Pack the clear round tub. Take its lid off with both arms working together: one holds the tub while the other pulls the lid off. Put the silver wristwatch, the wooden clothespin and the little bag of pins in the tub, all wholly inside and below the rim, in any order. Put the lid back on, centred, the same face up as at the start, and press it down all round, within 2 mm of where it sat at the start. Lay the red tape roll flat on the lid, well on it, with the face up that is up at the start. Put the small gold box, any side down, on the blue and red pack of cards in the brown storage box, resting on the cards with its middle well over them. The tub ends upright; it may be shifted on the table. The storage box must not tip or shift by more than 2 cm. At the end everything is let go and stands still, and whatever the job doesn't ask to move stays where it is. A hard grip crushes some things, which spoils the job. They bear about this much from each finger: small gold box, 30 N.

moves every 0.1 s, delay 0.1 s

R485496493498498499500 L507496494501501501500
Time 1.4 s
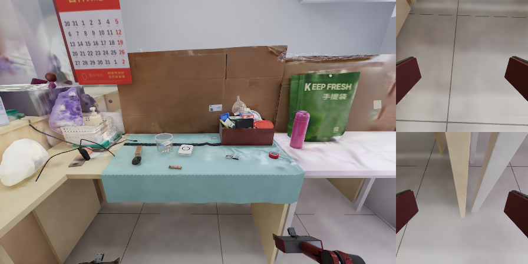C523 R601698393498566575600503501092e606662260 L394710375500568574600499502092e391664241 E500521

R473489490496497497500 L517493486
R461485485494495498500 L524490479501502500500
R452482481493494499500 L528487475502503500500
R449481481493494499500 L530486472502503500500
R449481480493494499500 L531485472502503500500
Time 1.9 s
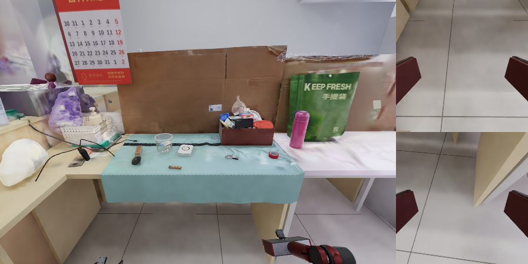C523 R578692382493575565599500512092e597662261 L405702366502564577600500498092e397664232 E500521

R449481480493494499500 L532485472502504499500
R448481481493494499500 L532484472503504499500
R448480481494494499500 L531484471502503499500
R448480481494493499500 L531484471502503499500
R448481481494493499500 L531484472503503499500
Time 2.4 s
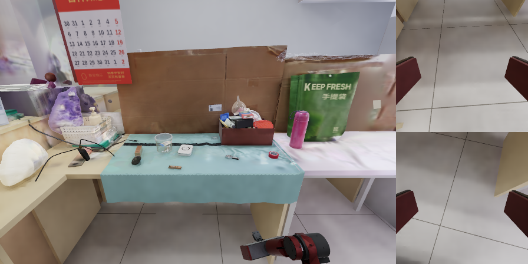C523 R549683369487584552597500525092e581659266 L421691353507559580600501491092e407662217 E500521

R448481480494494499500 L531484472502503499500
R448481481495494498500 L531484472502503499500
R448481481495494498500 L531483472502503499500
R448481481495494498500 L531484472502503499500
R447480480495494498500 L531484472502503499500
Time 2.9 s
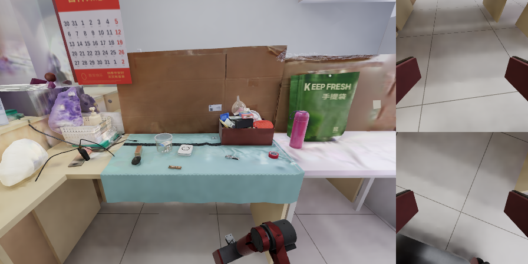C523 R521674356484590540593500538092e564653272 L438681339513554583599501485092e418656201 E500521

R447481480495494498500 L530483472502503499500
R447481480496493498500 L530483472502503499500
R448481480496493498500 L530483472502503499500
R447481480496494498500 L530483473502503499500
R448481481496494498500 L528485475502502499500
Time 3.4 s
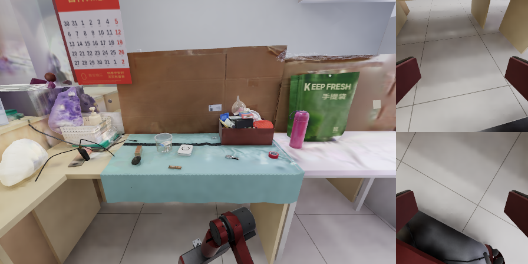C523 R492665344484595528587500550092e545642275 L454670325518549585598501478092e427646186 E500521

R450481481497494498500 L525485476502502499500
R459484485498495499500 L519489481
R469488490498496499500 L514493486500501499500
R485494497 L508497492
R496497501 L502500496
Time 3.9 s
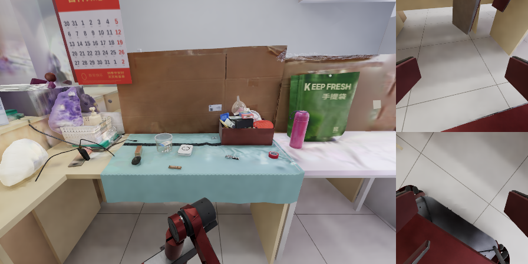C523 R473658335484596522582500558092e533632276 L462665317521547586597501476092e432637177 E500521

R500499503 L501501498
R500499503 L501501499
R500499502
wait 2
R500493501e500494499 L500494499e499494500
R500486501e500487499 L500486500e498487500
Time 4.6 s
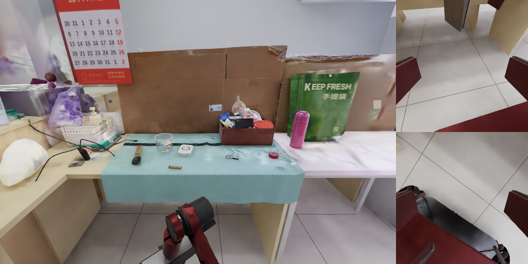C523 R474657336485596522582500557092e532630276 L463664317521547586597500476092e433635176 E500521

R500483500e501484500 L500483500e499483500
R500482500e501484500 L500483500e500482500
R500482500e501483499 L500483500e500482500
R500482500e501483499 L500482500e500482500
R500483500e501484499 L500482500e500482500
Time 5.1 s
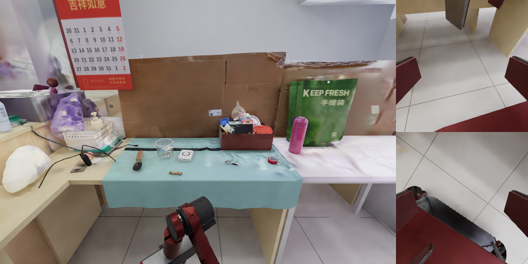C522 R472654332485596522582500557092e531628272 L461661313521547586597500476092e431633172 E500521

R500483500e501484499 L500483500e500483500
R500482500e500484499 L500483500e500482500
R500483500e500484499 L500483500e500482500
R500483500e501484500 L500482500e500482500
R500482500e501484500 L500482500e500482499
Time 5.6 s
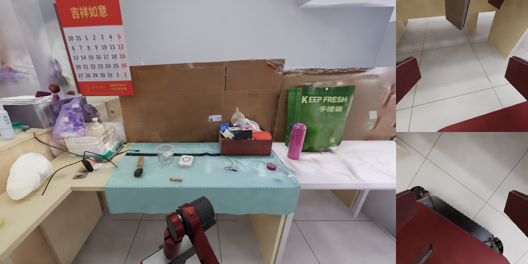C522 R474654335484596521581500559092e534627277 L464660315519547586598500479092e437632174 E500521

R500482500e500483499 L500482500e500482500
R500482500e500484499 L500483500e500483499
R500483500e501484500 L500483500e500483500
R500483500e501484499 L500483500e500482499
R500482500e500483499 L500482500e500482500
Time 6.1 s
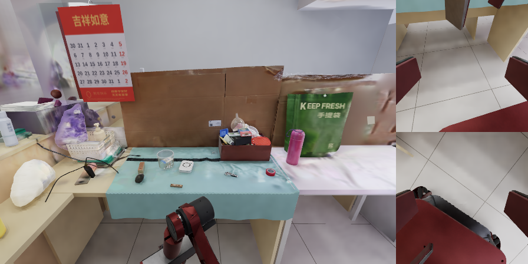C523 R475656335485596522582500557092e534630276 L464663316521547586597500476092e434635176 E500521

R500482500e500483499 L500482500e499482500
R500483500e501484500 L501483500e499482500
R500483500e501484500 L500483500e500482499
R500483500e500484500 L500482500e500483499
R500482500e500484499 L500483499e500483499
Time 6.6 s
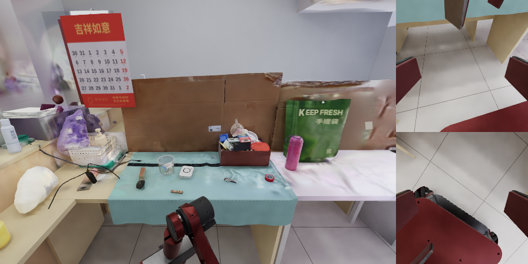C522 R472658336485596522583500556092e530631276 L461665317522547586597500475092e430637176 E500521

R500482500e500483499 L500483500e500482499
R500483500e501483500 L500482500e500482500
R500482500e501483500 L500482500e500482500
R500482500e500483499 L500483500e500483500
R500483500e500483499 L500483500e500483500
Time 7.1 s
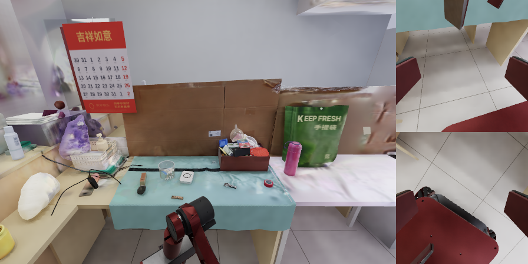C521 R475654336485596522582500557092e534627277 L465661317521547586597500477092e435633177 E500521

R500483500e501484500 L500483500e500482500
R500482500e501483500 L500482500e500482500
R500482500e500483499 L500482500e500482500
R500483500e500483499 L500483500e500483500
R500483500e501484500 L500483500e500483500
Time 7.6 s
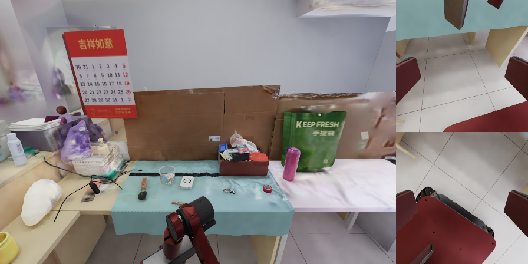C522 R474654337485596522582500557092e533627278 L464660318521547586597500476092e434632177 E500521

R500482500e501483500 L500482500e500482500
R500482500e500483500 L500482500e500482500
R499482500e500483499 L500483500e500482500
R500483500e500483499 L500483500e500483500
R500483500e501484499 L500482500e500483500
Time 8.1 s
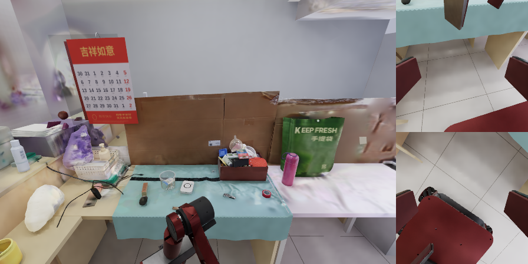C523 R474660339485596522582500557092e533633280 L463667320521547586597500476092e433638179 E500521

R500483500e501483500 L500483500e500482500
R500482500e501483500 L500483500e500482500
R500482500e500483500 L500482500e500482500
R500483500e500484499 L500482500e500483500
R500483500e500484499 L500483500e500483500
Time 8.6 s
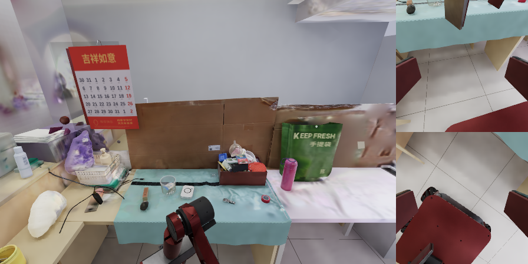C523 R475654335485596522582500557092e534627276 L464660316521547586597500476092e434632175 E500521

R500483500e501483500 L500483500e500482499
R500483500e501483500 L500482500e500482499
R500482500e500483499 L500482500e500482500
R500482500e500483499 L500483500e500483500
R500482500e500483500 L500483500e500483499
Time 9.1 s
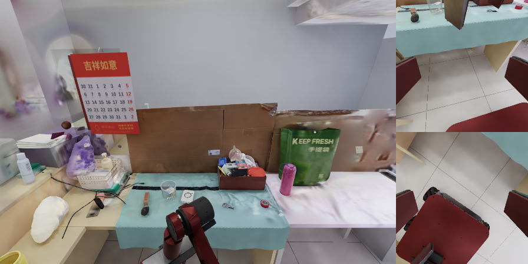C522 R472656333484596522581500558092e532630275 L461663314519547586598500478092e434635173 E500521

R500485500e501486500 L500485500e500484500
R500492500e501492500 L500491500e500491500
R500497500e500498499 L500497500e500497500
Re500500499 Le500500499
Re501501500 Le500500500
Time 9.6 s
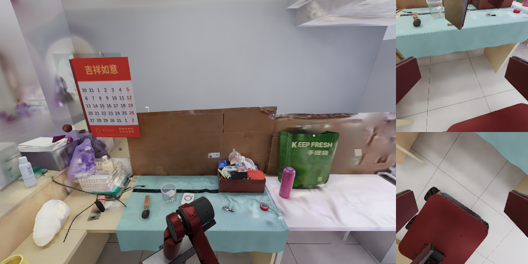C522 R474656335485596522582500557092e533630277 L463663317521547586597500476092e433635177 E500521

Re501501500 Le500500500
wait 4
B505501500
B510501500
B515502500
B518502500
B519503500
B519503500
B519503500
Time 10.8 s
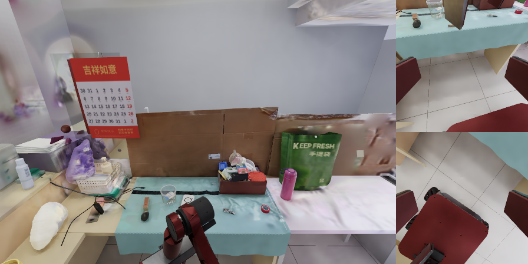C522 R476656336484596522581500558092e536629278 L466662317520547586597500478092e438634176 E500521

B519503500
B519503500
B519503500
B519503500
B519504500
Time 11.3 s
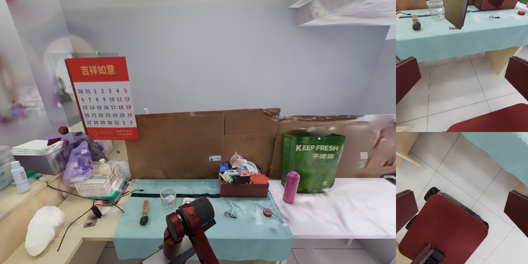C522 R473660341485596522582500557092e532633282 L462666322521547586597500476092e432638182 E500521

B519504500
B519504500
B519503500
B519503500
B519503500
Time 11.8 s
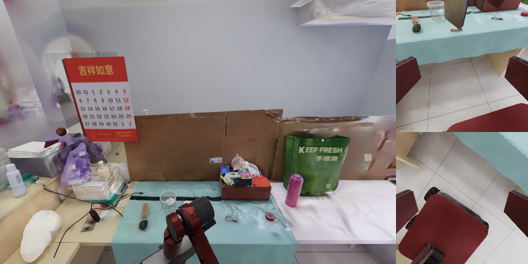C523 R475657333484596522581500558092e534631274 L464664314520547586597500478092e436636173 E500521

B519503500
B519503500
B519503500
B519503500
B519504500
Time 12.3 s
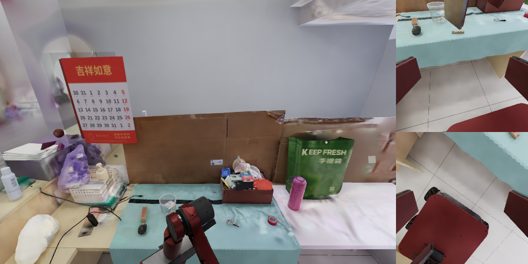C523 R475660337485596522582500558092e534633278 L464666318520547586597500477092e435638177 E500521

B519504500
B519504500
B519503500
B519503500
B519503500
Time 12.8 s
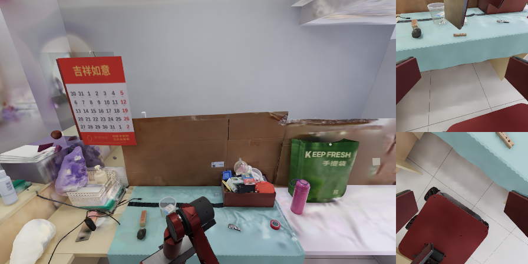C523 R472660337485596522582500557092e531633278 L462666319521547586597500476092e431638178 E500521

B519503499
B519503500
B519503500
B519503500
B519504500
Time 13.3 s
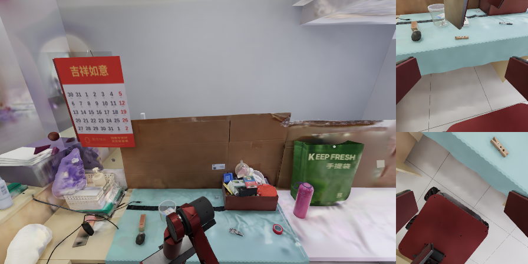C523 R474658337485596522582500557092e533632278 L464665318521547586597500476092e434637178 E500521

B519504500
B519504500
B519503500
B519503500
B519503500
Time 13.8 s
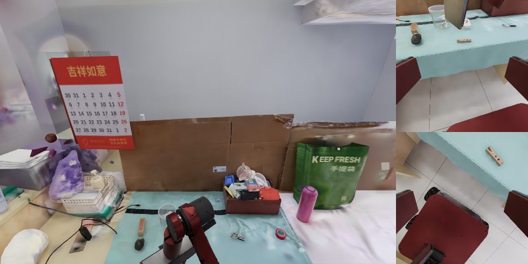C522 R476657330485596522582500557092e535630271 L466664311521547586597500476092e436636171 E500521

B519503500
B519503500
B519503499
B519503500
B519504500
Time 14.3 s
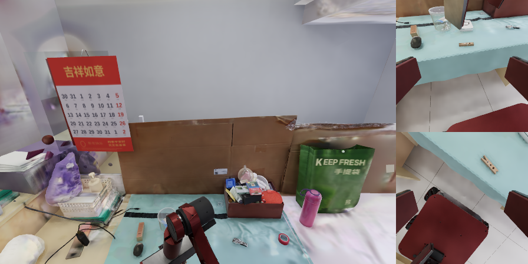C522 R478656339484596521581500559092e539629282 L468663320519547586598500479092e442635179 E500521

B519504500
B519504500
B519503500
B519503500
B519503500
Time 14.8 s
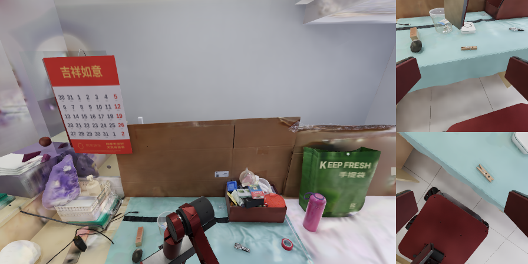C522 R477656336484596522581500558092e537629277 L467663317520547586597500477092e438635176 E500521

B519503500
B519503500
B519503500
B519503500
B519504500
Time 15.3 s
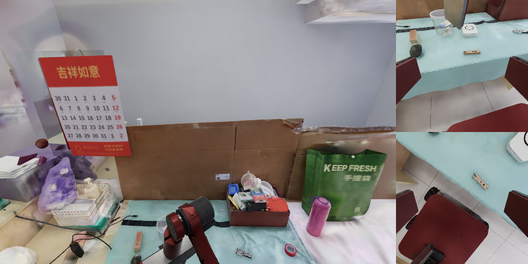C522 R474657336485596522583500556092e532630276 L463663317522547586597500475092e431635177 E500521

B519504500
B519504500
B519503500
B519503499
B519503500
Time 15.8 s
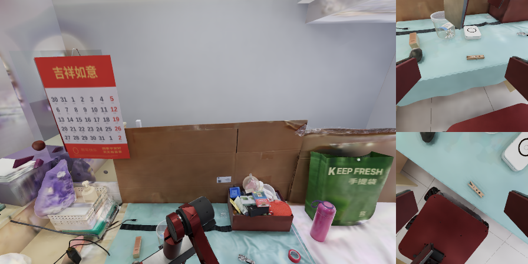C522 R470657334485596522582500557092e529630275 L460663315521547586597500476092e430635175 E500521

B519503500
B519503500
B519503500
B519503500
B519504500
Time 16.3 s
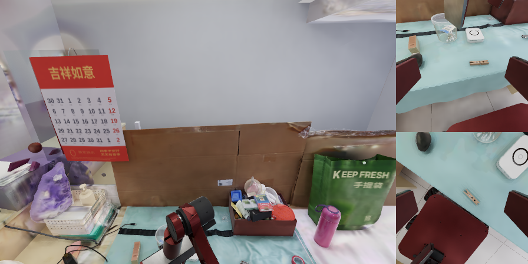C522 R475656337484596522582500558092e534629278 L464662318520547586597500477092e436634177 E500521

B519504500
B519504500
B519503500
B519503500
B519503500
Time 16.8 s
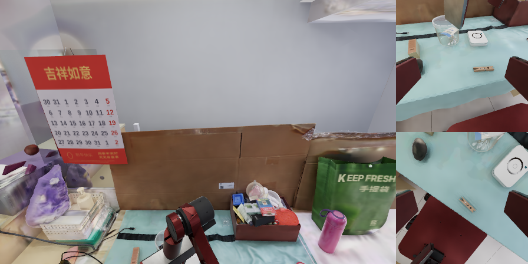C523 R475657335484596522582500558092e535631276 L465664315520547586597500477092e436636175 E500521

B519503500
B519503500
B519503500
B519503500
B519504500
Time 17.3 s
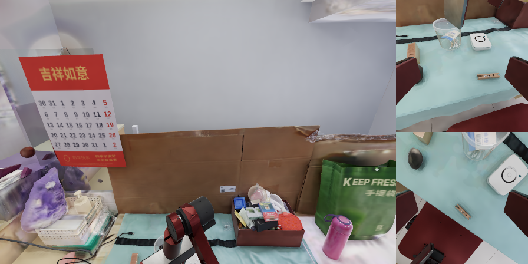C523 R472662333485596522582500558092e532636274 L462669314520547586597500477092e433641173 E500521

B519504500
B519504500
B519503500
B519503500
B519503500
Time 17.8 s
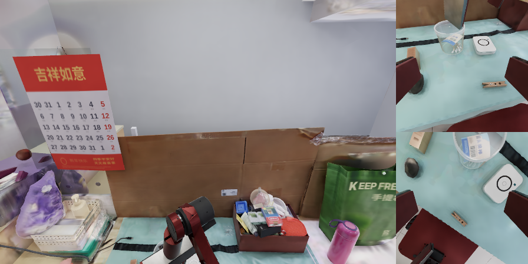C523 R475658335485596522582500557092e534632276 L465665316521547586597500476092e435637175 E500521

B519503500
B519503500
B519503500
B519503500
B519504500
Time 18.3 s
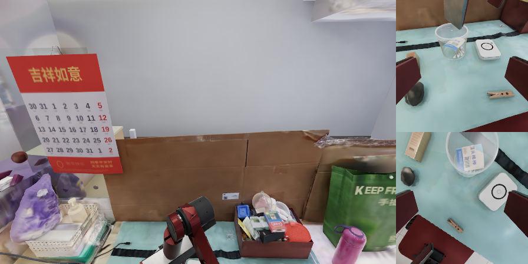C522 R476657336485596522582500557092e535631277 L465664317520547586597500477092e436636177 E500521

B519504500
B519504500
B519503500
B519503500
B519503499
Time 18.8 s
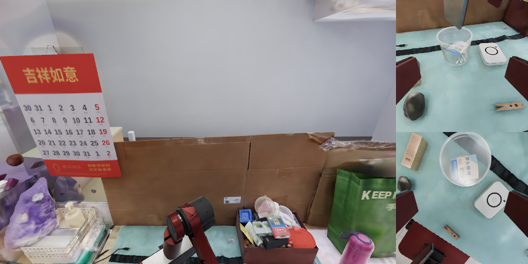C522 R478656336485596522582500557092e537629276 L468663317521547586597500476092e437634176 E500521

B519503499
B519503500
B519503500
B514503500
B509502500
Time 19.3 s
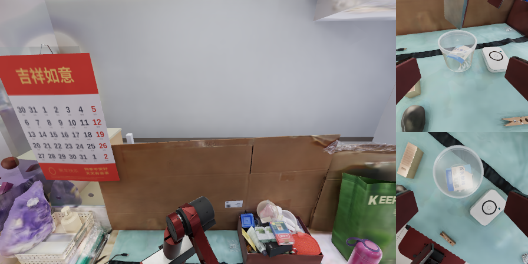C522 R472656335485596522582500558092e531629275 L461663316520547586597500477092e432634174 E500521

B505502500
hold
hold
hold
E500678
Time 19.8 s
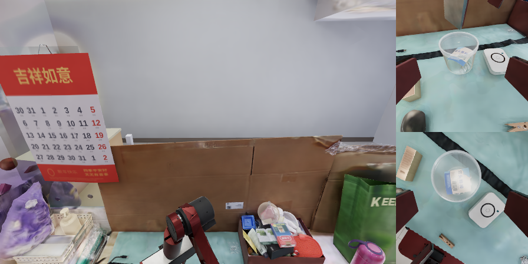C522 R472656334485596522582500558092e531629275 L462663315520547586597500477092e432634174 E500528

E500678
E500631
E500560
E500514
hold
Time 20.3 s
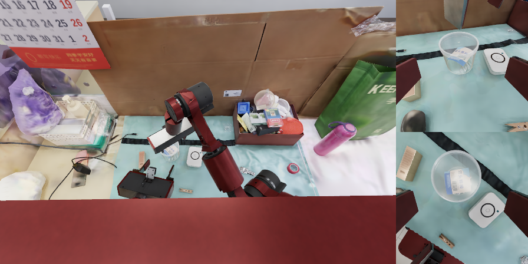C557 R475649331485596522582500558092e534622271 L464655312520547586597500477092e435627171 E500556

hold
R497513499 L500511504503500499500
R495527498 L500522507505500498500
R495530498501500500500 L499529510506501499500
R495529499 L498531514508501499500
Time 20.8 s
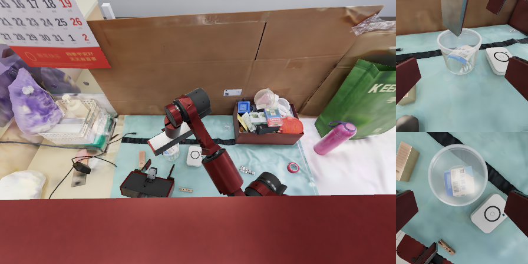C558 R473657330484596523582500558092e536624269 L464663314522541589597500476092e435628172 E500556

R497524500 L500527519506500499500
R498519501 L503522522504499499500
R499510501 L504514522
R501502500 L503509521
L502503512
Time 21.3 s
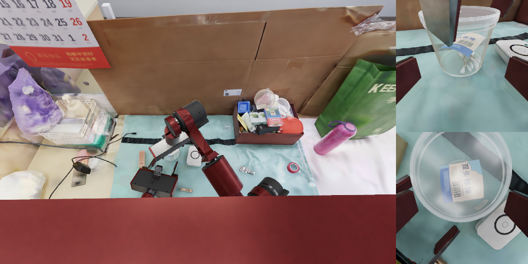C558 R472665331484596523582500558092e537627267 L465674325522534591597501477092e440631180 E500556

L500499503
hold
hold
R496501504 L502500507
R492501509 L503500514
R493500510499500500500 L503500516
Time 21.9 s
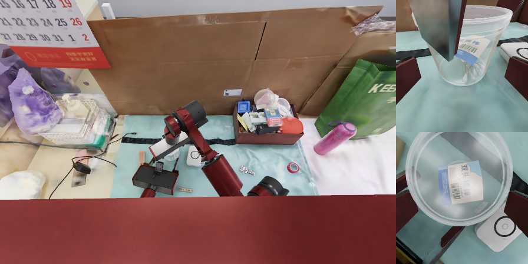C558 R471666332485596523582499558092e537626269 L466675329522534592597501477092e440634184 E500556

R494499509 L503500515
R494499509 L503499515
R494499509 L504500516
R496499505 L502500509
L500499502
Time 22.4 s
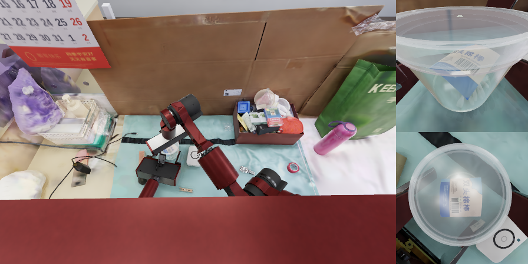C558 R468666337485596522582500558092e535622273 L468675336522534592597501477092e440638190 E500556

hold
hold
R500500500500500501460 L500500500501500500460
R500500500500500501460 L500500500501501500460
R500500500500500500460 L500500500500500500460
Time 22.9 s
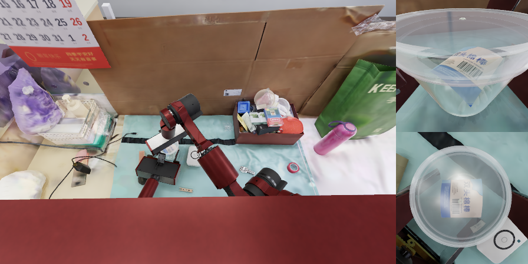C558 R468666337484596522582500558090e535622273 L467675336522533592597500477083e441638191 E500556

R500500500500500500460 L500499500500500500460
R500499500500500500460 L500499500500500500460
R500496500 L500500500
R500493500 L500501500
R500492500
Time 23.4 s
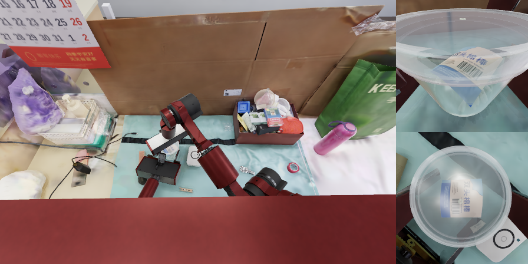C558 R468665337485596522582500558090e535622273 L468675336522533592597500477083e440638191 E500556

R500491500
R500487500
R500483500
R500489500
R500497500
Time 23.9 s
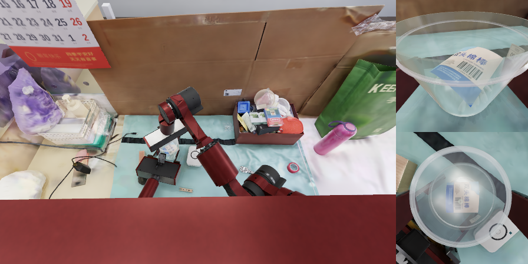C558 R468659337484596522582501557090e534621274 L468675336522533592597500477083e440638191 E500556

hold
hold
R516499496 L500500500500500500514
R533499493 L500500500500500500511
R548501490 L497496488499500500505
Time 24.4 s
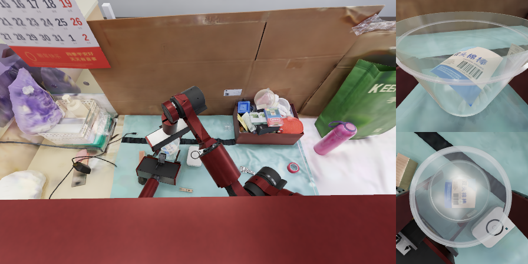C558 R474658335484596522582501557090e538625272 L468675336522533592597500477095e438639190 E500556

R556500487 L494492476498500501500
R558500486 L496484477496504502500
R559500486 L499476482494507501500
R560500487 L506463494493511502500
R560500487 L512451503492516503500
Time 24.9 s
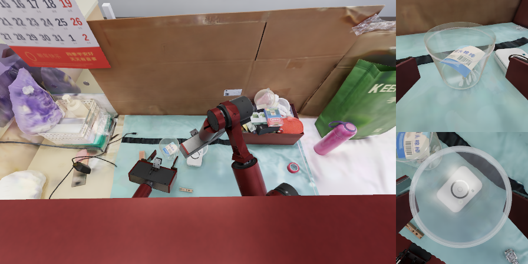C558 R506657328484596522582500558090e554638267 L467664327529543586595501468094e425643194 E500556

R560500486 L524453512492519504495
R559500486 L534459520492521505495
R560500487 L542473526493520505500
R560499487 L549486531494518504500e528499587
R559499486 L550491532494517505500e530490577
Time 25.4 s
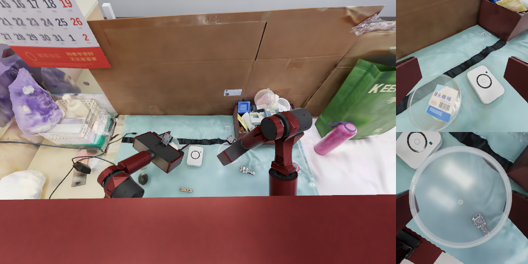C558 R538656321484596522582501558090e573647264 L486648337552559562576501435090e420654237 E500556

R559499486 L550492531495517505500
R560500487 L549493531496517505500
R560500487 L548493531496517506500
R560499486 L549495531496517506500
R560499486 L549497531497518506500
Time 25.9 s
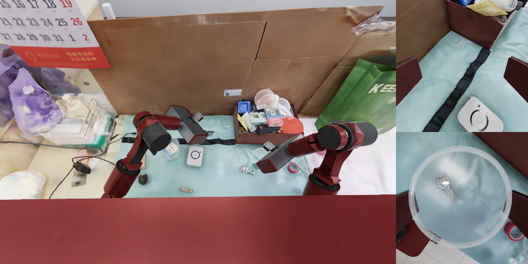C558 R570656314484596522582501558090e594651260 L513647353561571536551500414089e432642274 E500556

R558499487 L545511528497520507500
R557499486 L542522526497520508500
R546499489 L532535519498519507500
R534499492 L522542515499518506500
R517500495e520498493 L513537509499512505500
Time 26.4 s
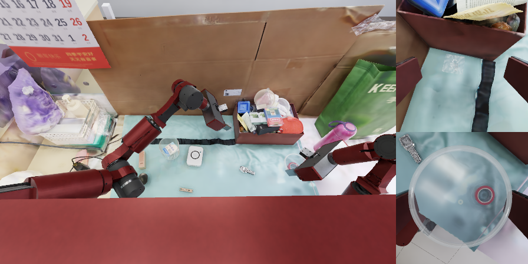C558 R597655308484596522582501558090e611652254 L532664365558581509515501401089e439623298 E500556

R504500499e512499496 L510524507500508503500
L506512503500505501500
L502500501
hold
hold
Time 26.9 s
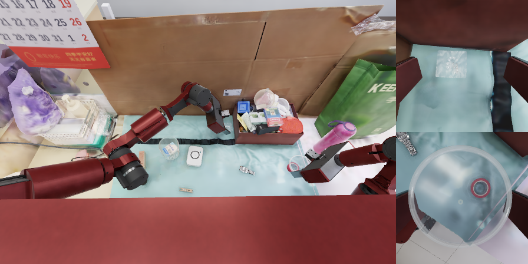C558 R598656308484596522582501558090e616652253 L534671367557582505508500400089e443614304 E500556

hold
L507510503500501500500
L514521507499503500500
L512519505
L509514503
L504511500
L501506500
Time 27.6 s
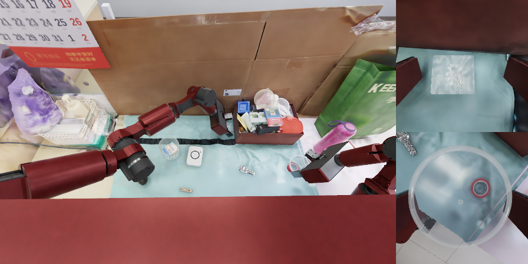C558 R598656308484596522582501558090e616652253 L539680369557582502505499400089e448607306 E500556

L500503500
hold
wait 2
L500501500
L500502500
L501502500
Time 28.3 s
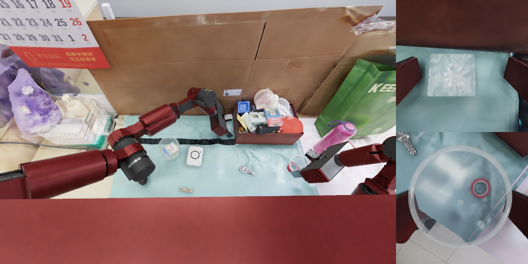C558 R598656308484596522582501558090e616652253 L540681369557582503505500400089e449607306 E500556

L500503500
L500502500
L500502500
L500502500
L500500500
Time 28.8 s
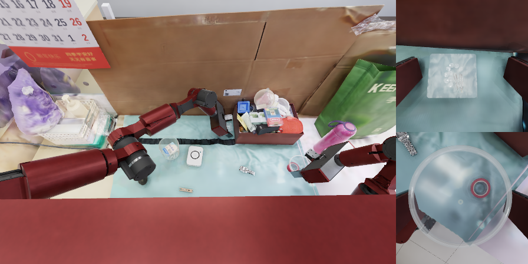C558 R598656308484596522582501558090e616652253 L540682369557582503505500400089e449606307 E500556

hold
hold
hold
L500501500500500500460
L500500500500500500460
L500499501500500500460
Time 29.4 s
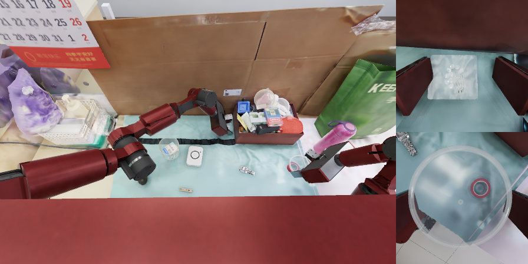C558 R598656308484596522582501558090e616652253 L540682369558582503505500400053e449606307 E500556

L500500500500500500460
L500500500500500500462
L500501500500500500462
L500500500500500500462
hold
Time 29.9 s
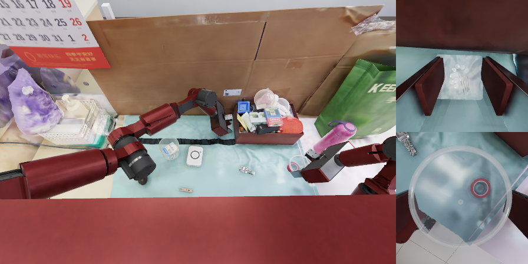C558 R598656308484596522582501558090e616652253 L540682369558582503505500400039e447609306 E500556

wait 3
L494491498
L489483495500501500490
L473485488501503501490
L461485483501503501490
L454485480500503501490
L451484479499504501490
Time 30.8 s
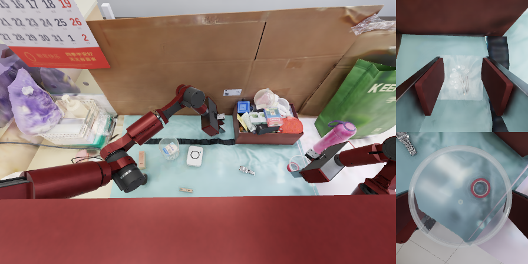C558 R598655308484596522582501558090e616652253 L525672362557582501500501400039e434622301 E500556

L451484479500504501490
L451484479500504501490
L451483478500504501490
L451482479500504501490
L451483479500504500490
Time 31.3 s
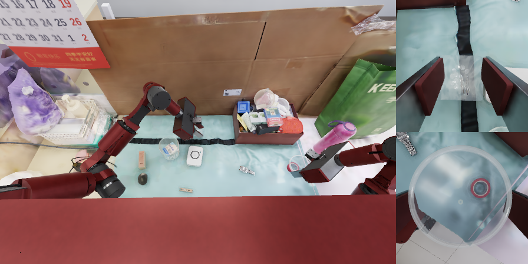C558 R598656308484596522582501558090e616652253 L498662350555583496492501400039e415633295 E500556

L451482480500504500490
L452489480500504501490
L452495480500504501490
L462504484500503501490
L474510489
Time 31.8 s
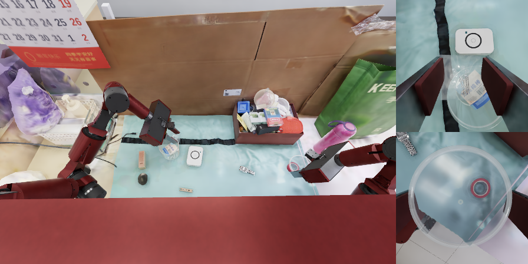C558 R598656308484596522582501558090e616652253 L474657339554584493485501401039e399638291 E500556

L487506494
L497502498
hold
hold
L499508498500501500490
L499516496
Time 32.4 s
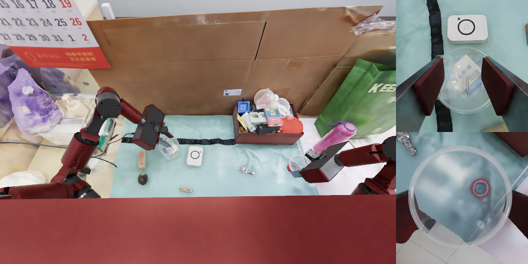C558 R598655308484596522582501558090e616652253 L471660337554584492484501401039e395640287 E500556

L499519497
L499520499
L500514500
L500508499499501500490
L500503500499501500514
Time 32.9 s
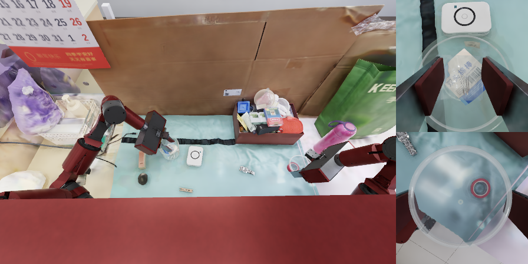C558 R598655308484596522582501558090e616652253 L471669337554584491484500401039e394642284 E500556

L500501500500500500508
hold
hold
hold
hold
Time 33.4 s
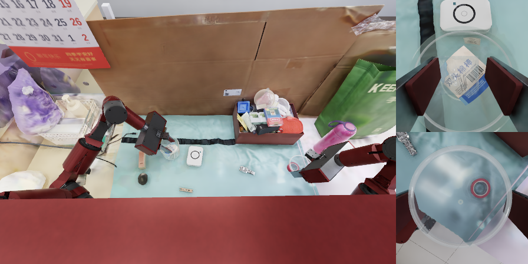C558 R598655308484596522582501558090e616652253 L471669337554584491484500401047e395642285 E500556

L500487500
L500474500500499500500
L510470498500500500500
L519469495501502500500
L536485490501504500500
L550501486500505499500
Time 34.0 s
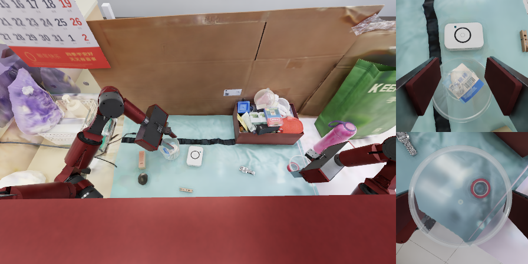C558 R598655308484596522582501558090e616652253 L479656334554584490481501402047e401639289 E500556

L555508484499504499500
L555510484500504499500
L554511484500505499500
L554511483500505499500
L554510484500504499500
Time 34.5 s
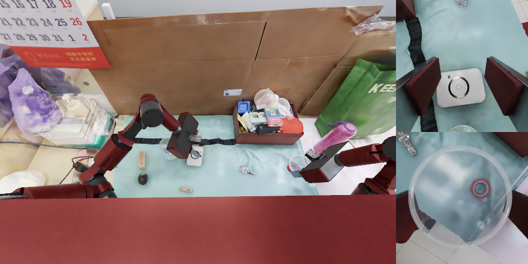C558 R598655308484596522582501558090e616652253 L509662326554583485473501404047e420638289 E500556

L554511484499504500500
L555511484500505499500
L555510484500505499500
L553509484500504499500
L552509485500504499500
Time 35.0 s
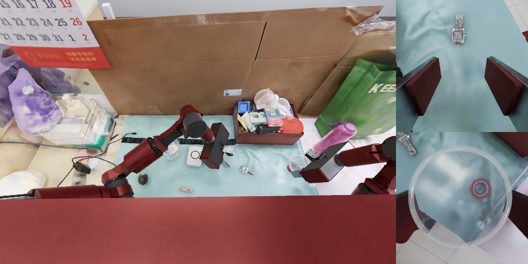C558 R598655308484596522582501558090e616652253 L538669318553582480465500406047e439633286 E500556

L541507488499503500500e537486489
L531504490500502500500e531489488
L516502494
L503499499
L500500500
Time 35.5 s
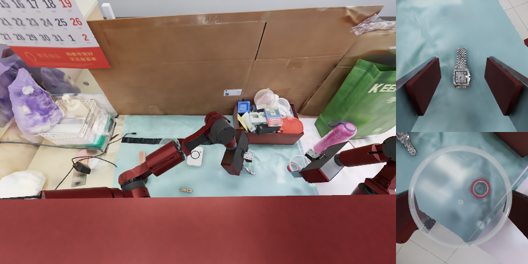C558 R598655308484596522582501558090e616652253 L552672314553582478462500408047e452628284 E500556

hold
L504509499500501499500
L508518498499502499500
L506518498
L503514500
L501510500e506501492
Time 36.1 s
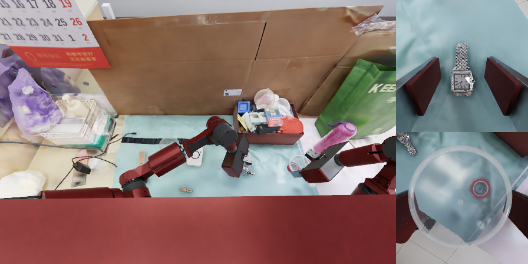C558 R598655308484596522582501558090e616652253 L554680314553582477460500408047e453628283 E500556

L500507500e506501491
L501504499
hold
hold
hold
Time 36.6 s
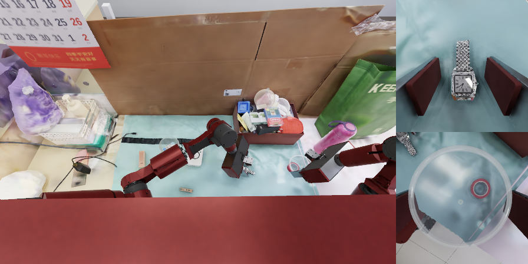C558 R598655308484596522582501558090e616652253 L554681314553582477460500408047e454628281 E500556

L500499500500501500460
L500499500500501500460
L500500500500500500477
L500500500500500500477
L500500500500500500477
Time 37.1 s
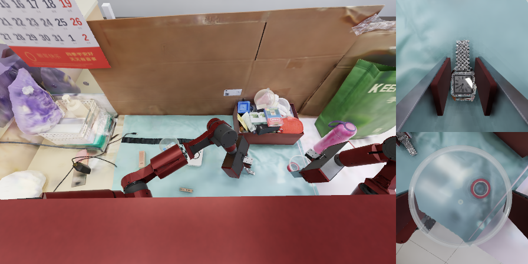C558 R598655308484596522582501558090e616652253 L554681313553582477460500409024e454628281 E500556

L494491502
L488483503
L472484507
L458486512
L451487514
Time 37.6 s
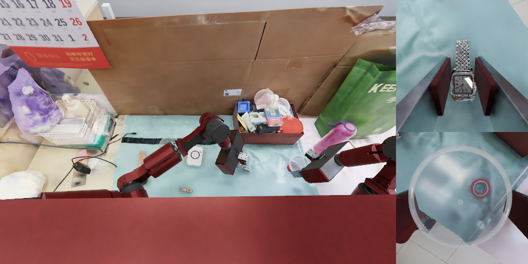C558 R598655308484596522582501558090e616652253 L543674316553582477459500409024e447631282 E500556

L449485514
L448485514
L447485515
L447485515501499500490
L448484515
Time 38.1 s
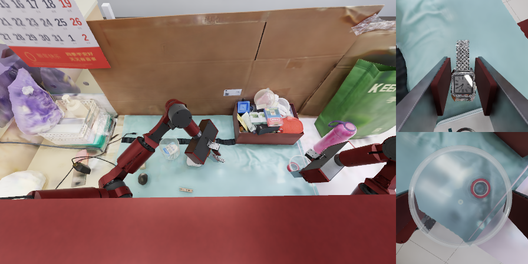C558 R598655308484596522582501558090e616652253 L515666324553582477460500408024e430637286 E500556

L448484515
L448484515
L448484515
L448484515
L448491515
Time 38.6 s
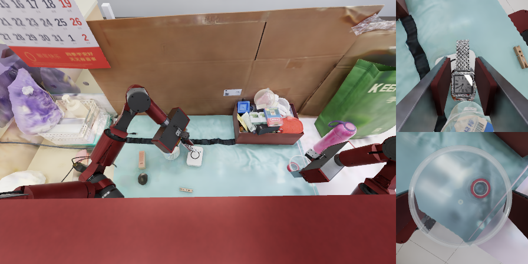C558 R598655308484596522582501558090e616652253 L486657331553582477460500408024e414638290 E500556

L448499515
L460506512
L472510508
L486506503
L497501501
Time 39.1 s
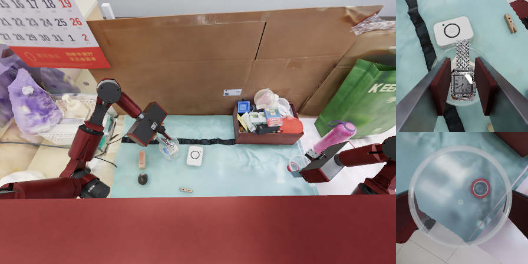C558 R598655308484596522582501558090e616652253 L467658337553582478461501408024e402638291 E500556

hold
hold
L500508500500499500490
L500516499
L500518499
L501517499499499500490
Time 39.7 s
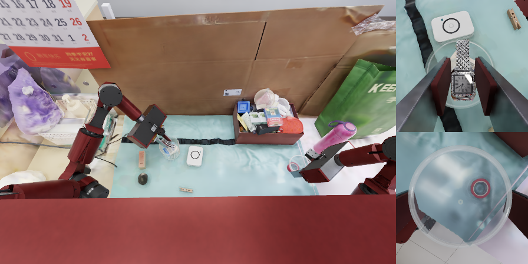C558 R598655308484596522582501558090e616652253 L468663336554582478461501408024e401639289 E500556

L501513499
L500508499
L499503500500500500514
L499501500500500500508
hold
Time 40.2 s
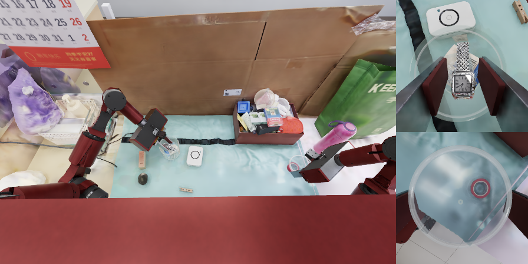C558 R598655308484596522582501558090e616652253 L468667336554581478462501408035e400640287 E500556

hold
hold
hold
L501487500
L501475500
L502466497501499500500
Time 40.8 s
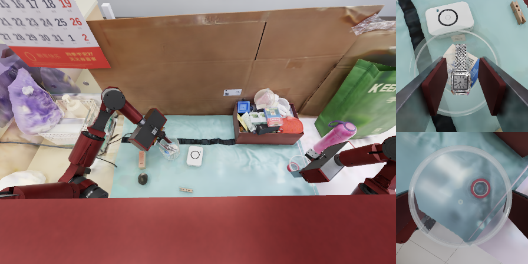C558 R598655308484596522582501558090e616652253 L468663336553582478462500407033e402640287 E500556

L504460493500497500500
L511473477500495500504
L517486462501494500500
L520503453500495500500
L521514451500495500500
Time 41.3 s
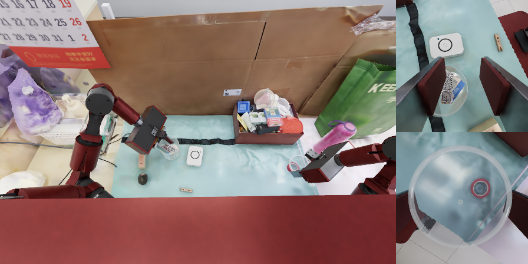C558 R598655308484596522582501558090e616652253 L475651321555582484471501404036e407643281 E500556

L521518450500495500500
L521520451500495500500
L518528457499494500500
L515535463499494500500
L510532474499496500500e490510459
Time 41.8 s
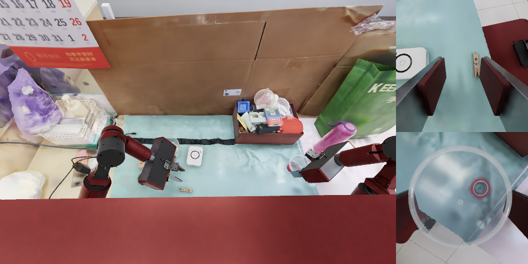C558 R598655308484596522582501558090e616652253 L486665298556582490481500402036e411653257 E500556

L506527484499497500500
L502514493
L500504498
L500501500
hold
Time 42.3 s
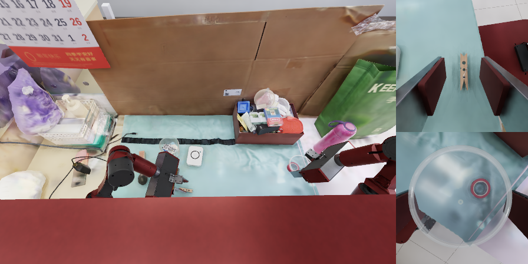C558 R598655308484596522582501558090e616652253 L487672294557582491484500401036e409656246 E500556

L504508498
L508517497
L506517497
L503515498
L501511499
L500507500
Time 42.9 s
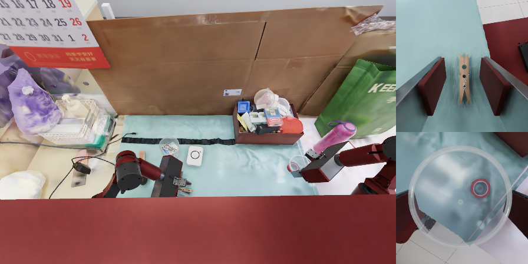C558 R598655308484596522582501558090e616652253 L490680293557582491484500401036e408656243 E500556

L500504500e503500494
Le504500495
hold
hold
hold
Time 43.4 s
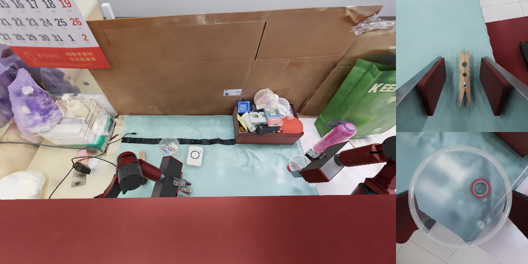C558 R598655308484596522582501558090e616652253 L490681293557582491484500401036e408656242 E500556

L500500500501500500464
L500500500501500500464
L500500500500500500490
L500500500500500500492
L500499500500500500492
L500499500500500500492
L498490505
L496479511500501500492
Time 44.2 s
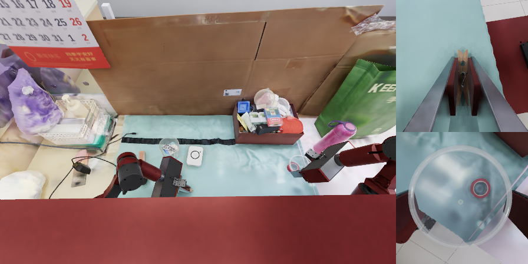C558 R598655308484596522582501558090e616652253 L489680293556582491484500401009e408655246 E500556

L491471526501504500492
L487468539501505500492
L485465546501506500492
L484463547500506500492
L484461548500506500492
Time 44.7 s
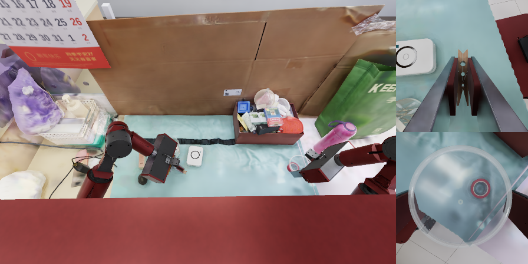C558 R598655308484596522582501558090e616652253 L482663313555582486475500403009e409649269 E500556

L484461548501506500492
L483475550501507500492
L482490551500508500492
L487508536500505500492
L493520520501503500492
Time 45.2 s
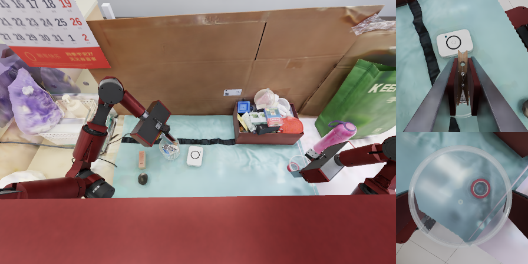C558 R598655308484596522582501558090e616652253 L473654337553582480463502407009e406637292 E500556

L497514508
L499502502e495498503
Le496498502
hold
hold
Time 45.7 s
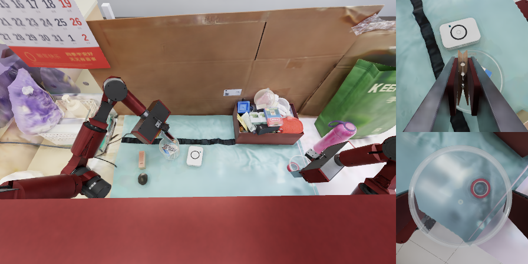C558 R598655308484596522582501558090e616652253 L472658339553582479461501408009e403636294 E500556

hold
L500507500499501500492
L499515501
L499516501
L500516500499500499492
L500512500
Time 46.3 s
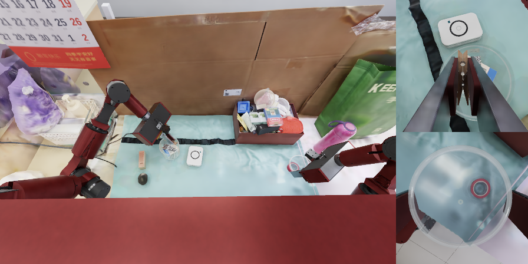C558 R598655308484596522582501558090e616652253 L472664339553582477460501408009e402637293 E500556

L500507500
L500503500500500500514
L500501500500500500508
hold
hold
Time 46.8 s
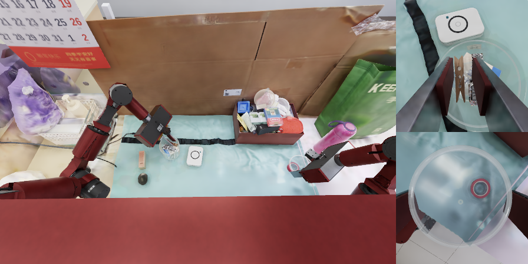C558 R598655308484596522582501558090e615652253 L473666339554581477460500408018e402637292 E500556

hold
hold
R484499503 L499488500500499501500
R467499507 L498476500
R452498511 L488468505501495500500
R442497513 L479465508501491500500
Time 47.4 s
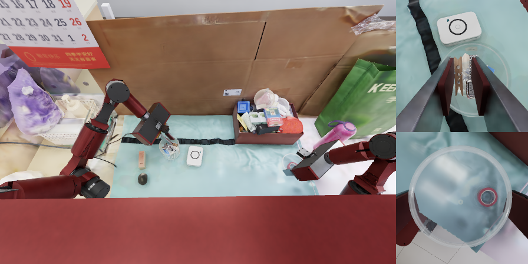C558 R585655310484596522582500558090e607652257 L470658340554582480464500407018e401636294 E500556

R439496514 L469466511500489500540
R439496514 L462467514500488500540
R439497514 L459467515501487500527
R439497513 L460466514501487500512
R438496513 L460466514500488500500
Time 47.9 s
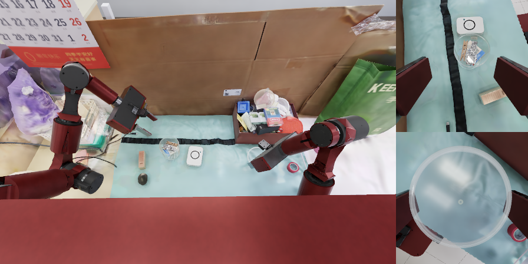C558 R552654317484596521582500558090e584649266 L450639347557582493487500401070e393632297 E500556

R439496514e463488512 L459467515500488500500
R439496514e464487511 L460467514501488500500
R439497513 L462468513501488500500
R439496513 L471475511500491500500
R438496513 L478481508500493500500
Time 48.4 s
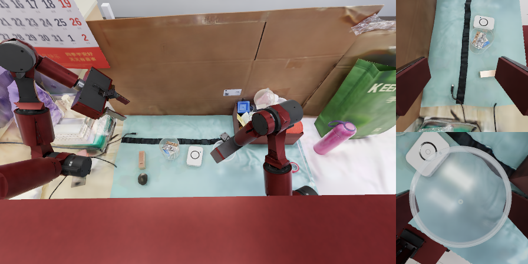C558 R519653325484596521582501558090e563641271 L430623353557582505509501400070e384625302 E500556

R438496513 L489490504500496500500e489494503
R439497513 L498498501e493498500
R439497512
R439497512
R441504512
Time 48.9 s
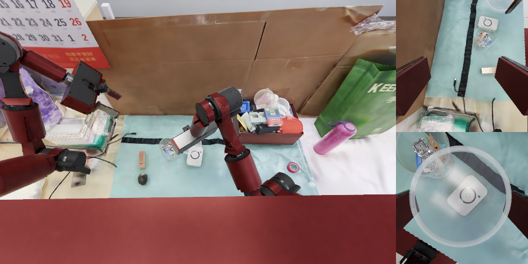C558 R486652332484596521582501557090e545630274 L427620354557582507513500401070e381623303 E500556

R444511512
R462517507
R480520504
R492517502
R499511501
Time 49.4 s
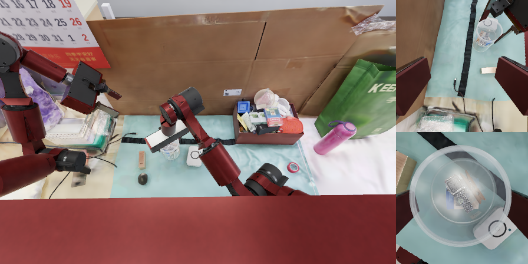C558 R468661335484596522582501558090e536622275 L427620354557582507513500401070e381623303 E500556

R500505500
hold
hold
hold
R502501502501500500490
R504503505
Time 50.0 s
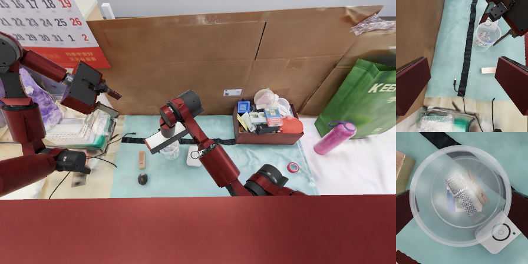C558 R468662335484596522582500558090e536622275 L427620354557582507513500401070e381623303 E500556

R502505504
R500507501
R500504500
hold
hold
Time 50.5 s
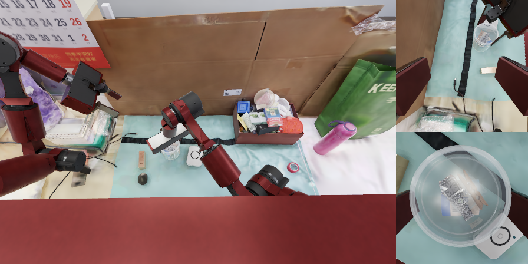C558 R469664337484596523582500557090e537623274 L427620354557582507513500401070e381623303 E500556

hold
R500501499
R500502499
R500502500
R499502500
R500503499
R500503500
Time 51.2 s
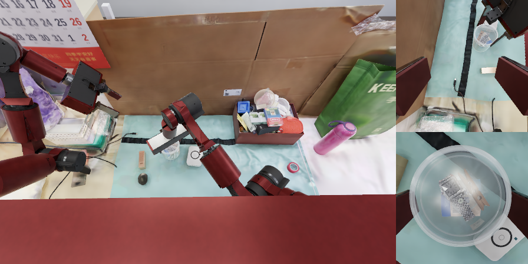C558 R469665336484596523582500558090e537624274 L427620354557582507513500401070e381623303 E500556

R500503500
R500502500
R500503500
R500503500
R501503500
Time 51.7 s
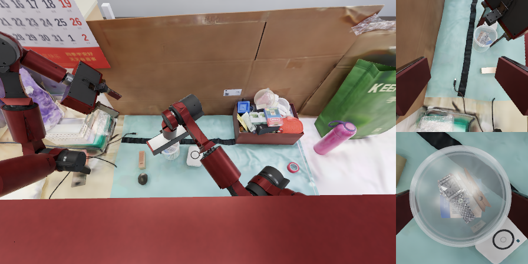C558 R469666337484596523582500558090e537624274 L427620354557582507513500401070e381623303 E500556

R500500500
R500500500
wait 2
R500499500500500500514
R500497500
R501489500
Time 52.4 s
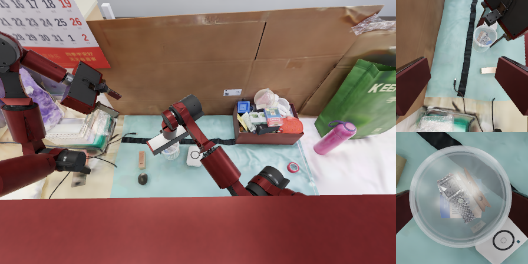C558 R469666337484596523582500558096e537624274 L427620354557582507513500401070e381623303 E500556

R500480499
R505478499
R510479498
R528482495501502501500
R544483493502503501500
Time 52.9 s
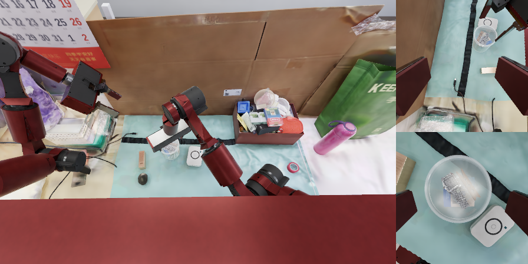C558 R475655335483596524582501557094e540626274 L427620354557582507513500401070e381623303 E500556

R553496491501503501475
R558507490501503501475
R560511489501503500493
R560510489501504501500
R560509489501504501500
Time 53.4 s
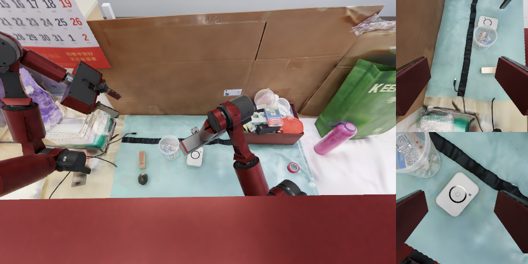C558 R505656330483595528586500552070e557639268 L427620354557582507513500401070e381623303 E500556

R560509489502503500500
R560509489502503501500
R560510489501503501500
R560510489501503500500
R560509489501503500500
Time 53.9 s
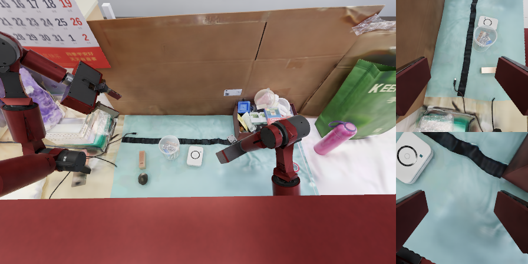C558 R538661325483593532588500547070e579650258 L427620354557582507513500401070e381623303 E500556

R560509489502503501500
R560509489502504501500
R560510488501504500500
R559509489501503500500
R560509489501503500500
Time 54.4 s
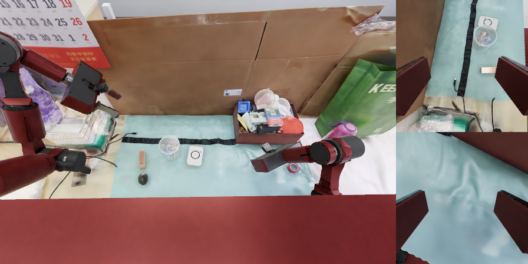C558 R570665319483592535591501542070e601654244 L427620354557582507513500401070e381623303 E500556

R560509488501503500500
R559508488502503500500
R557508489502503501500
R546507491
R534506492500502500500
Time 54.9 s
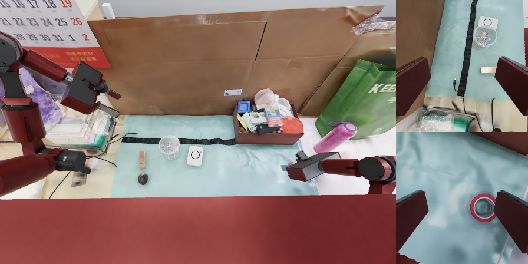C558 R600670314484591538593500537070e620652227 L427620354557582507512500401070e381623304 E500556

R517503496
R504501498
hold
hold
R499510507
R499520513
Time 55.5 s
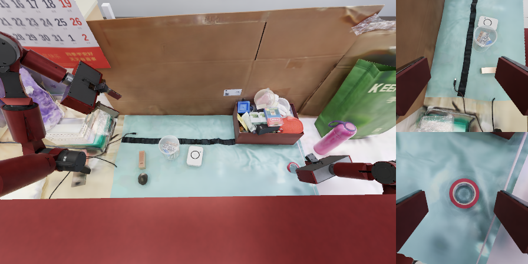C558 R604672315485591539593500536070e623651223 L427620354557582507513500401070e381623303 E500556

R499520509
R499518505
R500513502
R500508500
R500503500
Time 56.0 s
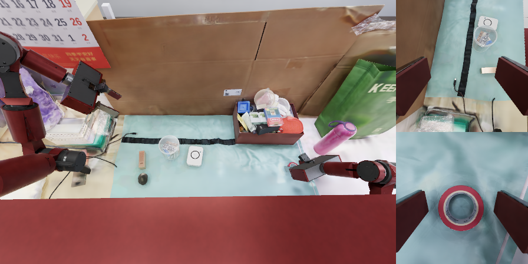C558 R604680318485591539593500536070e622651221 L427620354557582507513500401070e381623303 E500556

hold
hold
hold
R500500499500499500460
R500500499500499500460
R500500500500500500460
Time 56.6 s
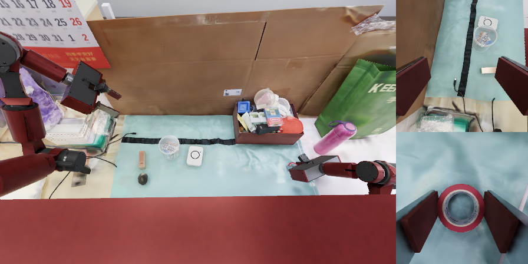C558 R604680318485591539593500536044e621651221 L427620354557582507513500401070e381623303 E500556

R499500500500500500460
R500500500500500500460
hold
R494489501500499500490
R488479502500498500490
R472476505501495500490
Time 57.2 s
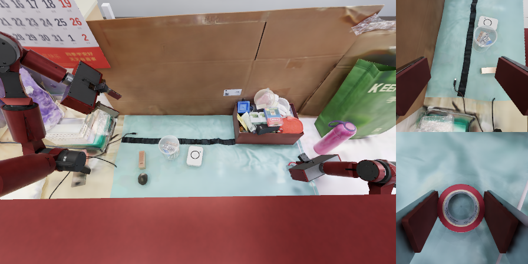C558 R602676318484591539593500538044e619652225 L427620354557582507512500401070e381623303 E500556

R456477507501493500490
R446482509500492500490
R441487511500492500490
R441488511501492500490
R441488510501491500490
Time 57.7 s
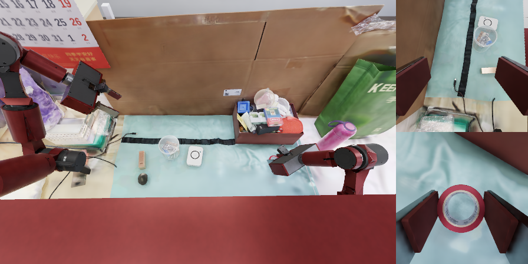C558 R573668322479591536586499551044e607654242 L427620354557582507513500401070e381623303 E500556

R440488510500491500490
R439488510500492500490
R440489509500492500490
R440488509500491501490
R440488510501491501490
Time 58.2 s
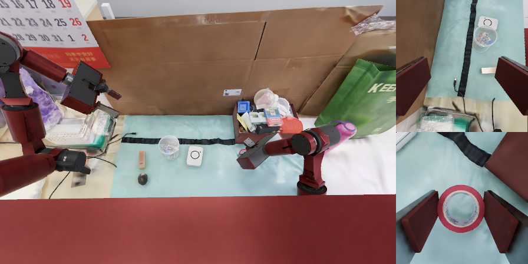C558 R541662326473591532576500565044e587652257 L427620354557582507513500401070e381623303 E500556

R440488510501491500490
R440488509500492500490
R439488509500492500490
R440488509500491500490
R440488509500491500490
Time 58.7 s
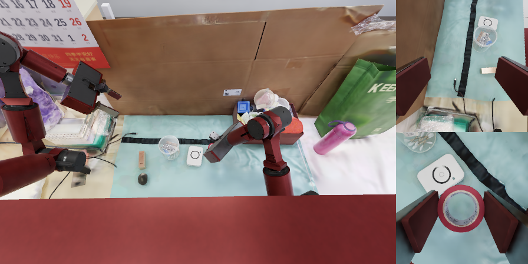C558 R508657331468591527565500576044e568644268 L427620354557582507513500401070e381623303 E500556

R440489509500492500490
R439490509500492500490
R440497509501491500490
R442503508501491500490
R455506506500493500490
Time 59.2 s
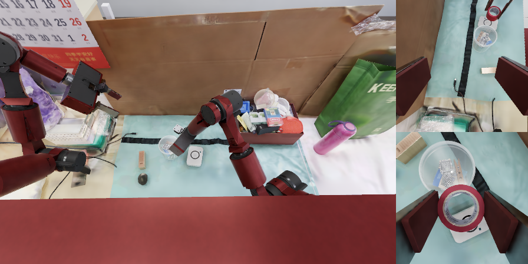C558 R476655336465591522552500585044e552633276 L427620354557582507513500401070e381623303 E500556

R466507505500495500490
R483504503
R496500500
hold
hold
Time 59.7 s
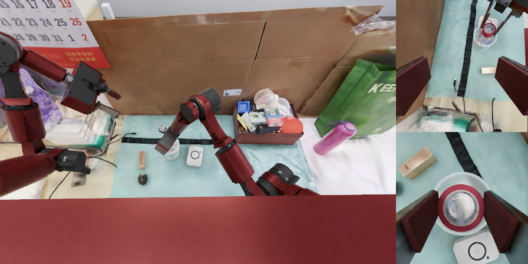C558 R467657337464591521548499588044e546629278 L427620354557582507513500401070e381623303 E500556

R499505502
R498511503500501501490
R499510501
R500508500
R500504500499500500516
R500501500500500500516
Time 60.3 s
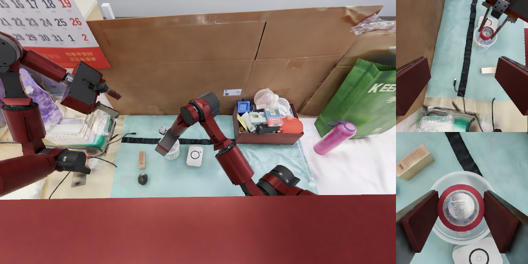C558 R467661338463591520549500587051e547630278 L427620354557582507513500401070e381623303 E500556

R500500500500500500509
hold
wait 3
R499488499500498500500
R497475499501496500500
R481477493502488502500
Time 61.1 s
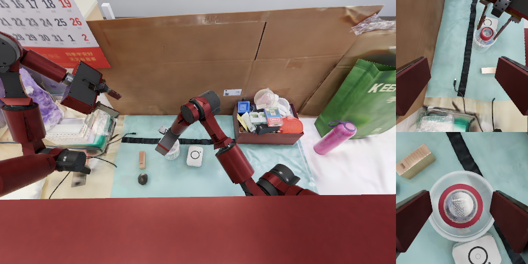C558 R466656337463591520546500589061e546628279 L427620354557582507513500401070e381623303 E500556

R467483487502480504500
R458496483501478505532
R451507481501478505532
R456520482500477505508
R463529484500476505500
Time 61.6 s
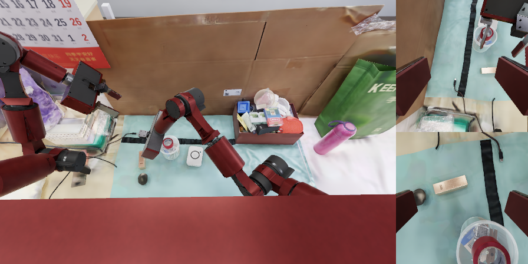C558 R444656328449586502504500600093e540622282 L427620354557582507513500401070e381623303 E500556

R478529490499483504500
R489525495499488502500
R495513498500494501500
R499502499
hold
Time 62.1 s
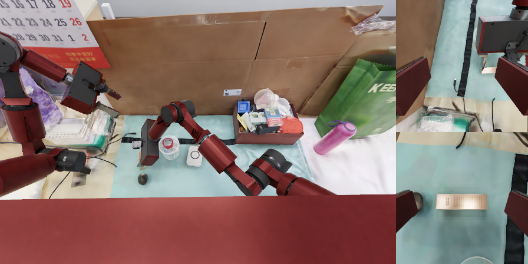C558 R438667325447584492485499599093e538618284 L427620354557582507513500401070e381623303 E500556

hold
hold
R496514500
R493527499
R495526499499500500500
R497523499
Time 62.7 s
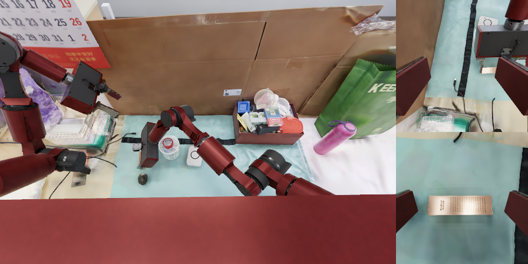C558 R436676325446584492485500599093e538618283 L427620354557582507513500401070e381623303 E500556

R498515499
R500508500
R500504500
hold
hold
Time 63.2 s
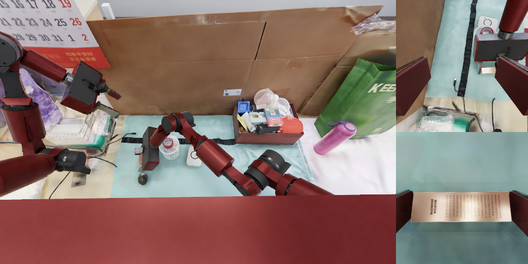C558 R436680325446584492485501599093e537618283 L427620354557582507513500401070e381623303 E500556

hold
R500499500500500500495
R500499500500500500495
R500500500500500500489
R500500500500500500495
R500500500500500500489
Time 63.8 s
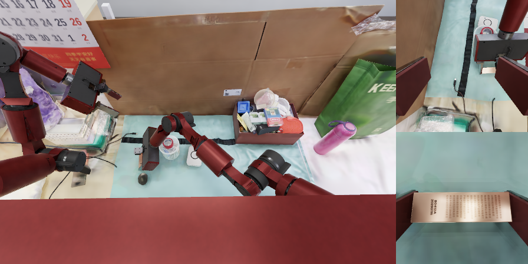C558 R436680325446584492485501599083e537618283 L427620354557582507513500401070e381623303 E500556

R500500500500500500489
R500499500500500500489
R500500500500500500495
R500500500500500500495
R502488501500502500495
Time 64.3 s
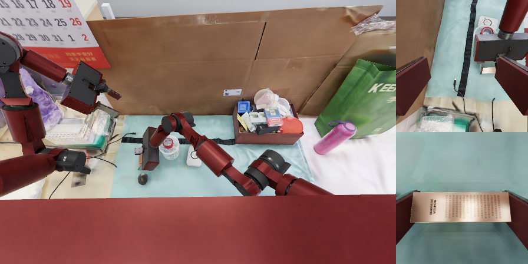C558 R436680325446584492485501599079e538619282 L427620354557582507513500401070e381623303 E500556

R504476501500504500505
R509463502500509500500
R515454502500515500500
R525453503500518500500
R533454505500519500500
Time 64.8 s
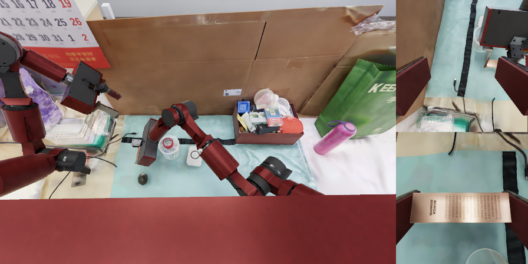C558 R442658326445584503507501600079e541624279 L427620354557582507513500401070e381623303 E500556

R544466507501520500500
R553479507501520500500
R557486507500519500500
R558489507500518500500
R559490507500518499500
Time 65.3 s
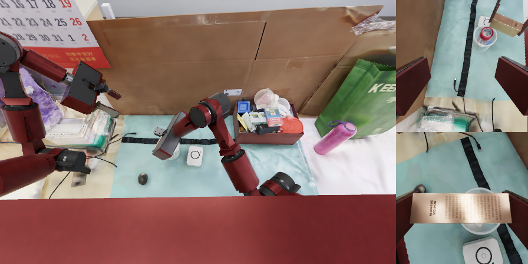C558 R470645330450584523543500590079e550634273 L427620354557582507513500401070e381623303 E500556

R559490508500519499500
R559488508500519500500
R558488507500518500500
R558489507500518500500
R558489507500519500500
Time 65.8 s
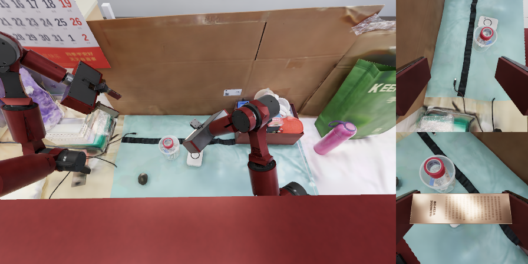C558 R502639335462584539572500570079e559640271 L427620354557582507513500401070e381623303 E500556

R559488507500519500500
R559488507500518500500
R558488508500519500500
R558488508500519499500
R559488507501519499500
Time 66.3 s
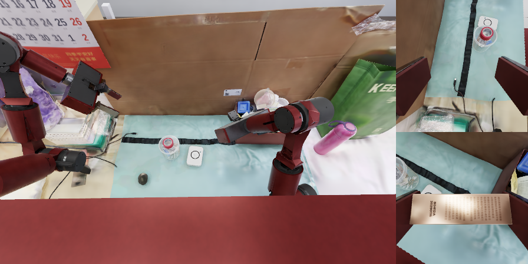C558 R533633339479584549592500540078e567641275 L427620354557582507513500401070e381623303 E500556

R559488507501519500500
R558488508500518500500
R556488507500518500500
R545490506500514500500
R534493504500510500500
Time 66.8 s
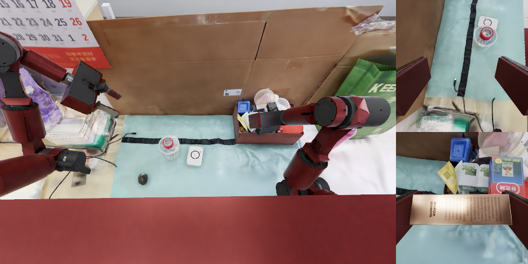C558 R563627343496584554600499508078e576640283 L427620354557582507513500401070e381623303 E500556

R517496502500506500500
R504499501
hold
hold
R508503511
R515506521
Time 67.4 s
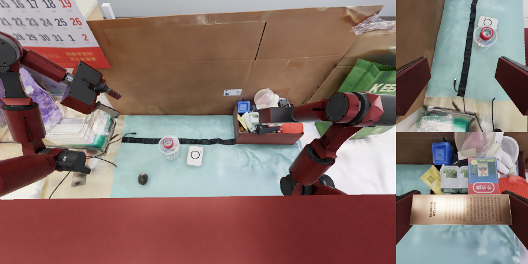C558 R569627345499584554600500502078e580639285 L427620354557582507513500401070e381623303 E500556

R519508526
R521509528501500500500
R515514520
R509519511
R504515505
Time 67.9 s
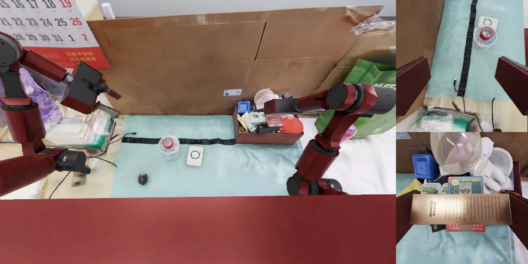C558 R577633357499584555600500502078e585641284 L427620354557582507513500401070e381623303 E500556

R501509501
R500504500500500500514
R500501500500500500514
hold
hold
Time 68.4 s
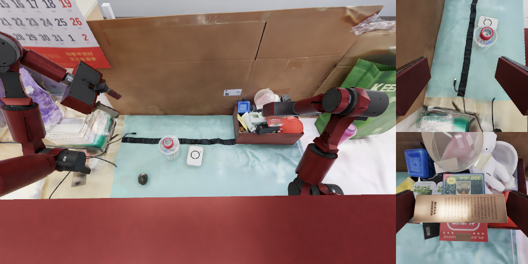C558 R577636357499584555600500502092e585642283 L427620354557582507513500401070e381623303 E500556

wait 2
R500490499
R500479499
R502474492
R503473484
R503477484
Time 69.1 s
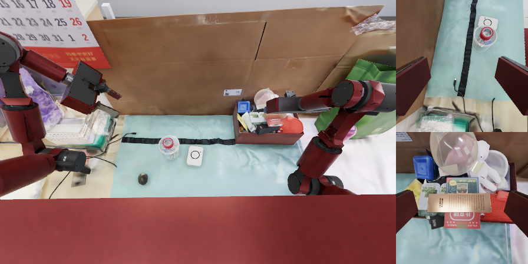C558 R578626354499584554600500502092e585638288 L427620354557582507513500401070e381623303 E500556

R502482486
R501490493
R501497499
hold
hold
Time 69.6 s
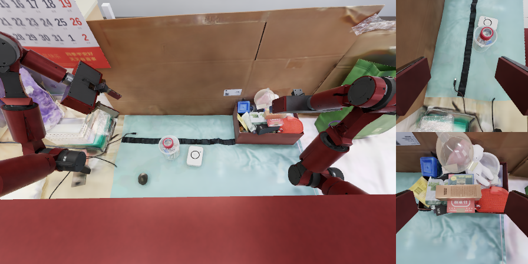C558 R578621350499584555600500502092e586635293 L427620354557582507513500401070e381623303 E500556

hold
hold
hold
hold
hold
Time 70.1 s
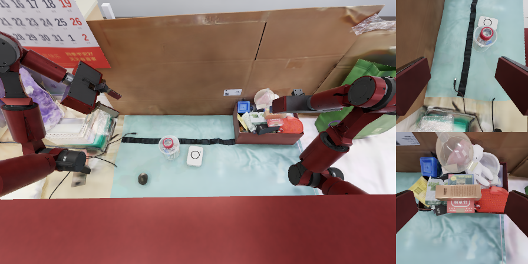C558 R578621350499584555600500502092e586635293 L427620354557582507513500401070e381623303 E500556

hold
hold
hold
hold
hold
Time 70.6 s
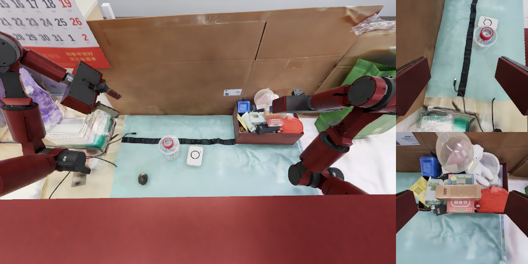C558 R578621350499584555600500502092e586635293 L427620354557582507513500401070e381623303 E500556

done
